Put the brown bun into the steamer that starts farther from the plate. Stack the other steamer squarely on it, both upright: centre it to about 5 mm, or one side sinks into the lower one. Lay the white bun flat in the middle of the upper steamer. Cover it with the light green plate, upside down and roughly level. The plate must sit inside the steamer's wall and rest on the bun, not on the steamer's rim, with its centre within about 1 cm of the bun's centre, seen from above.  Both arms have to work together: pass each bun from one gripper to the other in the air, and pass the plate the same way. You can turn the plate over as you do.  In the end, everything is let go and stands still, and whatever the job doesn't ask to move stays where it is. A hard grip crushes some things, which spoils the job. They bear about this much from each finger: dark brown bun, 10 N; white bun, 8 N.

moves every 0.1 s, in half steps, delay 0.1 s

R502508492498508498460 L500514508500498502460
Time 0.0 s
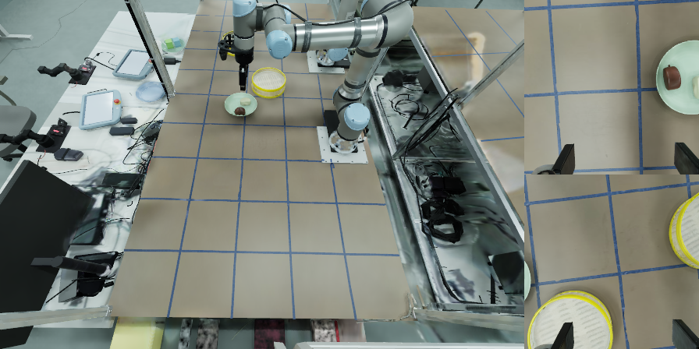C562 R485670588487599502512500599087 L483674457495600498504502600087

R501516482496514496460 L499528516498496504460
R503532462490530492460 L497558534496494510460
R504548444486542489490 L496584548495490514490
R507568422479560483474 L495618568493486520470
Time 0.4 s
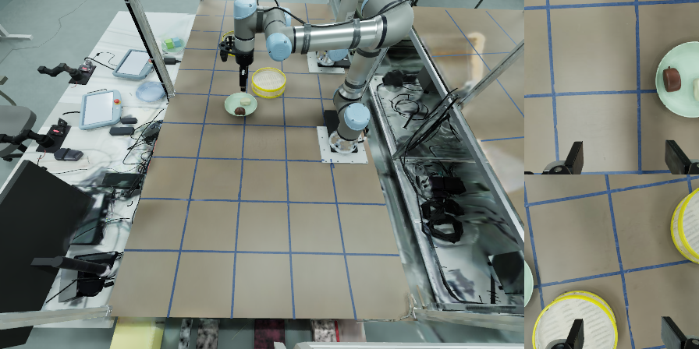C562 R485672586488599501518502598064 L483678458494600497503503600067

R508582404475576479490 L495646584491484524485
R510594390473586475500 L494666596489482526500
R509600380471594473500 L494680604489480528500
R509604376469596471500 L496688608489478528500
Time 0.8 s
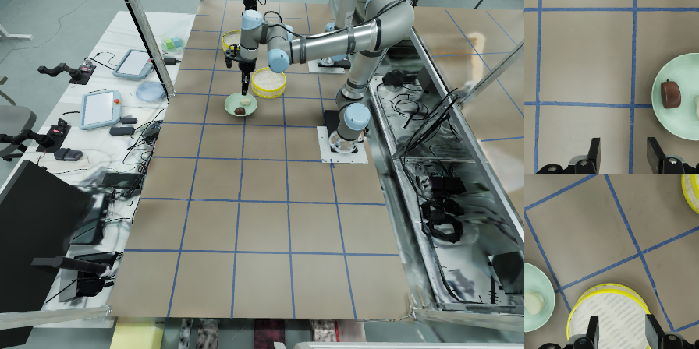C562 R486681576495600493545508589046 L482694468485599493496506600045

R509606372469598471500 L496690610489478530500
R509606372469600471500 L496690610489478530500
R509606372469600471500 L498688610489478530500
R509606372469598471500 L498672600489480528500
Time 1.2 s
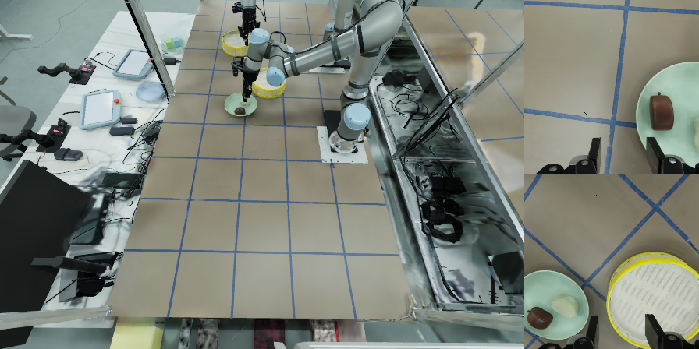C562 R487693561502598481578511562046 L480717481474596486486510598045

R509604374469598471500 L499656590491482524500
R510596386471588475500 L499624572493486520500
R508586396473580477500 L500598556495488516500
R507568418479564481500 L499566538496492510500
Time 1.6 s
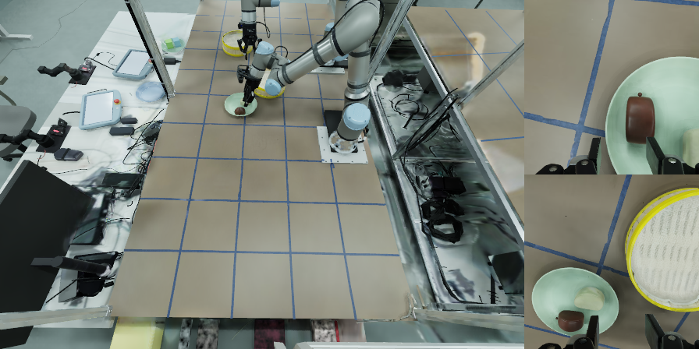C562 R487705546502595468597507525046 L480736492465592480477512597045

R506554436483550485500 L501540522498496506500
R504536458490534490500 L500522512
R503522474494520494500 L500510506
R501512486496510496500 L500506502
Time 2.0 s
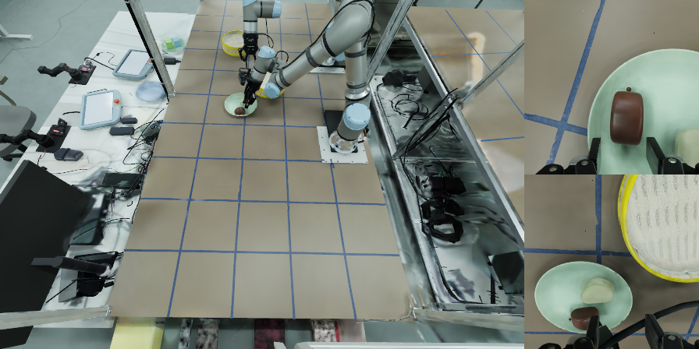C562 R488712538500592460600501502046 L480742495463590478475512596045

R502506492
R500504496
R500502496
hold
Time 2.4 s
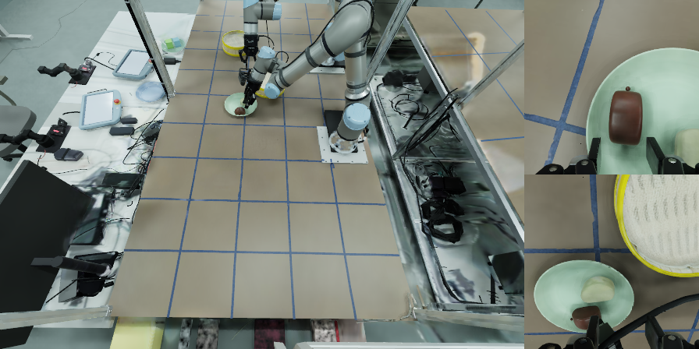C562 R488713536500591459600500499046 L480742495463590479475512596045

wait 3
L496508498500506500500
L492518496500514500500
L482538493500518500500
L474554489500520500500
L472560491500514500500
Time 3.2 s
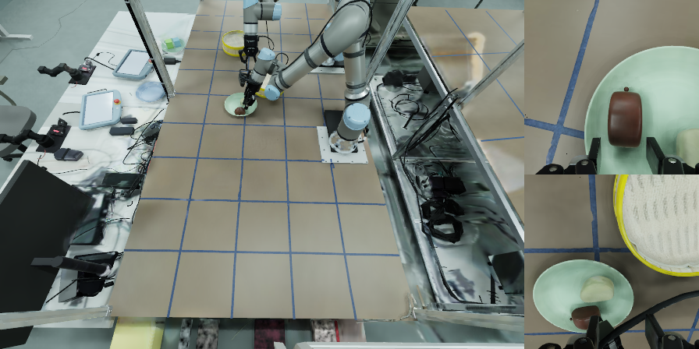C562 R488713536500591459600500499046 L479745495462590480479512597045

L472558491500510500500
L478544495
L484530497
L490516498500502500485
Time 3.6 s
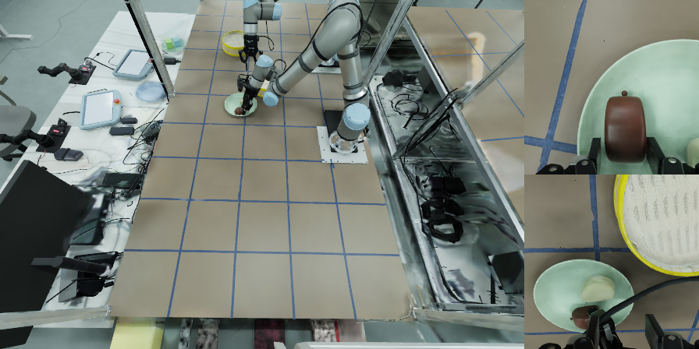C562 R488713536500591459600500499046 L476751494461590482484513598045

L494510500500500500485
L496506500500500500485
L496506500
L496504500
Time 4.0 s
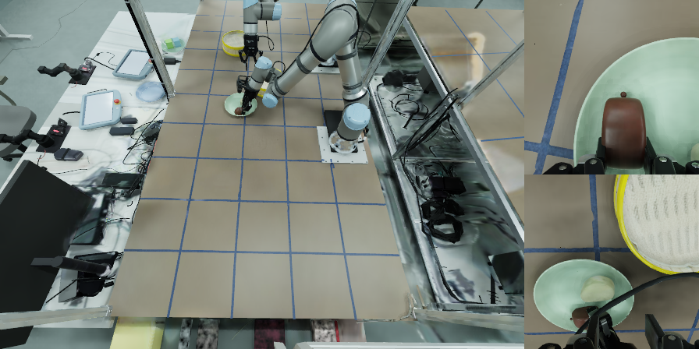C562 R488713536500591459600500499046 L475753494461590482484513598032

L498502500
L498484500
L498468500
L500436502500506500500
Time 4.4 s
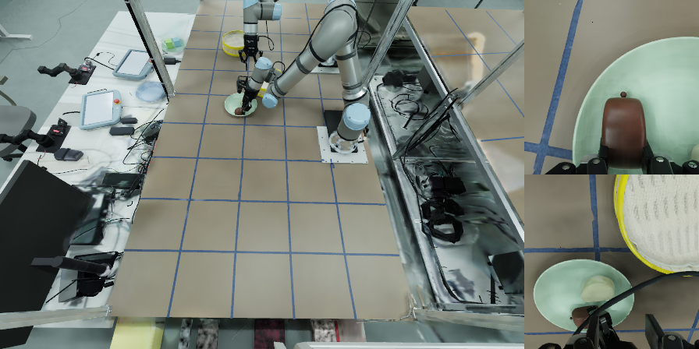C562 R488713536500591459600500499046 L475754494461590482484513598030

L500406506502510502500
L505392522502532500500
L509388534504552498500
L516408547506574498500
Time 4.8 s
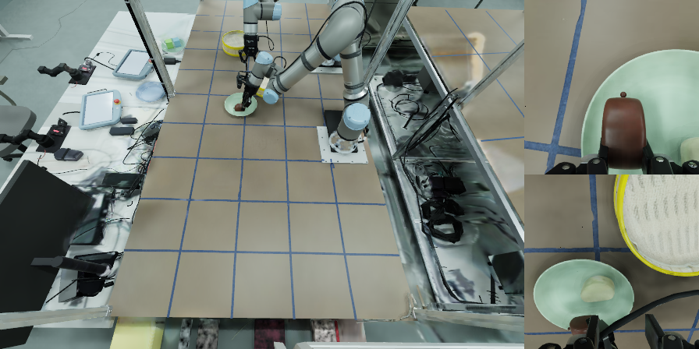C562 R488713536500591459600500499046 L476745495460590484489512599030

L522430557506588496500
L524448563506596496500
L526460565506602496500
L527466567508604496500
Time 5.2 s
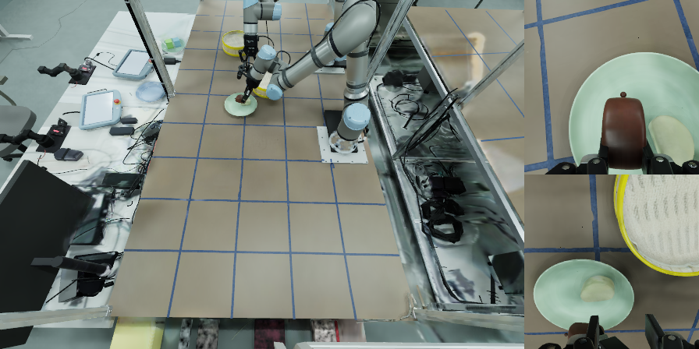C562 R488713536500591459600500499046 L478736501459591500523510597030

L527468567508604496500
L529470567508604496500
L529470567508604496500
L527468567508604496500
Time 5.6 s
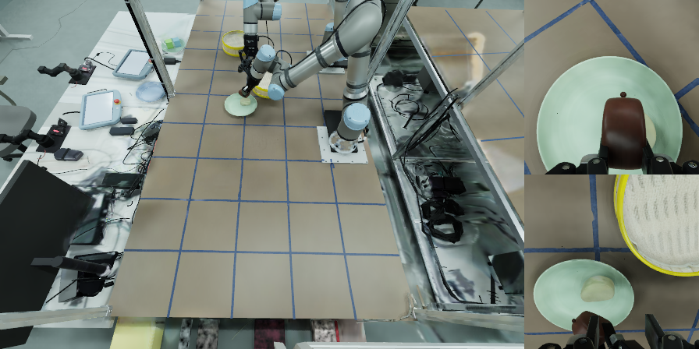C562 R488713536500591459600500499046 L481733509466592519562506578030

L527468567508604496500
L526468565508604496500
L526468565508602496500
L524470557508592498500
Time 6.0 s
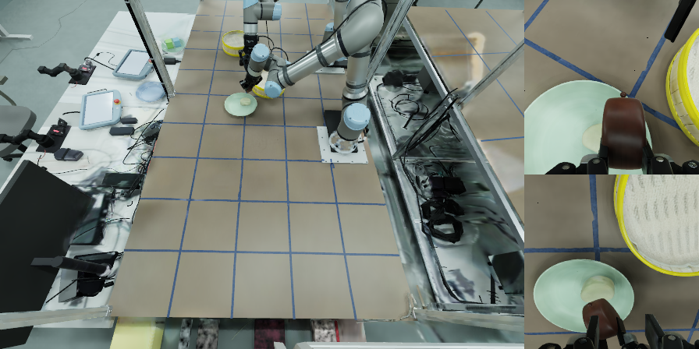C562 R488713536500591459600500499046 L485729517480592534589503545030

L522474551508582496500
L518480541506566498500
L513484532506552498500
L509488522504534498500
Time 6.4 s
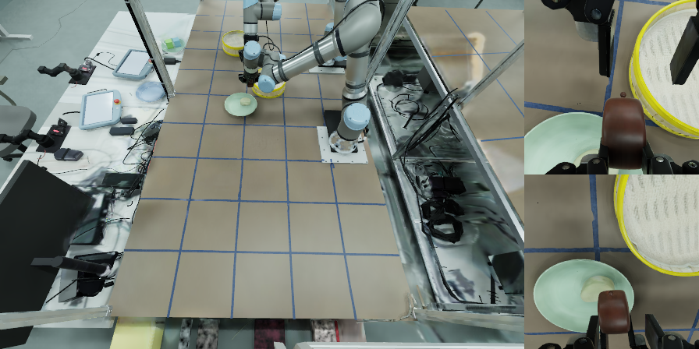C562 R488713536500591459600500499046 L487727524495591541599500511030

L507492514502520500500
L502494508502510500500
L502496504
L500496504
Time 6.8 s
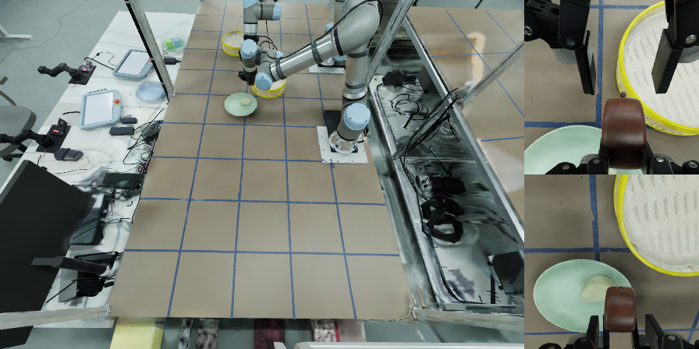C562 R488713536500591459600500499046 L488726526500591542600500500030

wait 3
R500510498
R502522494
R501540486
R501556480
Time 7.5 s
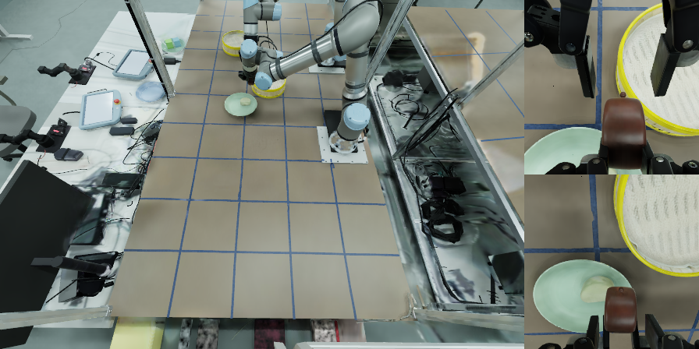C562 R488714536500591459600500499046 L488725526500591542600500500030

R501564474
R501568472
R501562474
R501554476
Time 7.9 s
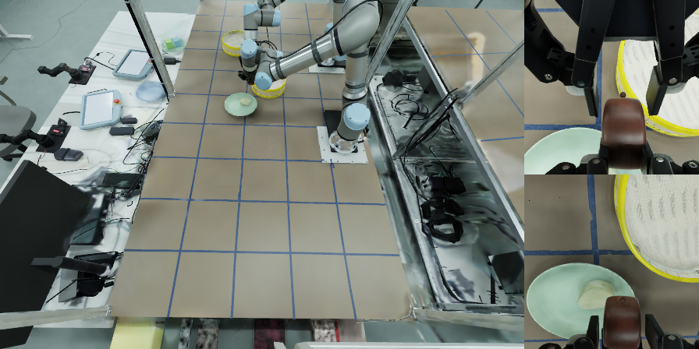C562 R488721533500591459600500499046 L488725526500591542600500500030

R499540482
R500528488
R500516492498500500484
R500510496498500500484
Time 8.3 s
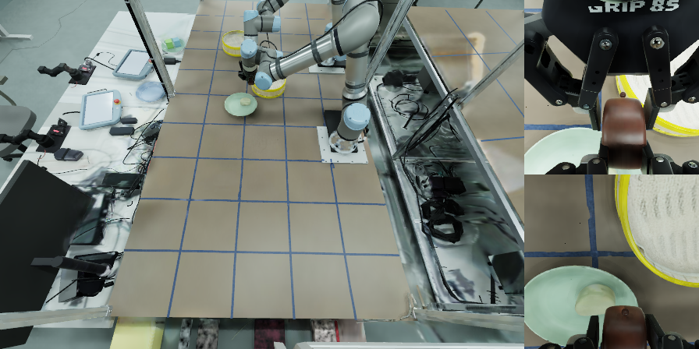C562 R488726531500591459600500499046 L488725526500591542600500500030

R500504498498500500484
hold
hold
R500502500
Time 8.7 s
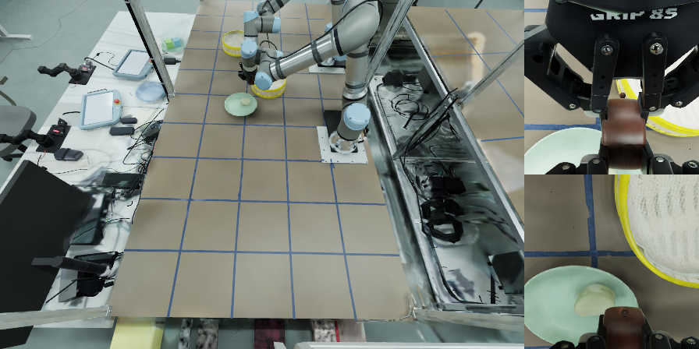C562 R488726531500591458600500499030 L488725526500591542600500500030

L500500498500500500524
L500500498500500500524
L500500498500500500524
L500500498500500500524
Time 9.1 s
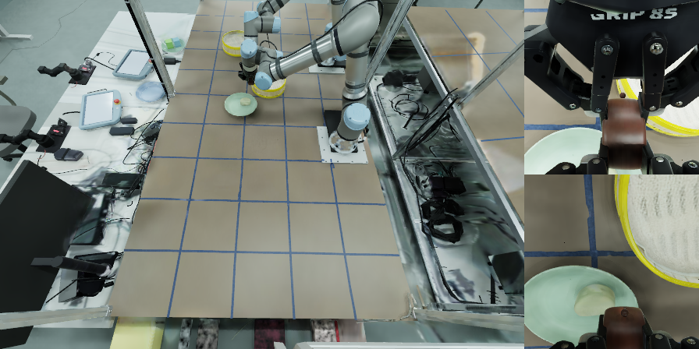C562 R488727531500591458600500499030 L488725526500591542600500500036

R497502516 L499496484500500500512
R493502532 L499494470
R485502569 L498488438500504500500
R478500601 L497484412500508500500
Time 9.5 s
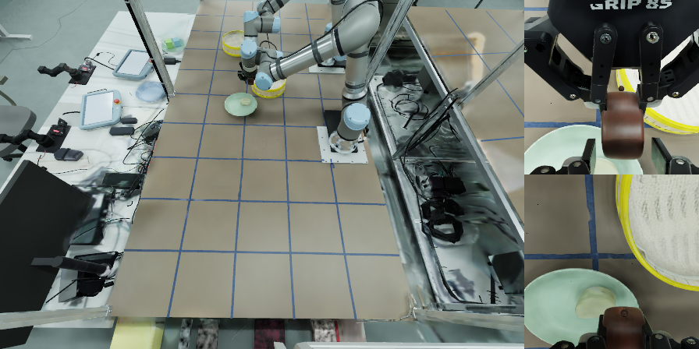C562 R488727533500591458600500499030 L488725524500591542600500499054

R469500641 L486492398500532500500
R463500674 L478502391500552500500
R460500698 L467520419500574500500
R456500712 L460536449500588500500
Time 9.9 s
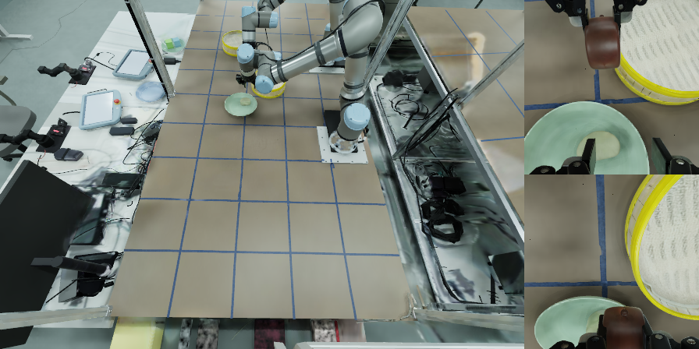C562 R484727548500591458600500499030 L487724513505591542599500489054

R456500720 L457550478500598498500
R455500724 L454558498500602498500
R455498726502500500500 L454562510500604498500
R451496726 L455564516500606498500
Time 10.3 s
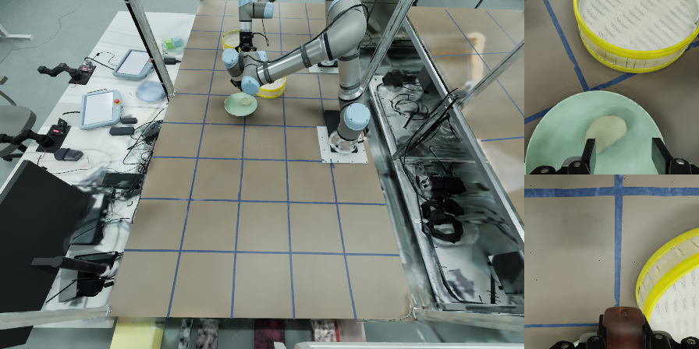C562 R479728574500591458600500499030 L482729509520591537588500452054

R453498728 L455566518502604498500
R453502728 L455566518502604498500
R453502728 L459560518502594498500
R453502728 L463554515500584500500
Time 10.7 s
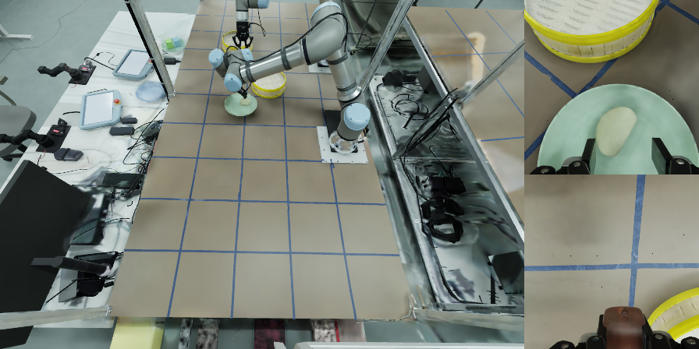C562 R473728601500591459600500499030 L476736511534591525559500419054

R453502728 L470544513500566500500
R453502728 L476534511500552500500
R453512726 L484524509500534500500
R453522724 L490514506500522500500
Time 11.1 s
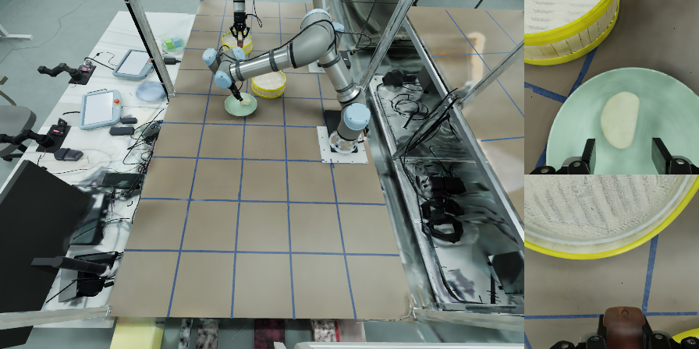C562 R467728628500591459600500499030 L472742512540591514533500405054

R458534704 L496510504500512500500
R463542684 L498506502
R472540645 L500504502
R478538611
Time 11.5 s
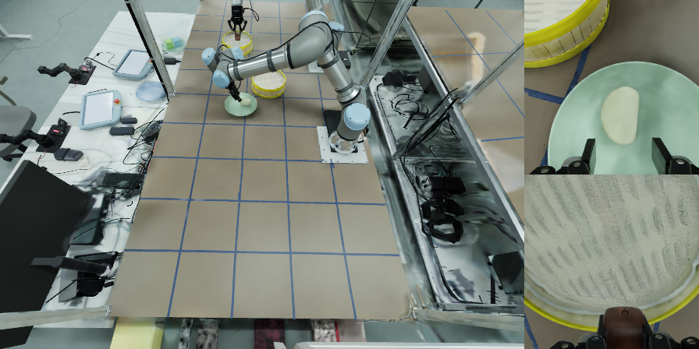C562 R462732653500591459600500499030 L471743512540591511526500403054

R485526573
R492516544
R495508524
R496504512
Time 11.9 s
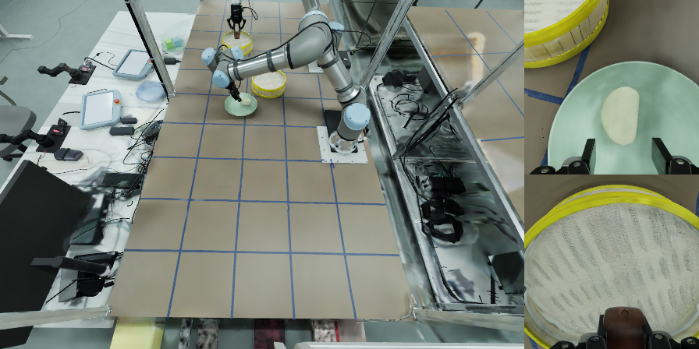C562 R460736663500591459600500499030 L471743513541591511526500403054

R498502506
hold
hold
hold
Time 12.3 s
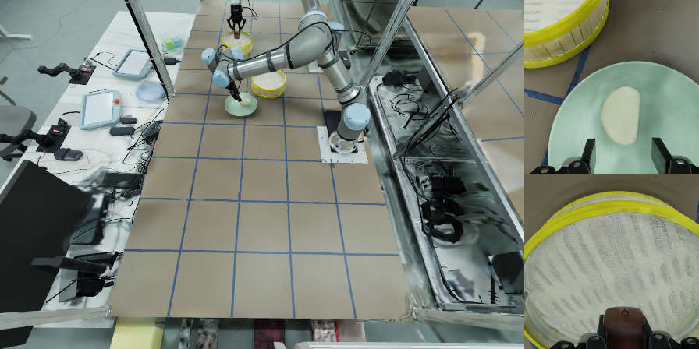C562 R460736664500591459600500499030 L471743513541591511526500403054

hold
R500512500
R500526502
R502548502
R504570502
R504572502
R504570500
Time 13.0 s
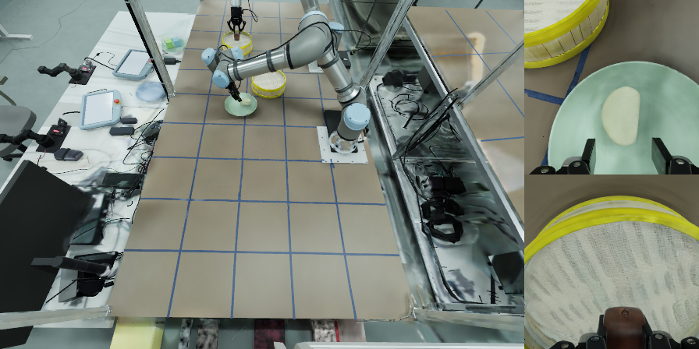C562 R460741665500591459600500499030 L471743513541591511526500403054

R502550500500502502517
R502534500500502502517
R502520500500502502517
R502510498500500500516
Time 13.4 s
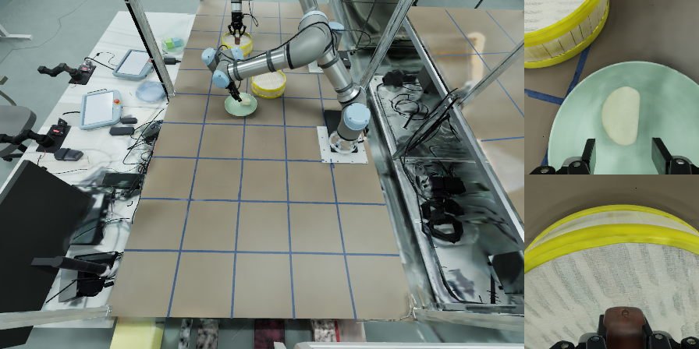C562 R460747665499591459600500499037 L471743513541591511526500403054

R502490500
R502472504
R504438506
R504406508
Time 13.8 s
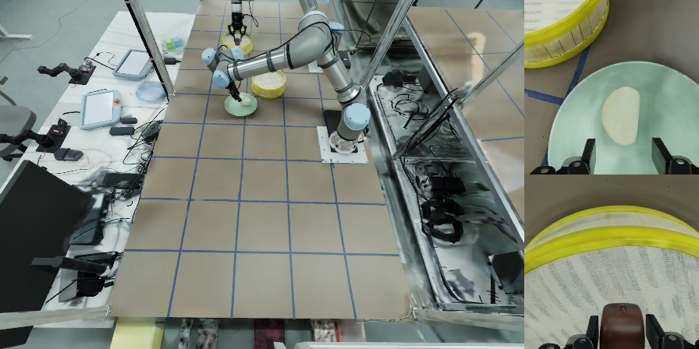C562 R460747665499591459600500499047 L471743513541591511526500403054

R529396477504500502500
R554396444508500502500
R582422401512500502487
R605452366516500499487
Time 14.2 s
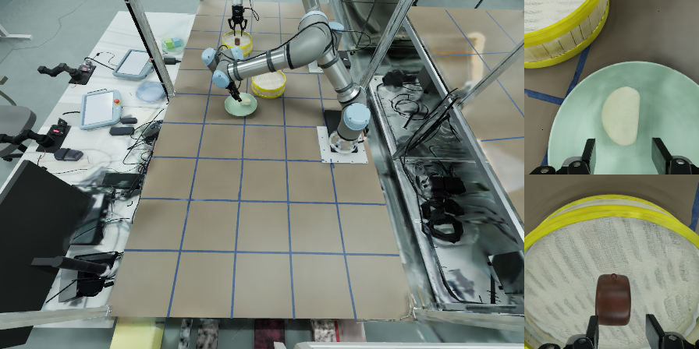C562 R463736663499592460600501499047 L471743513541591511526500403054

R616474345518500499487
R624490333518500499490
R628498329518500499500
R629502327518500499500
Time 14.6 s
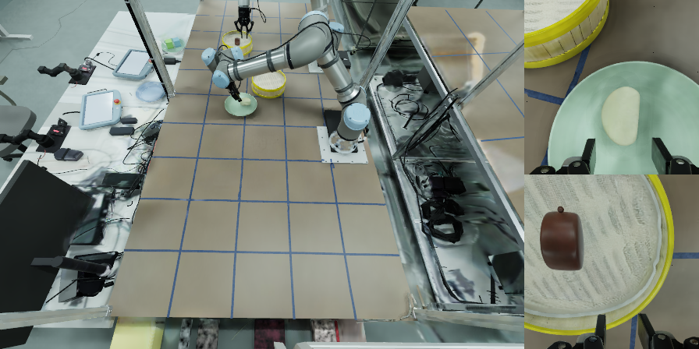C562 R476732646500594467600500499033 L471743513541591511526500403054

R631504325518500499500
R631504325518500501500
R631504325520500501500
R631504325520500501500
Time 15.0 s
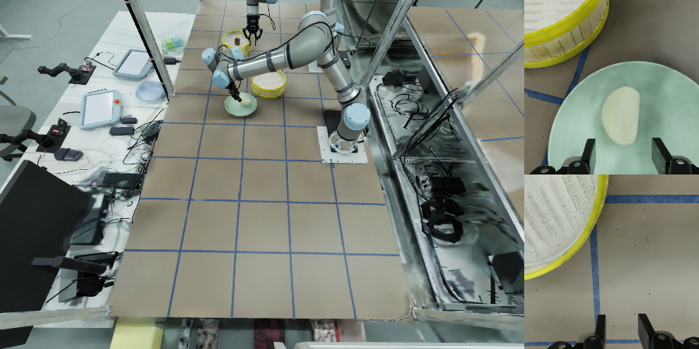C562 R491732625500597474600500499033 L471743513541591511526500403054

R631504325520502501500
R631504327518502499500
R631504327518502499500
R631504327518500499500
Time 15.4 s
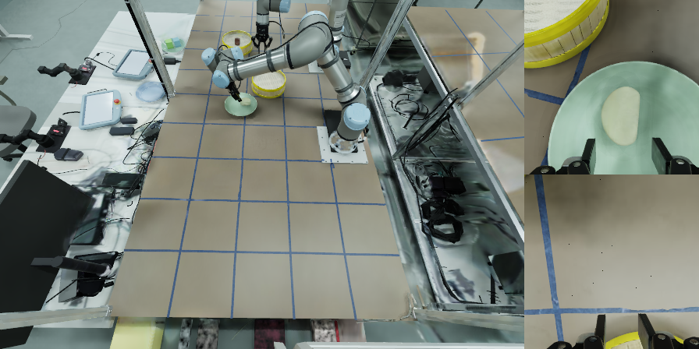C562 R506732604500598482600500499033 L471743513541591511526500403054

R633504327518500499500
R633504327518500501500
R632504329518500501500
R630504333518500501500
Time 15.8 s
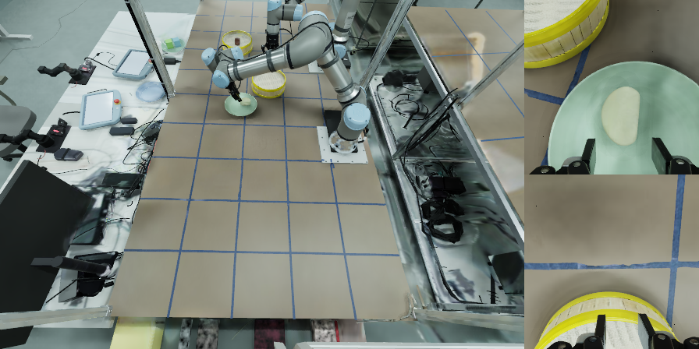C562 R522733583500599489600499499033 L471743513541591511526500403054

R616504347516500501500
R607504364514500501500
R584502393512500502500
R567502415510500500500
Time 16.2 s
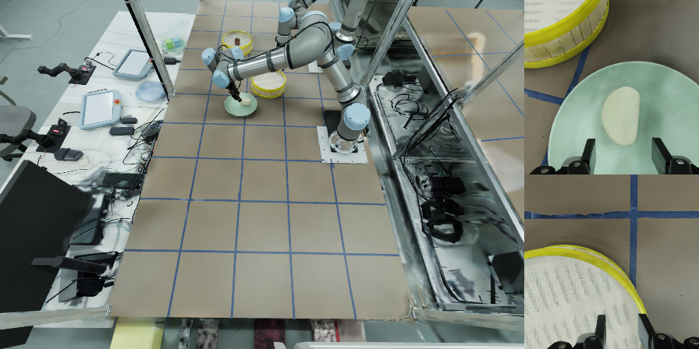C562 R536733564500600496600500499033 L471743513541591511526500403054

R546502444506500500500
R527500465
R515500481
R508500492
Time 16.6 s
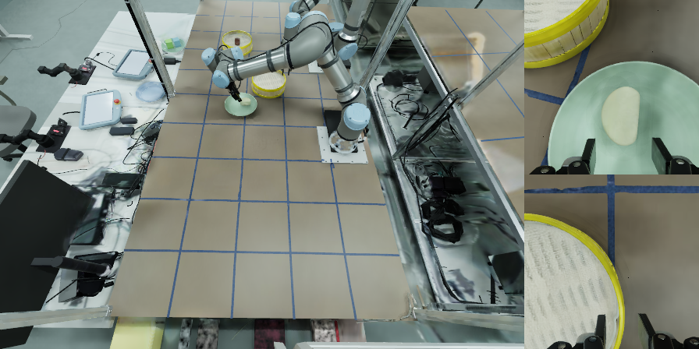C562 R542734556500600499600500499033 L471743513541591511526500403054

R504500496
hold
hold
hold
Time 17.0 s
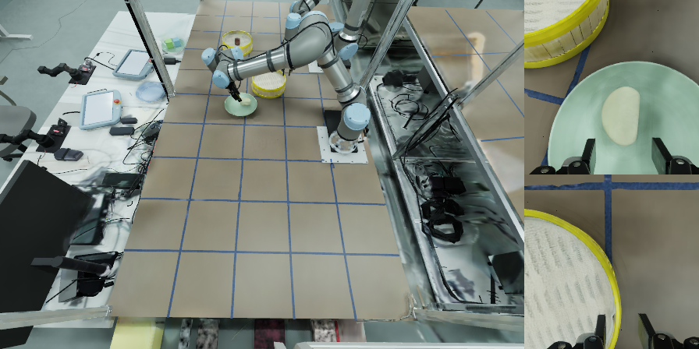C562 R543734555500600500600500499033 L471743513541591511526500403054

hold
R498516502
R498532502
R498558502
R500582502
R500584502
R502580502
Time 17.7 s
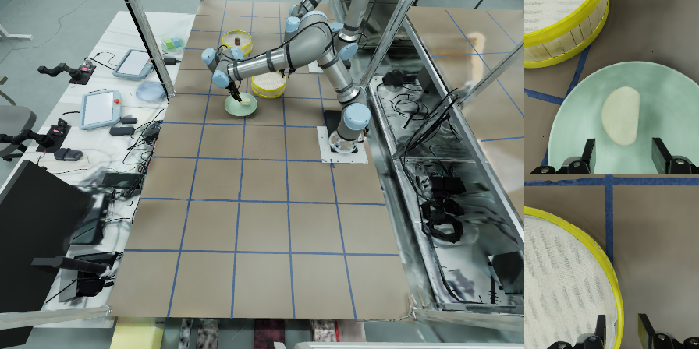C562 R542739555500600500600500499033 L471743513541591511526500403054

R502556502500500500466
R502534502500500500466
R502516500500500500466
R500506500
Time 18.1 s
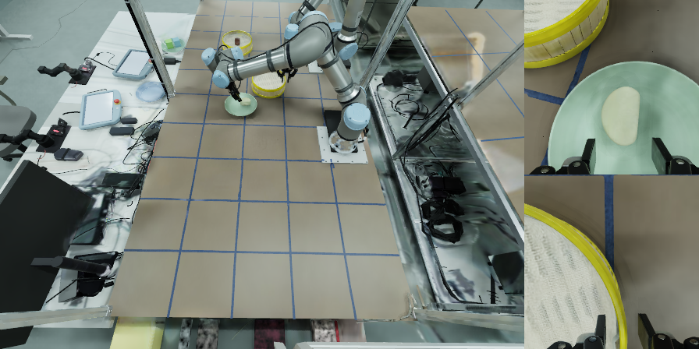C562 R543747555500600500600500499026 L471743513541591511526500403054

R500500500500500500482
R502498502500500500491
R502482502500500500491
R502466502500500500491
R498430506
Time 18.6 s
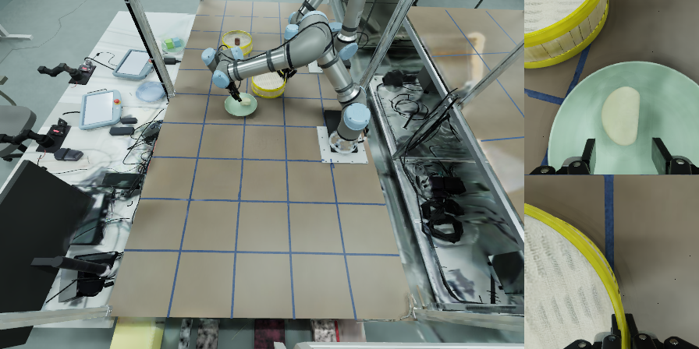C562 R543747555500600500600500499009 L471743513541591511526500403054

R494400510
R479380537
R466370561
R448392598
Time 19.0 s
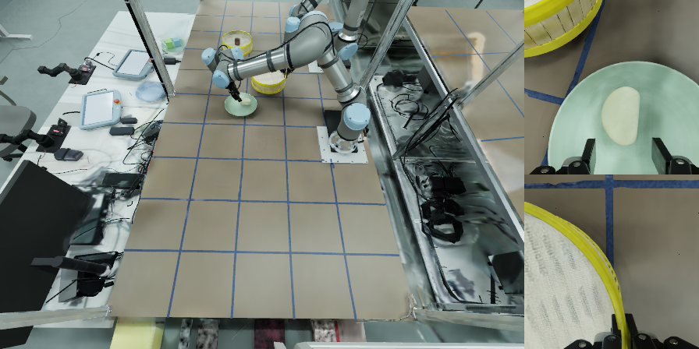C562 R542737557500600500600500499009 L471743513541591511526500403054

R433416629
R420446651
R414468665
R411484674
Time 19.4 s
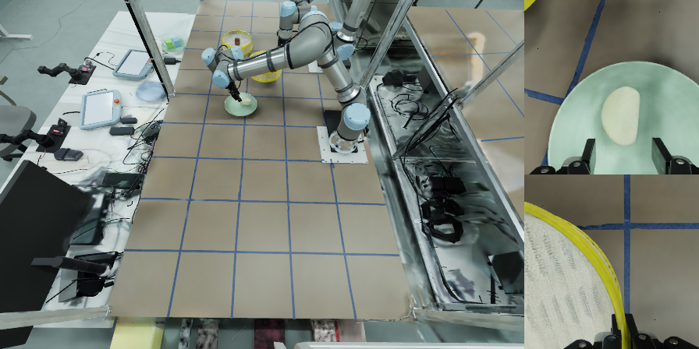C562 R534726571500600500600500499009 L471743513541591511526500403054

R409492678
R407496678
R407500680
R407500680
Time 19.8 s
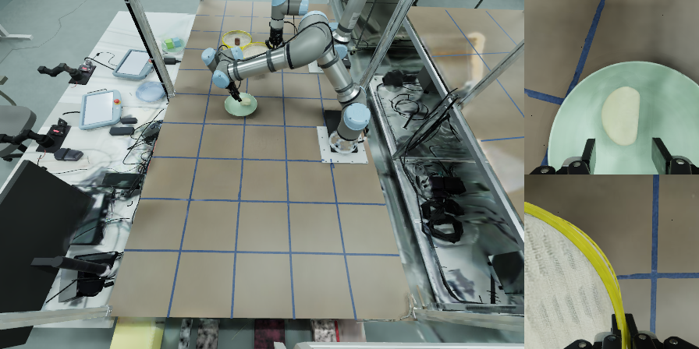C562 R523725592500600500600500499009 L471743513541591511526500403054

R407502680
R407500682
R407500682
R407500682
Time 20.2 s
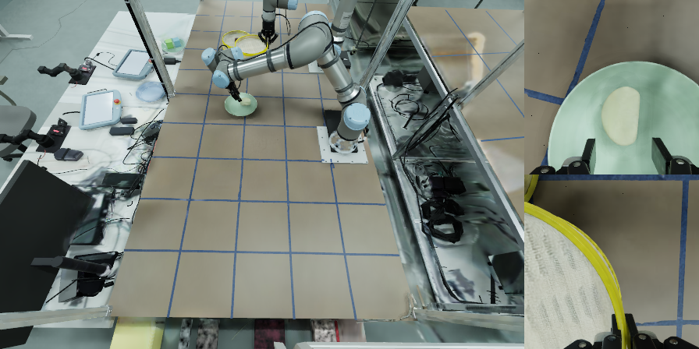C562 R512725613500600499600500499009 L471743513541591511526500403054

R407502682
R412502669
R420502657
R435502627
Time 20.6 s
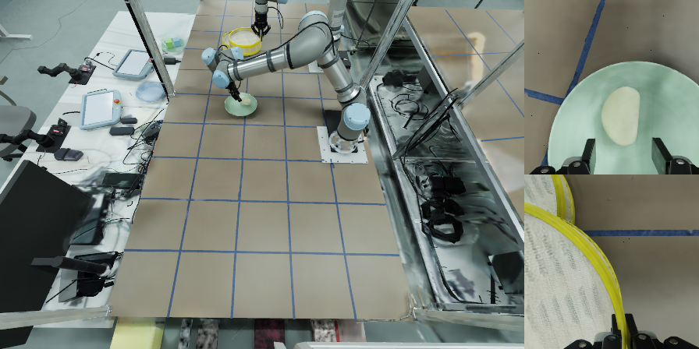C562 R501725634500600499600500499009 L471743513541591511526500403054

R448502600
R467500567
R480500541
R489500522
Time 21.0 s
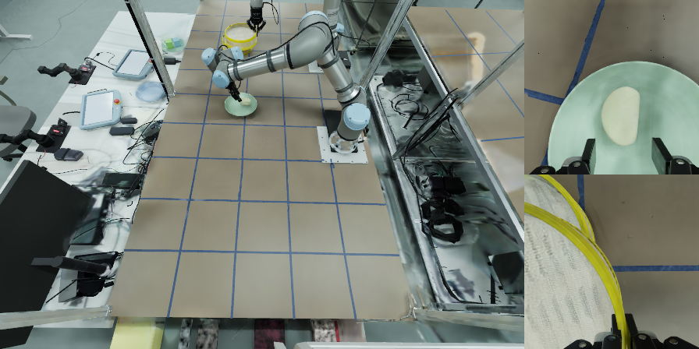C562 R494725647500600499600500499009 L471743513541591511526500403054

R494500512
R496500506
hold
hold
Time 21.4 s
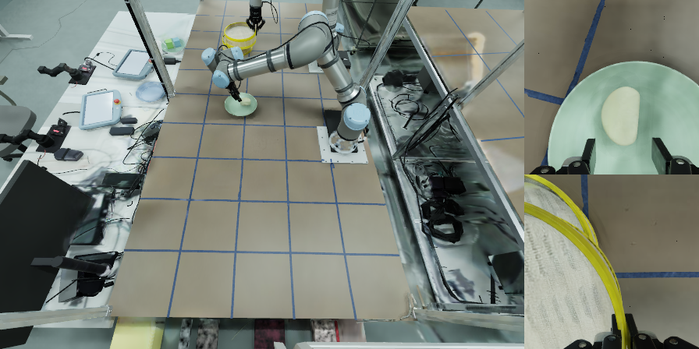C562 R493725649500600499600500499009 L471743513541591511526500403054

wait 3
R494500508 L502506502500506500500
R489500520 L504510504500512500500
R476500545500500504491 L510524508500524500500
R464500565 L516536511500534498500
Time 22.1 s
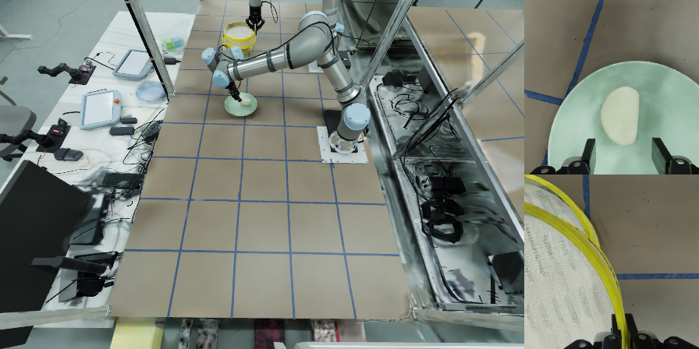C562 R493725650500600499600500499009 L471743513541591510524500403054

R461506574 L522550511500530498500
R459512574500500506491 L528562509500524498500
R468518555 L528562507500516500500
R477524539 L528560505500508500500
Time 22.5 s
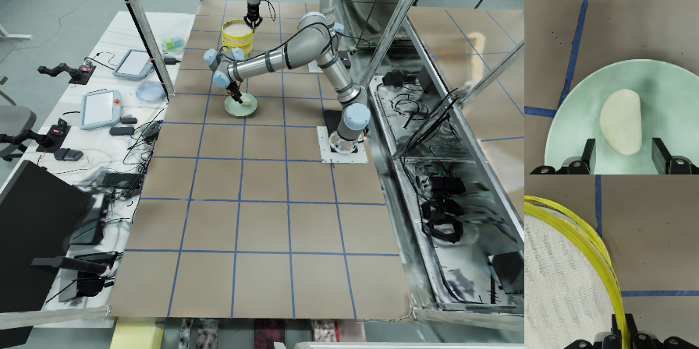C562 R488726658498600499600502499009 L474748514542591505512500401054

R487526523 L520544503
R492526512 L514530501
R496524506 L508518502500502500479
R500524502 L504510502500502500479
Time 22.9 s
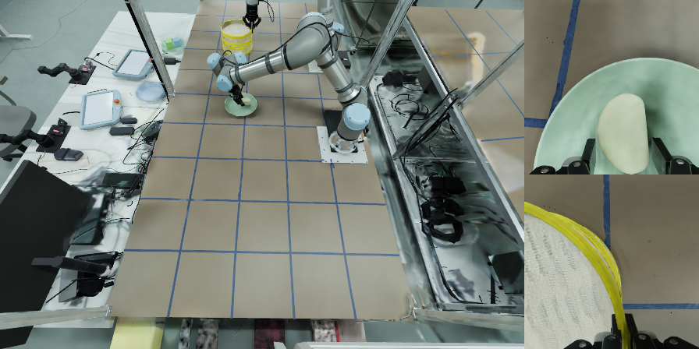C562 R486728661497600499600503499009 L476754514542591504510500400054

R502520500500500500521 L504508502500502500479
R502516500500500500521 L502506500
R502510500500500500521 L502506500500500500492
R502506500500500500521 L502504500
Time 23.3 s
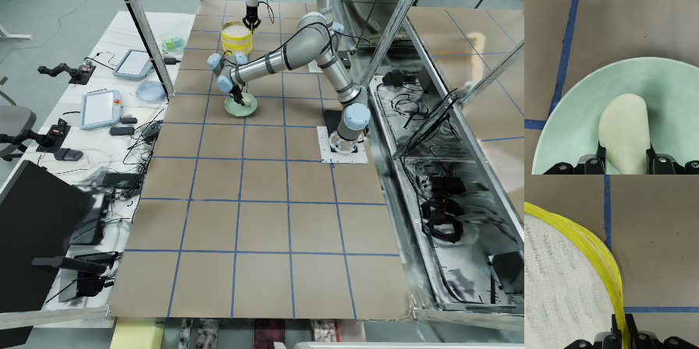C562 R486731662496600499600504499014 L476754514542591504509500400033

R502490500500500500510 L502488500
R502474500 L502474500
R502440496 L504442502500496498500
R500408494 L502412504500492500500
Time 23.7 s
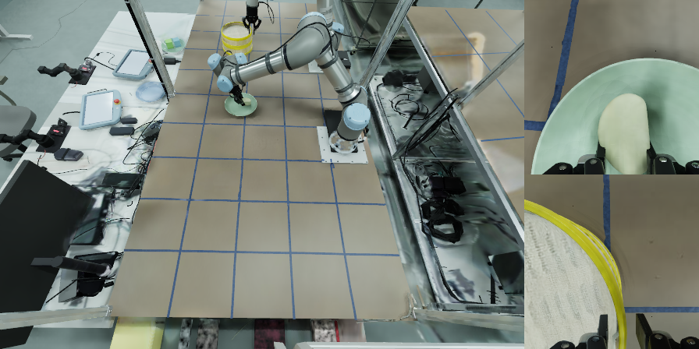C562 R486730662497600499600503499030 L477754514542591504509500400034

R500398454496500500500 L506390510500470500500
R501398412492500498500 L513378516500452500500
R501418364488500498520 L519392519500430500500
R502440330484500499520 L525408523500416500500
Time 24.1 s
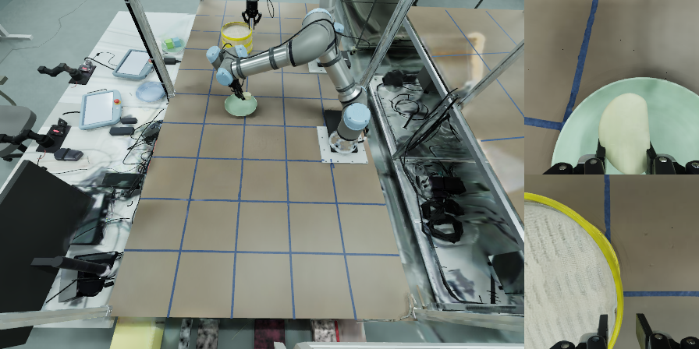C562 R486720657497600498600503499030 L477742515542591508519500402034

R503458306482500499520 L527426527500406500500
R504470294480500499520 L527436527500400500500
R506478288480500499505 L527442529500398500500
R508482284480500499500 L527446529502398500500
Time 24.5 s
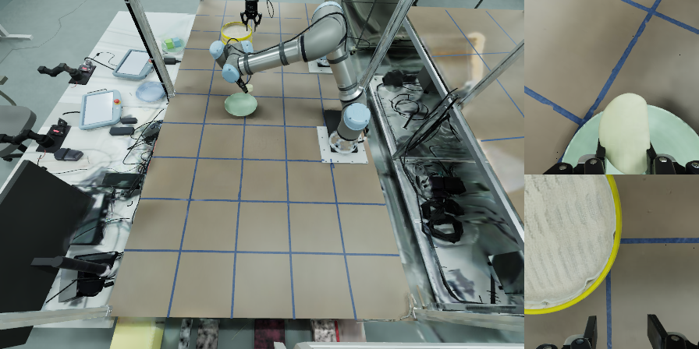C562 R486713635497600491600503499049 L480732518536591522554500416034

R508484284480500499500 L527448529502398500500
R508484284480500499500 L529448527502398500500
R508484284480500499500 L527448527502398500500
R508484282480500499500 L527450527500400500500
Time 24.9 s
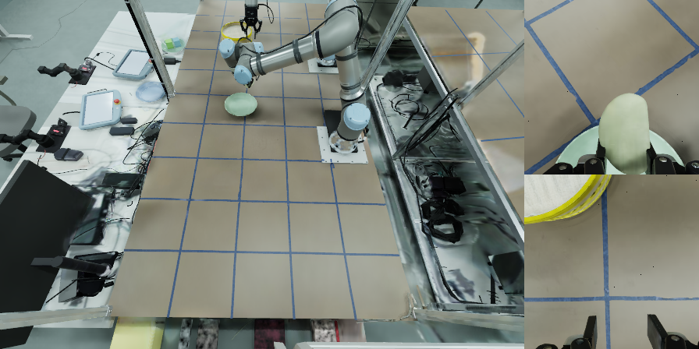C562 R486712610498598482600502499049 L483726522523591535584500446034

R508484282480500499500 L525454523500410500500
R504482282480500499500 L523458521500418500500
R504482282480500499500 L519466517502436500500
R504484284480500499500 L515474513502450500500
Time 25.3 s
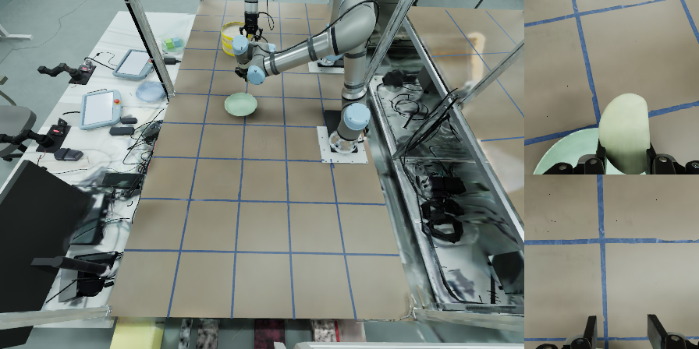C562 R487710583498597474600502498049 L486721524508591541598500481034

R504484286480500499500 L510484510502468500500
R504484290480500499500 L506490506502480500500
R505486308482500499500 L504494504500490500500
R503486328484500499500 L502496504
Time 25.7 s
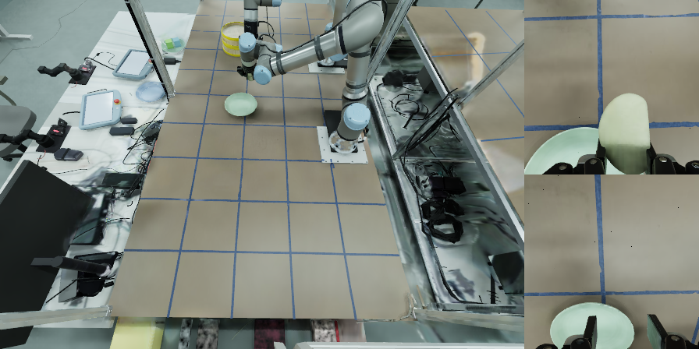C562 R487708558498594466600501498049 L488718525501591542600500498034

R503488362486500499500
R502492392490500498500
R501494428492500498500
R500496456
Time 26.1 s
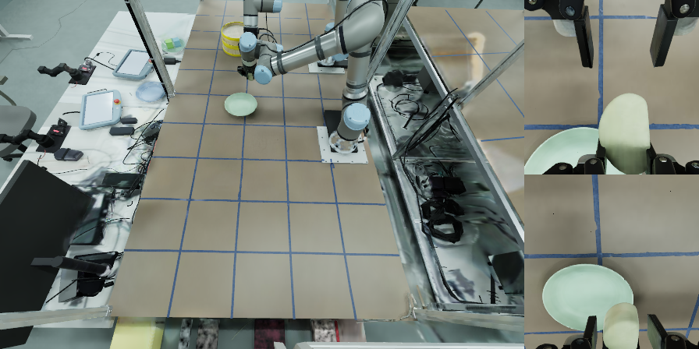C562 R488707540499592461600500498049 L488718526501591542600500499034

R501498476
R500498488
R500498494
hold
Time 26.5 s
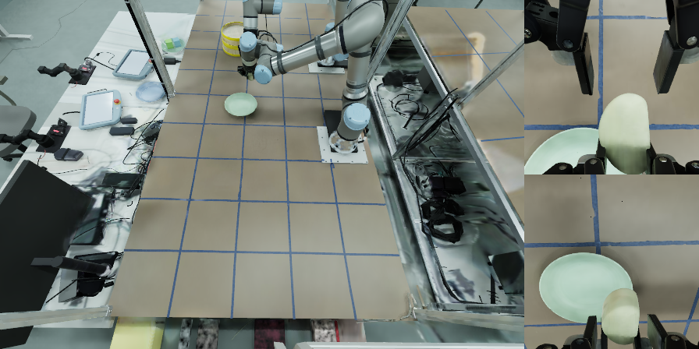C562 R488706536500591459600500498049 L488718526500591542600500499034

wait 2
R500514492504500500500
R501528486
R501548478506500502500
R501564474506500502500
R503570474
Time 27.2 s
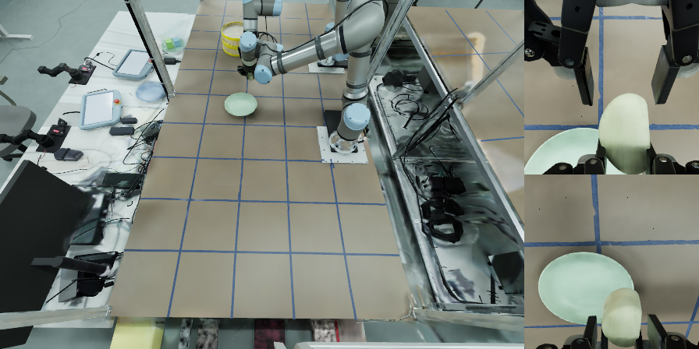C562 R488709535499592460600500498049 L488718526500591542600500499034

R503568474
R503552482
R504536488
R504522494502500498484
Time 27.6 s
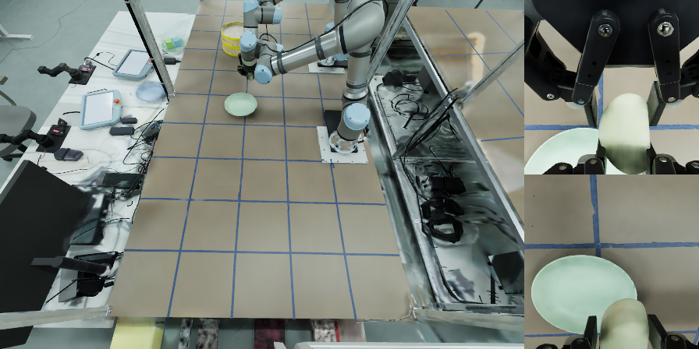C562 R488716531499592462600501498049 L488718526500591542600500499034

R502512498502500498484
R502506500500500498484
hold
hold
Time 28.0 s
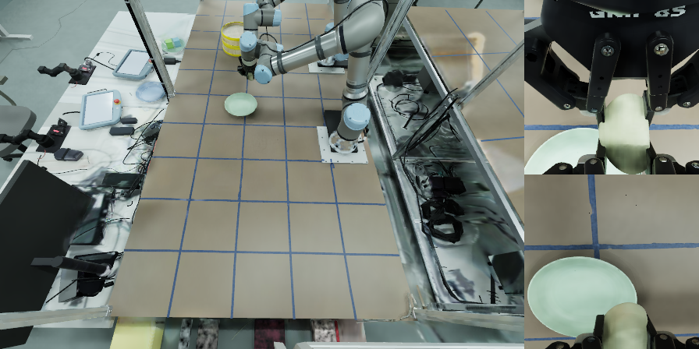C562 R488718531499592462600500498035 L488718526500591542600500499034

hold
L500502500500500500520
L500502500500500500520
L500502498500500500520
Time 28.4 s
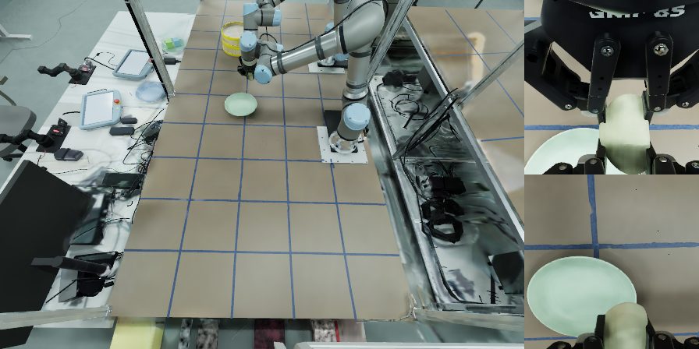C562 R488718531499592462600500498034 L488718526500591542600500499034

L500502498500500500520
R497500518 L499500482500500500508
R493500534 L501498468
R487498571 L499496432502496498500
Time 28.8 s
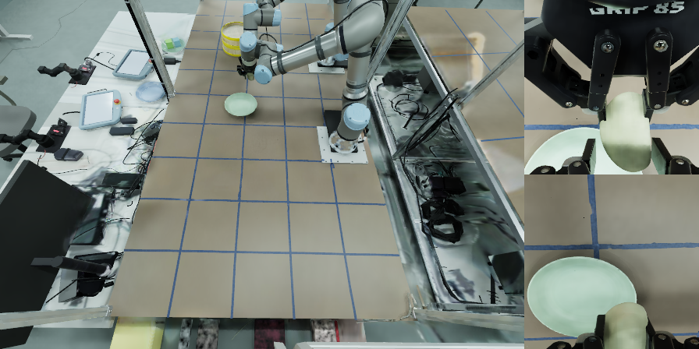C562 R488718531500592462600500498034 L488718525500591542600500499053

R480496601 L498494402502492494500
R471492643 L491506370505474482500
R465490673 L484518348509458470500
R460490698 L479536361512440457467
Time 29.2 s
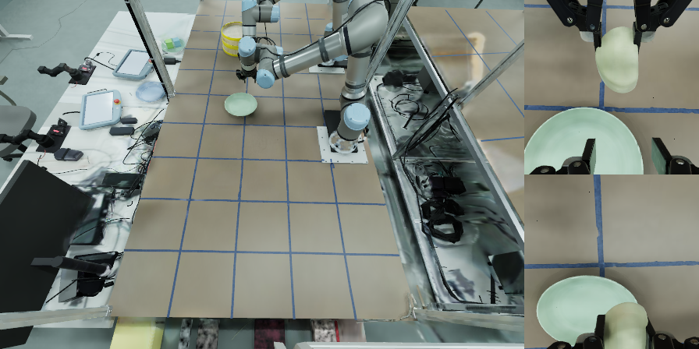C562 R486718543500592462600500498034 L487717515501590543600497503054

R458488712 L473550377516428447467
R456488720498500502500 L470560399518418441467
R457488724 L469568413520414437490
R455488726 L465570421520412435480
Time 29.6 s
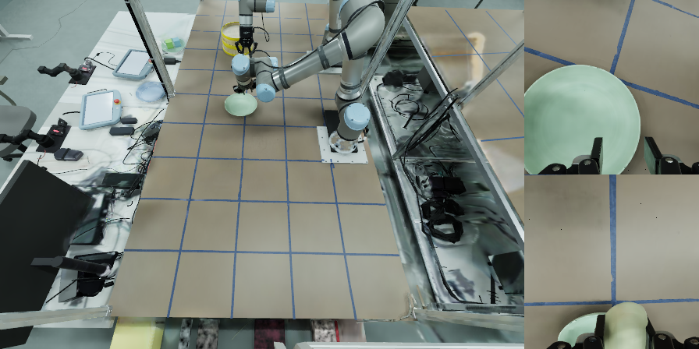C562 R480717567500592461600499498034 L484722499506587549593477530034

R453486726 L465570427520412435495
R453486726 L463570429520412435500
R453488726 L463570429520412435500
R453490728498500500500 L463570429520412437500
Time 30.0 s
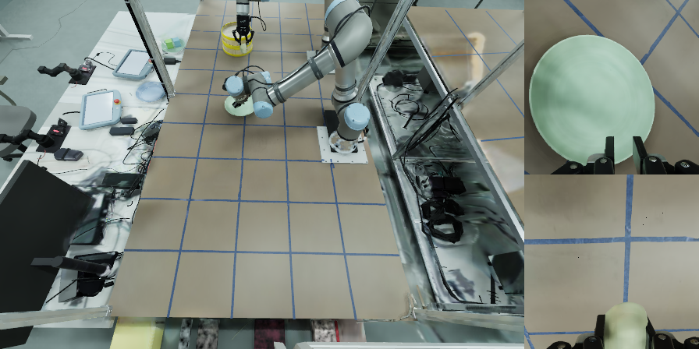C562 R475716594499592461600500498034 L480731490508580559567452557021

R453490728 L463570431520412437500
R453490728 L468566437518420441500
R453490728 L470560443516428447500
R455502726 L476548455512442457500
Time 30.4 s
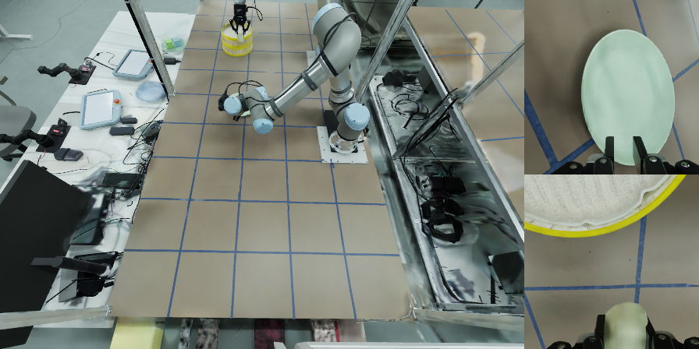C562 R469715621499592460600500498034 L475738482505574567529434570021

R455512724 L483538465509454466500
R460526704 L489526476507470478500
R463536684 L493518486503482486500
R472538645 L498512492502490492500
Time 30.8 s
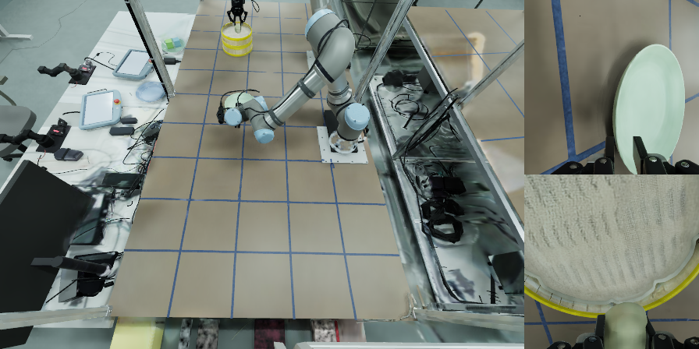C562 R463716648499592460600500498034 L473743478501570571504429570021

R478536613 L500508496502496496500
R485526573 L502506498
R492516544 L502504500
R495510524
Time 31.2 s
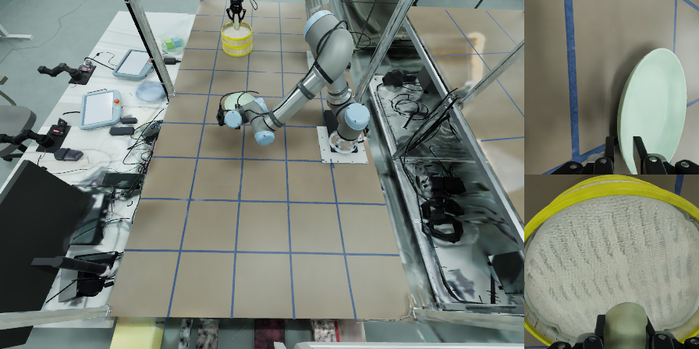C562 R460720662499592460600500498034 L472744477501570572501428570021

R496504512
R498502506
hold
hold
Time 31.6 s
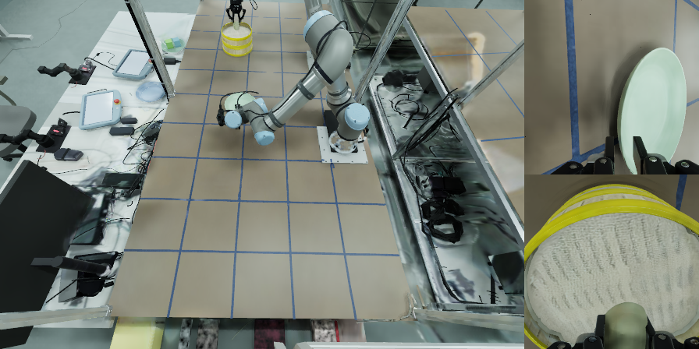C562 R460721664499592460600500498034 L472744477501569572500428569021

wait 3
R500512500 L500508508
R500526500 L501514516
R500550500 L499528528
R502570500502500500500 L500538542
R502572500 L500544548
R502568498 L500546552
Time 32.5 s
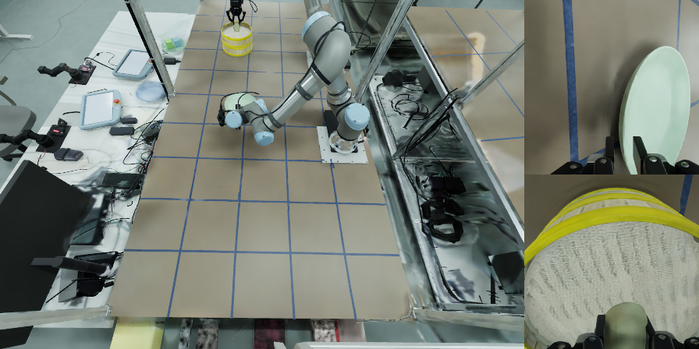C562 R460725665499592460600501498034 L473747480501569572500428569021

R502550498502500500516 L500542546
R502534496500500500516 L500538540
R502520496500500500516 L501526528498500500479
R502510496500500500516 L501516518498500500479
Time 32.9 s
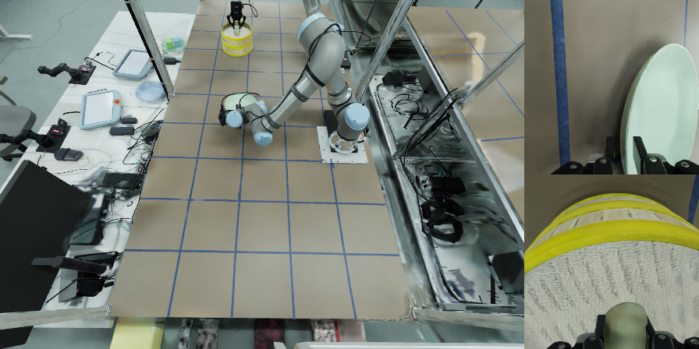C562 R460732665499592461600501498041 L473752485501569572500428569021

R502490498 L500508510500500500479
R500472500 L500502504
R500436502 L500500500500500500491
R500402506 L500498500500500500494
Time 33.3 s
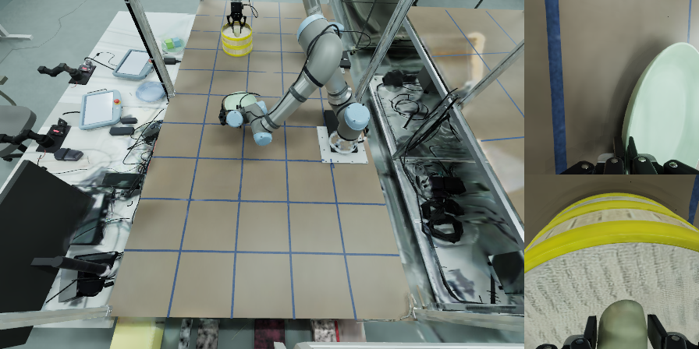C562 R460732665499592461600500498050 L473754487501570572500428570006

R506370490498494504500 L500482500500500500494
R511346476496488508500 L500468500500500500494
R527362427493470522473 L502436504
R540384382489456532473 L504406508
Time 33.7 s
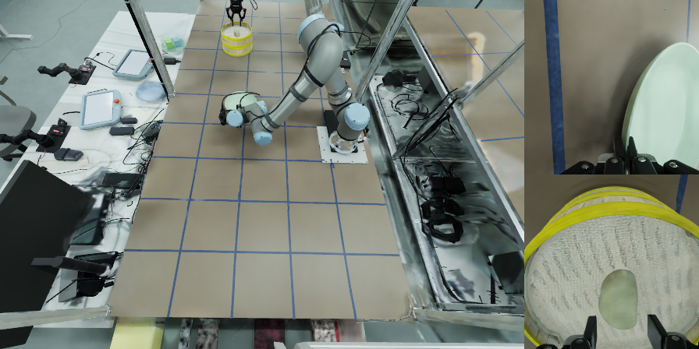C562 R461718664499592460600502501050 L473753487502570572500428570006

R552416342486442543473 L515378523
R561442314482434549490 L526358539
R564458299482430553488 L546348564
R568468291480426553500 L565346586
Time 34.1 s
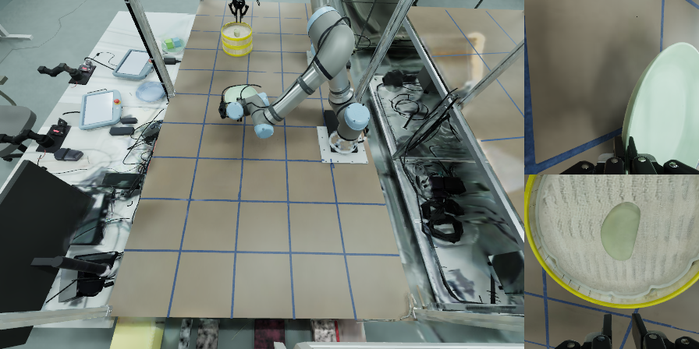C562 R466707648494589454596518521023 L475740489502570572500428570006

R568472289480426555500 L580352601
R570474287480424555500 L588356611
R570474287480426555500 L584372605
R572474287480426555500 L578384599
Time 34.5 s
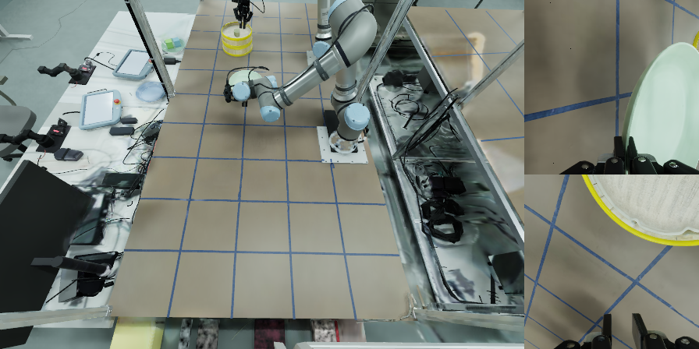C562 R474703623490583445579540546023 L483722500501570572500428570006

R572476287480426555500 L563408580
R572476287480424555500 L550428562
R572476289480426555500 L534452541
R572476291480426555500 L521470525
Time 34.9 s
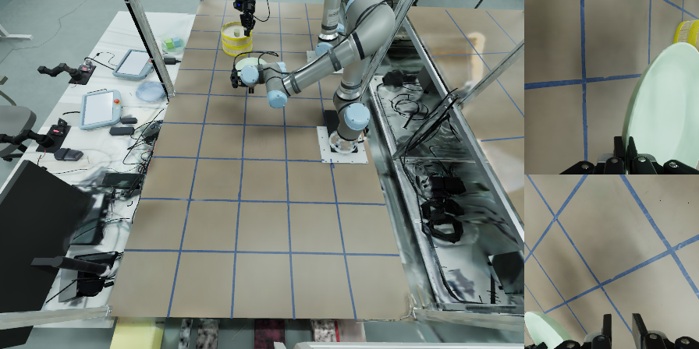C562 R482700597491575435550560563023 L491711510501570572500428570006

R565478311482434549500 L511482514
R560480330484440545500 L506490508
R549484364487452537500 L502494504
R540488394491462528500
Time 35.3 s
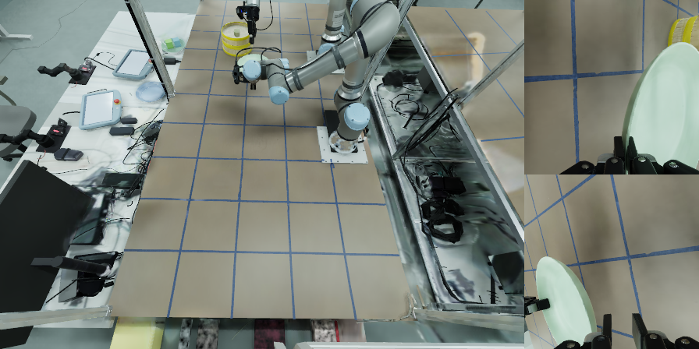C562 R489698574496569428517572567023 L493708512501570572500428570006

R527492429493476518500
R518494457496484512500
R511496476498492506500
R506498488
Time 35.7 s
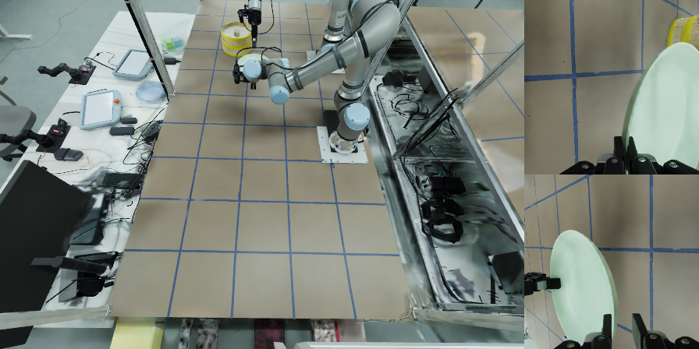C562 R493697565498566425502575566023 L493708513501570572500428570006

R504498492
R504498496
R502498496
hold
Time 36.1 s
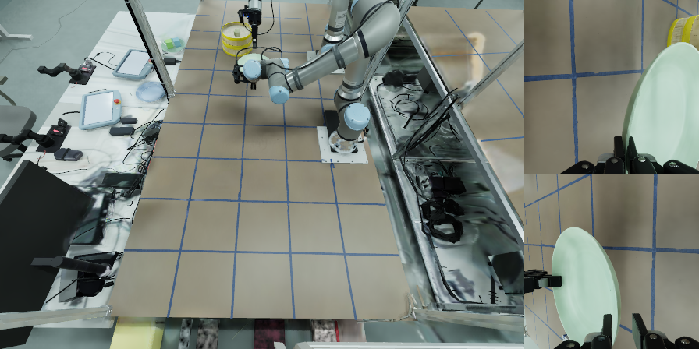C562 R493696564499566425501575566023 L493708513501570572500428570006

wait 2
R504506490502500500500
R505512480506500500500
R505526466508500500500
R506536454510500500500
R504544450508500500500
R504550448
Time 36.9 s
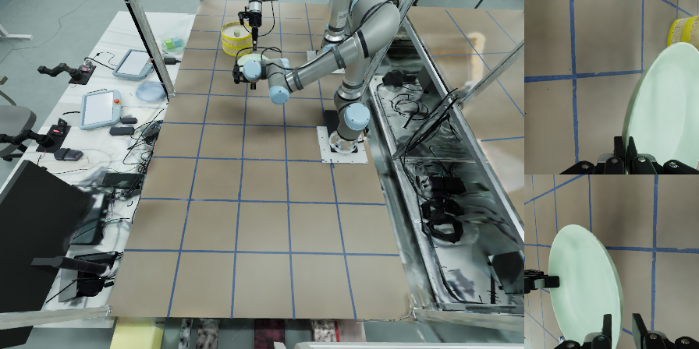C562 R494698560499568427501573568023 L493708513501570572500428570006

R502548452
R502544458
R503530472500500500477
R501520484500500500477
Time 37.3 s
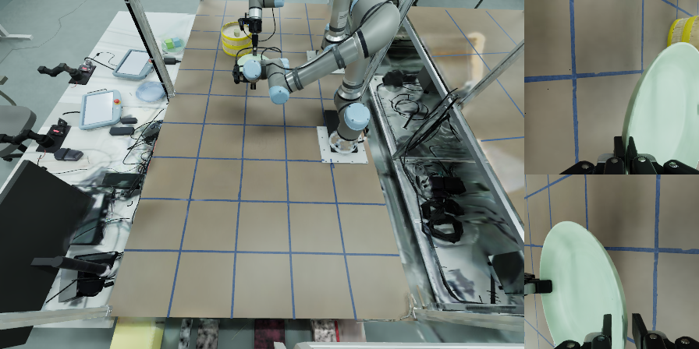C562 R494704554498570428501572570023 L493708513501570572500428570006

R502510492500500500477
R502506498
R502502500500500500492
R502502500500500500492
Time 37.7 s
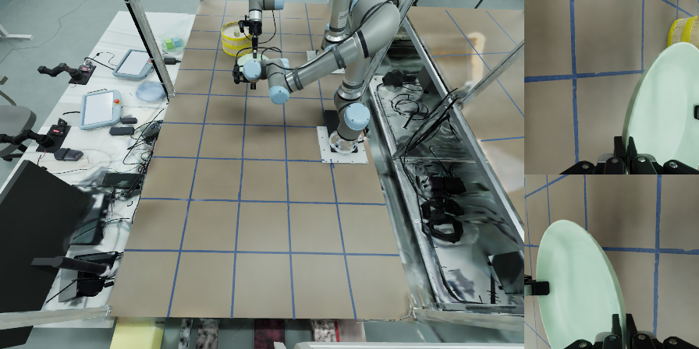C562 R494705553498570428500572570008 L493708513501570572500428570006

R502500500500500500492 L500500500500500500534
L500500500500500500534
L502490490500500500534
R502502500 L501478478500500500534
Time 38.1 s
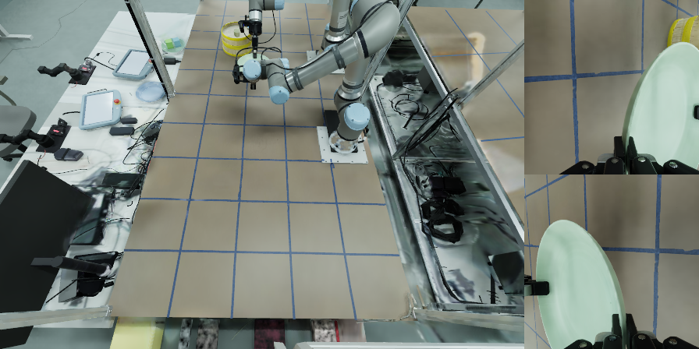C562 R494705553498570428500572570007 L493708513501570572500428570011

R502488510496504494493 L500456454500500500523
R503476520494508490493 L497436432500500502508
R500448546485516479493 L498426398
R497424566479524469493 L497418368
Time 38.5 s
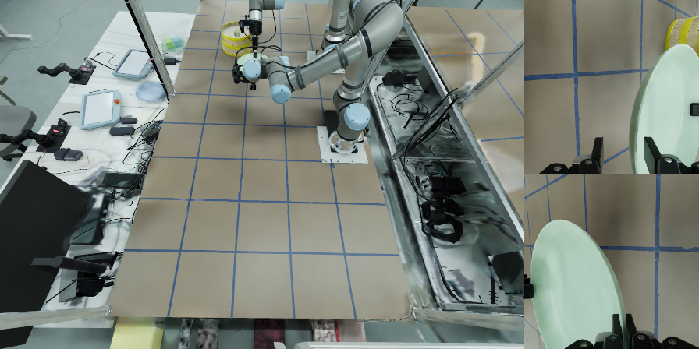C562 R494704554499569427503573569007 L493704508501570572500428570040

R487414591476534451493 L498428342
R482414607474542435493 L499438324
R474426615473548421493 L499452328
R468438617475552413493 L500462340
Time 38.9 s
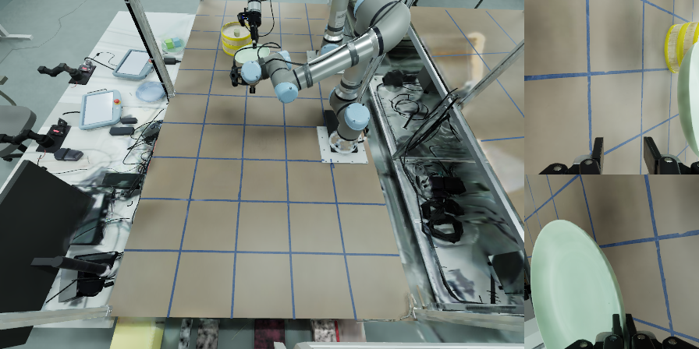C562 R493695563501562422525576560007 L493695491501570572500428570040

R464450617474552407493 L501472370
R462458618476552405493 L502478396
R460462618476552403493 L501486432
R461466620478552403493 L500492458
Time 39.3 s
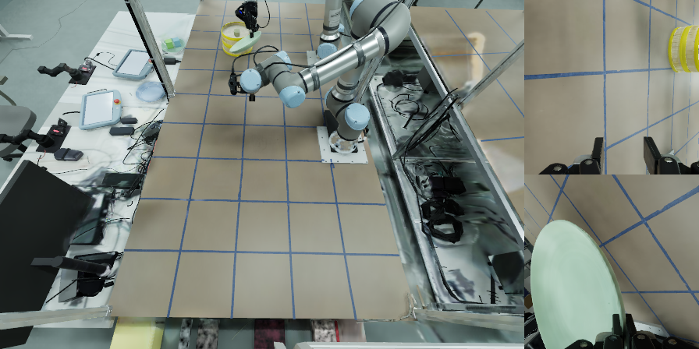C562 R489689577505552415563565543007 L493691474501569572500428569040

R461468622478550401493 L501496476
R459472626478548399493 L500498488
R459476630478544399493 L500500494
R457478634478540397493
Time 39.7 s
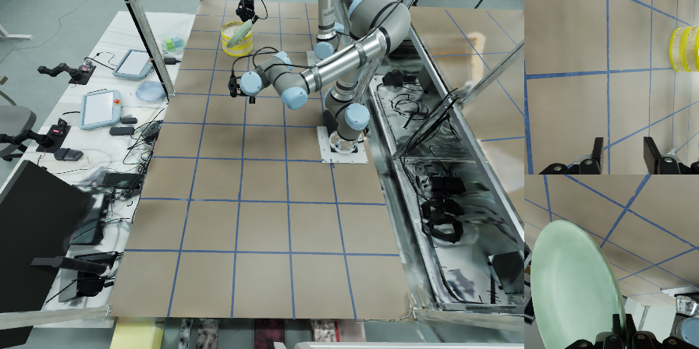C562 R484685592506542409591535522007 L493691470501569572500428569040

R457484640478536395493
R457488644478532395493
R458494650478528393493
R458496652476526393493
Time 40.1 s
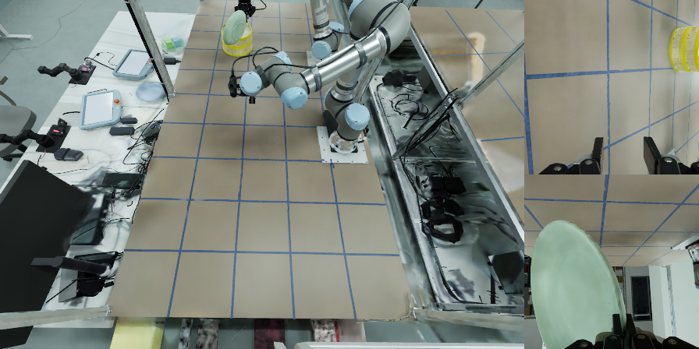C562 R479683608507531405600494505007 L493691470501569572500428569040

R456502658476522393493
R456506660474518391493
R456510664472514391493
R456514668470512391493
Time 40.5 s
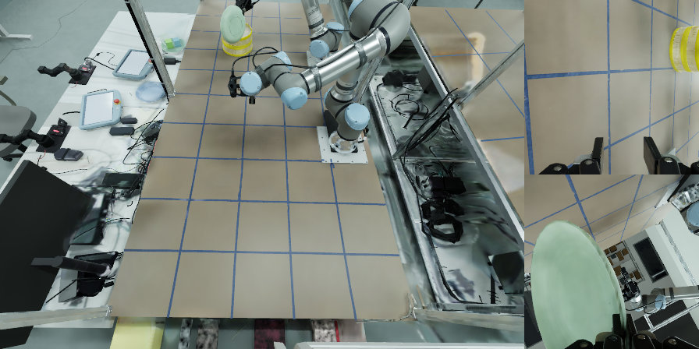C562 R473683626508517402588452499007 L493691470501570572500428570040

R454516670470508391493
R455518672468508391493
R454520670468506393493
R456520668468506393493
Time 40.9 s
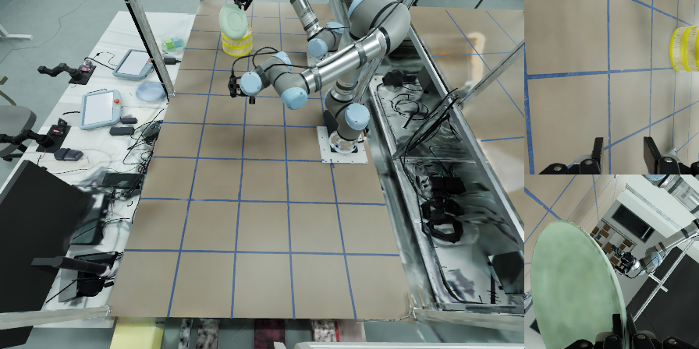C562 R468684647508501400557418504007 L493691470501570572500428570040

R460520654470506403493
R465518639473504411493
R474516611479504429493
R481514587484502445493
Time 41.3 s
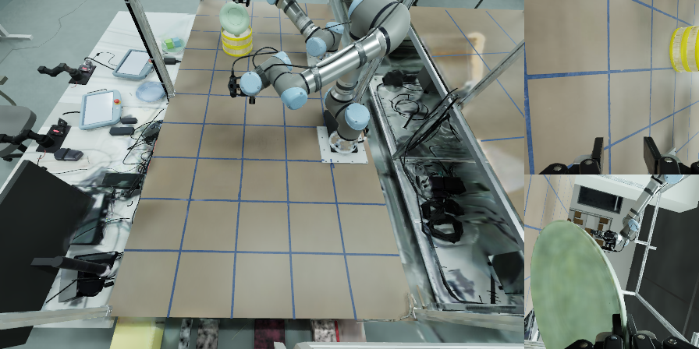C562 R462686666503486401520403514007 L493691470501570572500428570040

R490510556489502462493
R495508532493502478493
R497504518496500488493
R498502510498498494493
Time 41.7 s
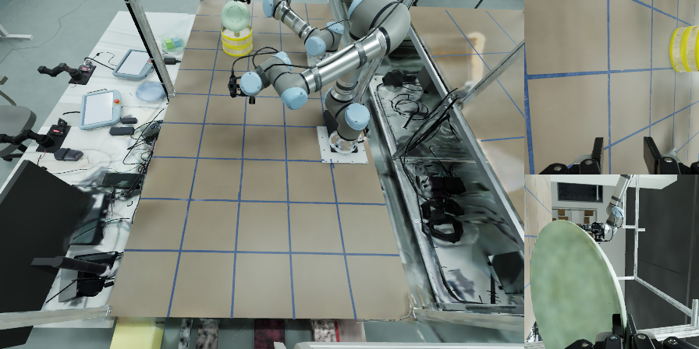C562 R461687674498481402502402519007 L493691470501570572500428570040

R498502506
R498502504
R498500504
hold
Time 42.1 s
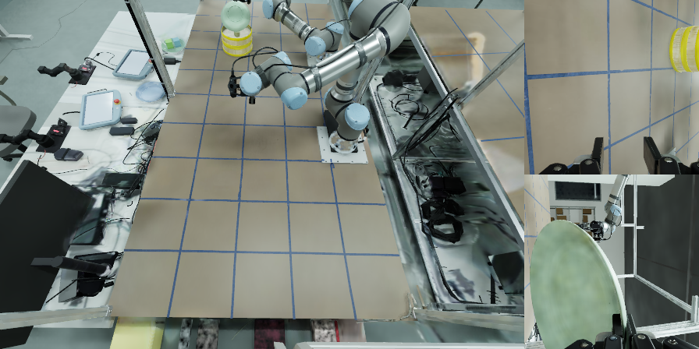C562 R461688674497481402501402519007 L493691470501570572500428570040

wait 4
R500512498502500500493
R500526496504498500493
R500550492508498502493
R500570488512498502493
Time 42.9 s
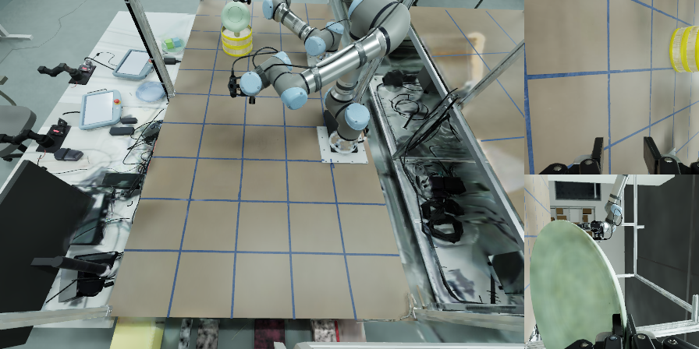C562 R460689674497481402501402519007 L493691470501570572500428570040

R501580486512498502493
R501584486510498502493
R502574488508498502493
R500564492
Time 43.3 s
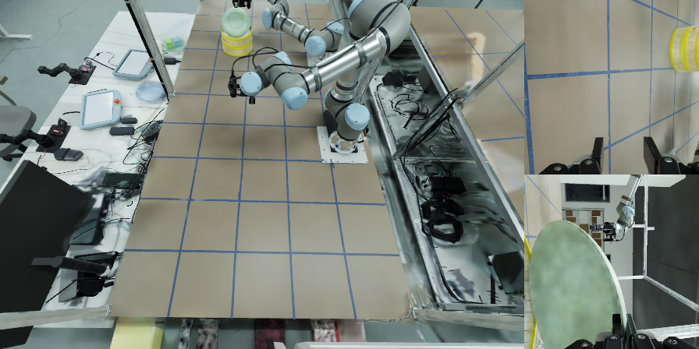C562 R461698673498486401501401514007 L493691470501570572500428570040

R500544494502500500540
R500526496502500500540
R500510498506500500540
R500500500510500500540
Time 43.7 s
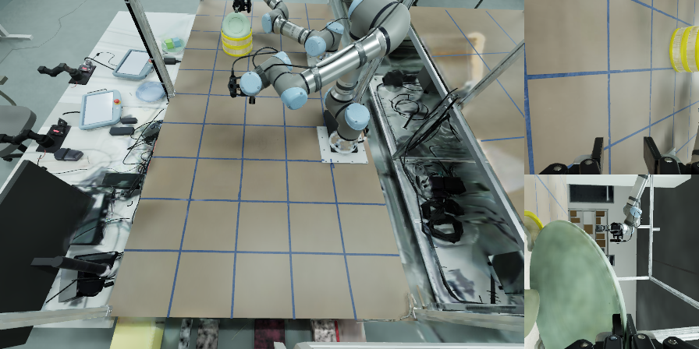C562 R461704673499487401501401513014 L493691470501570572500428570040

R500496500522500499534
R500496500534500499519
R500506498546500500508
R500514496558500500508
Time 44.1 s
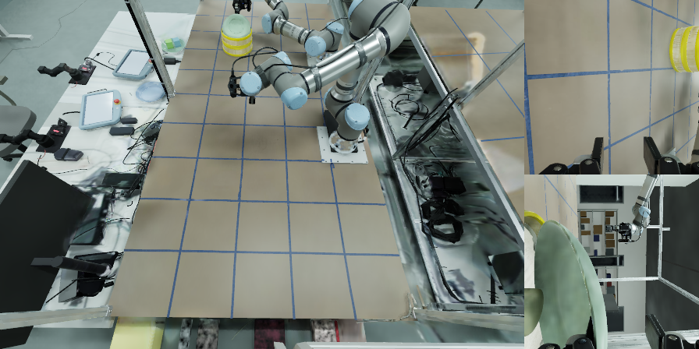C562 R461704673499495400501400505050 L493691470501570572500428570040

R500532498568500499500
R500546500578500499500
R500558502584500499500
R498566504588500499500
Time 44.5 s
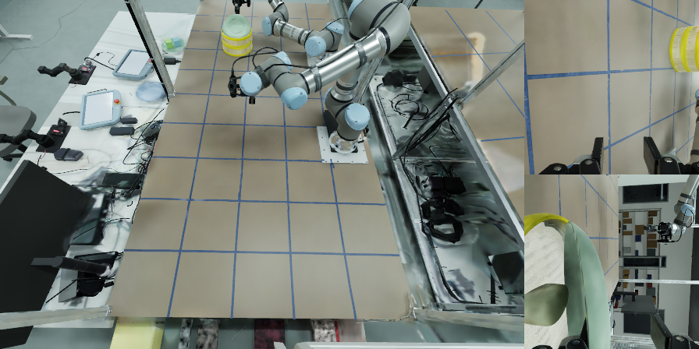C562 R461707672499522402501402478055 L493691470501570572500428570040

R498568508586502499500
R499564514584502499500
R499554518574502499500
R499544522566502499500
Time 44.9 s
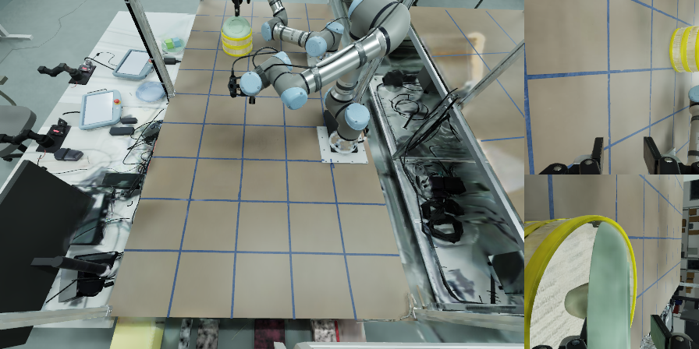C562 R461715673500554416500416446055 L493691470501570572500428570040

R499530526552502500500
R499518528542500500500
R499508528528500501500
R499498526518500501500
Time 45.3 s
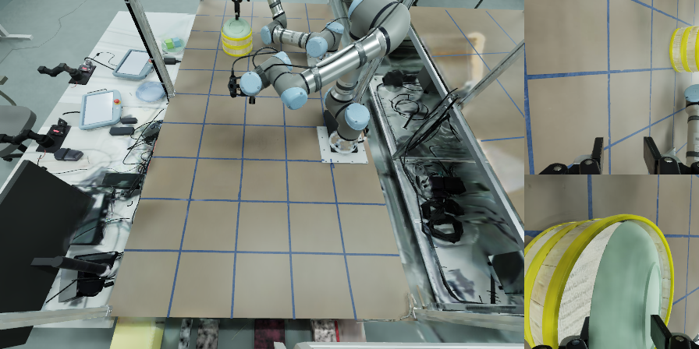C562 R461719676500572431499431428055 L493691470501570572500428570040

R499488528510500500500
R499478530
R499468532
R499462534
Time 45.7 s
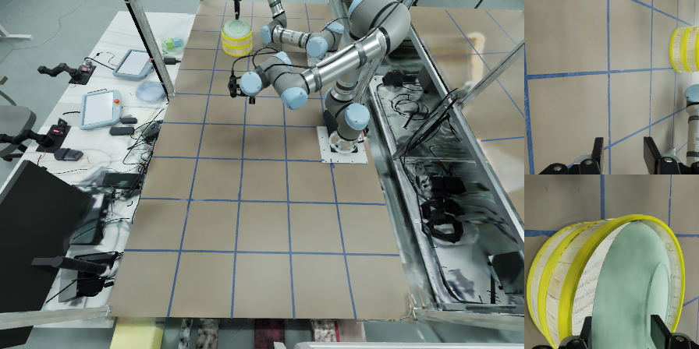C562 R461719680500576435499435424055 L493691470501570572500428570040

R500444544
R500426552
R500398558
R500374560
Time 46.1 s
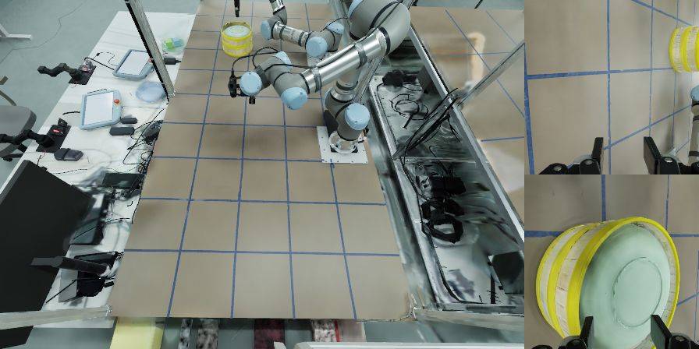C562 R461713685500576435499435424055 L493691470501570572500428570040

R502368554
R502370548
R501392536
R501412528
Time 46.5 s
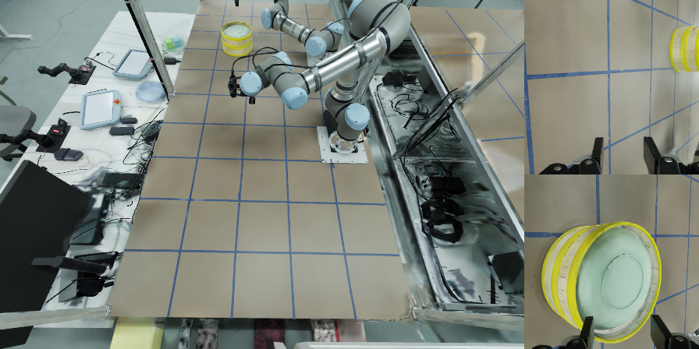C562 R461698691500576435499435424055 L493691470501570572500428570040

R503440518
R502462512
R502478506
R500486504
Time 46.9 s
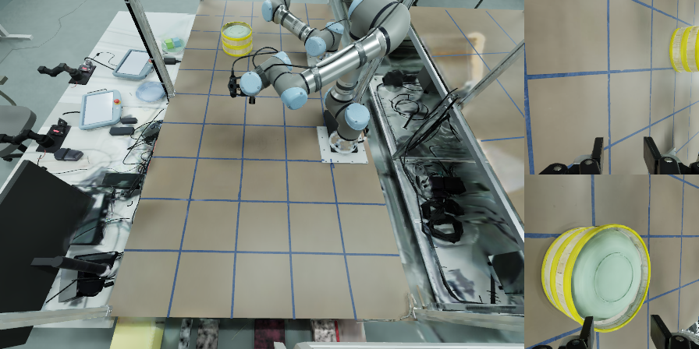C562 R461690694500576435499435424055 L493691470501570572500428570040

R500492502
R500494500
R500496500
R500496500
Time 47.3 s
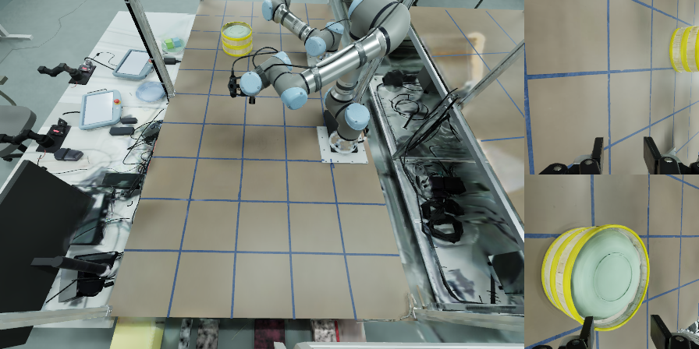C562 R461690694500576435499435424055 L493691470501570572500428570040

R500496500
R500496500
R500496500
R500496500
R500496500
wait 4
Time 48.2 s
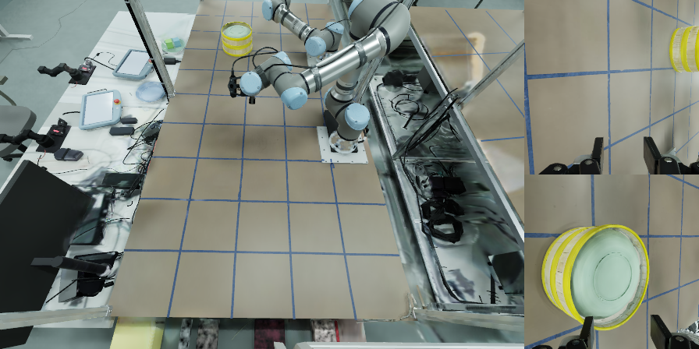C562 R461689694500577436499436423055 L493691470501570572500428570040

hold
hold
hold
hold
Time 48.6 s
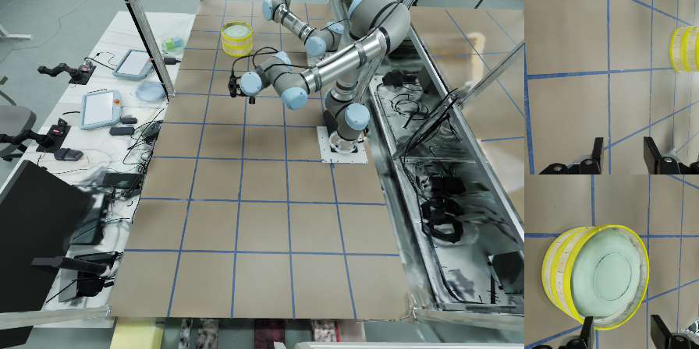C562 R461689694500577436499436423055 L493691470501570572500428570040

hold
hold
hold
hold
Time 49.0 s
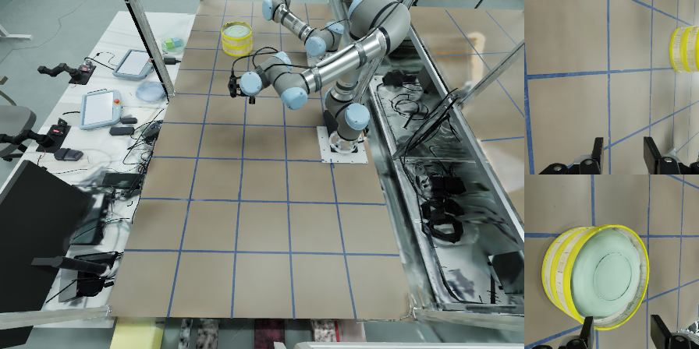C562 R461689694500577436499436423055 L493691470501570572500428570040

hold
hold
hold
hold
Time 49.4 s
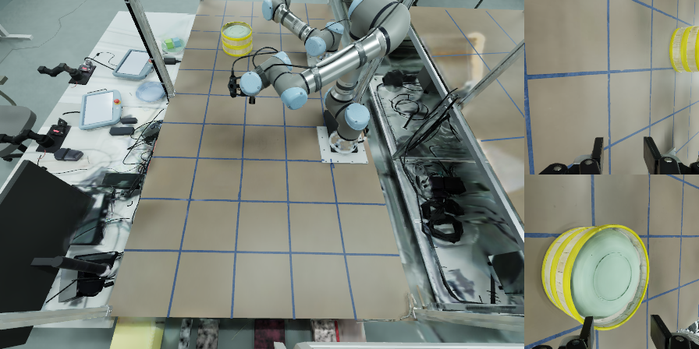C562 R461689694500577436499436423055 L493691470501570572500428570040

done
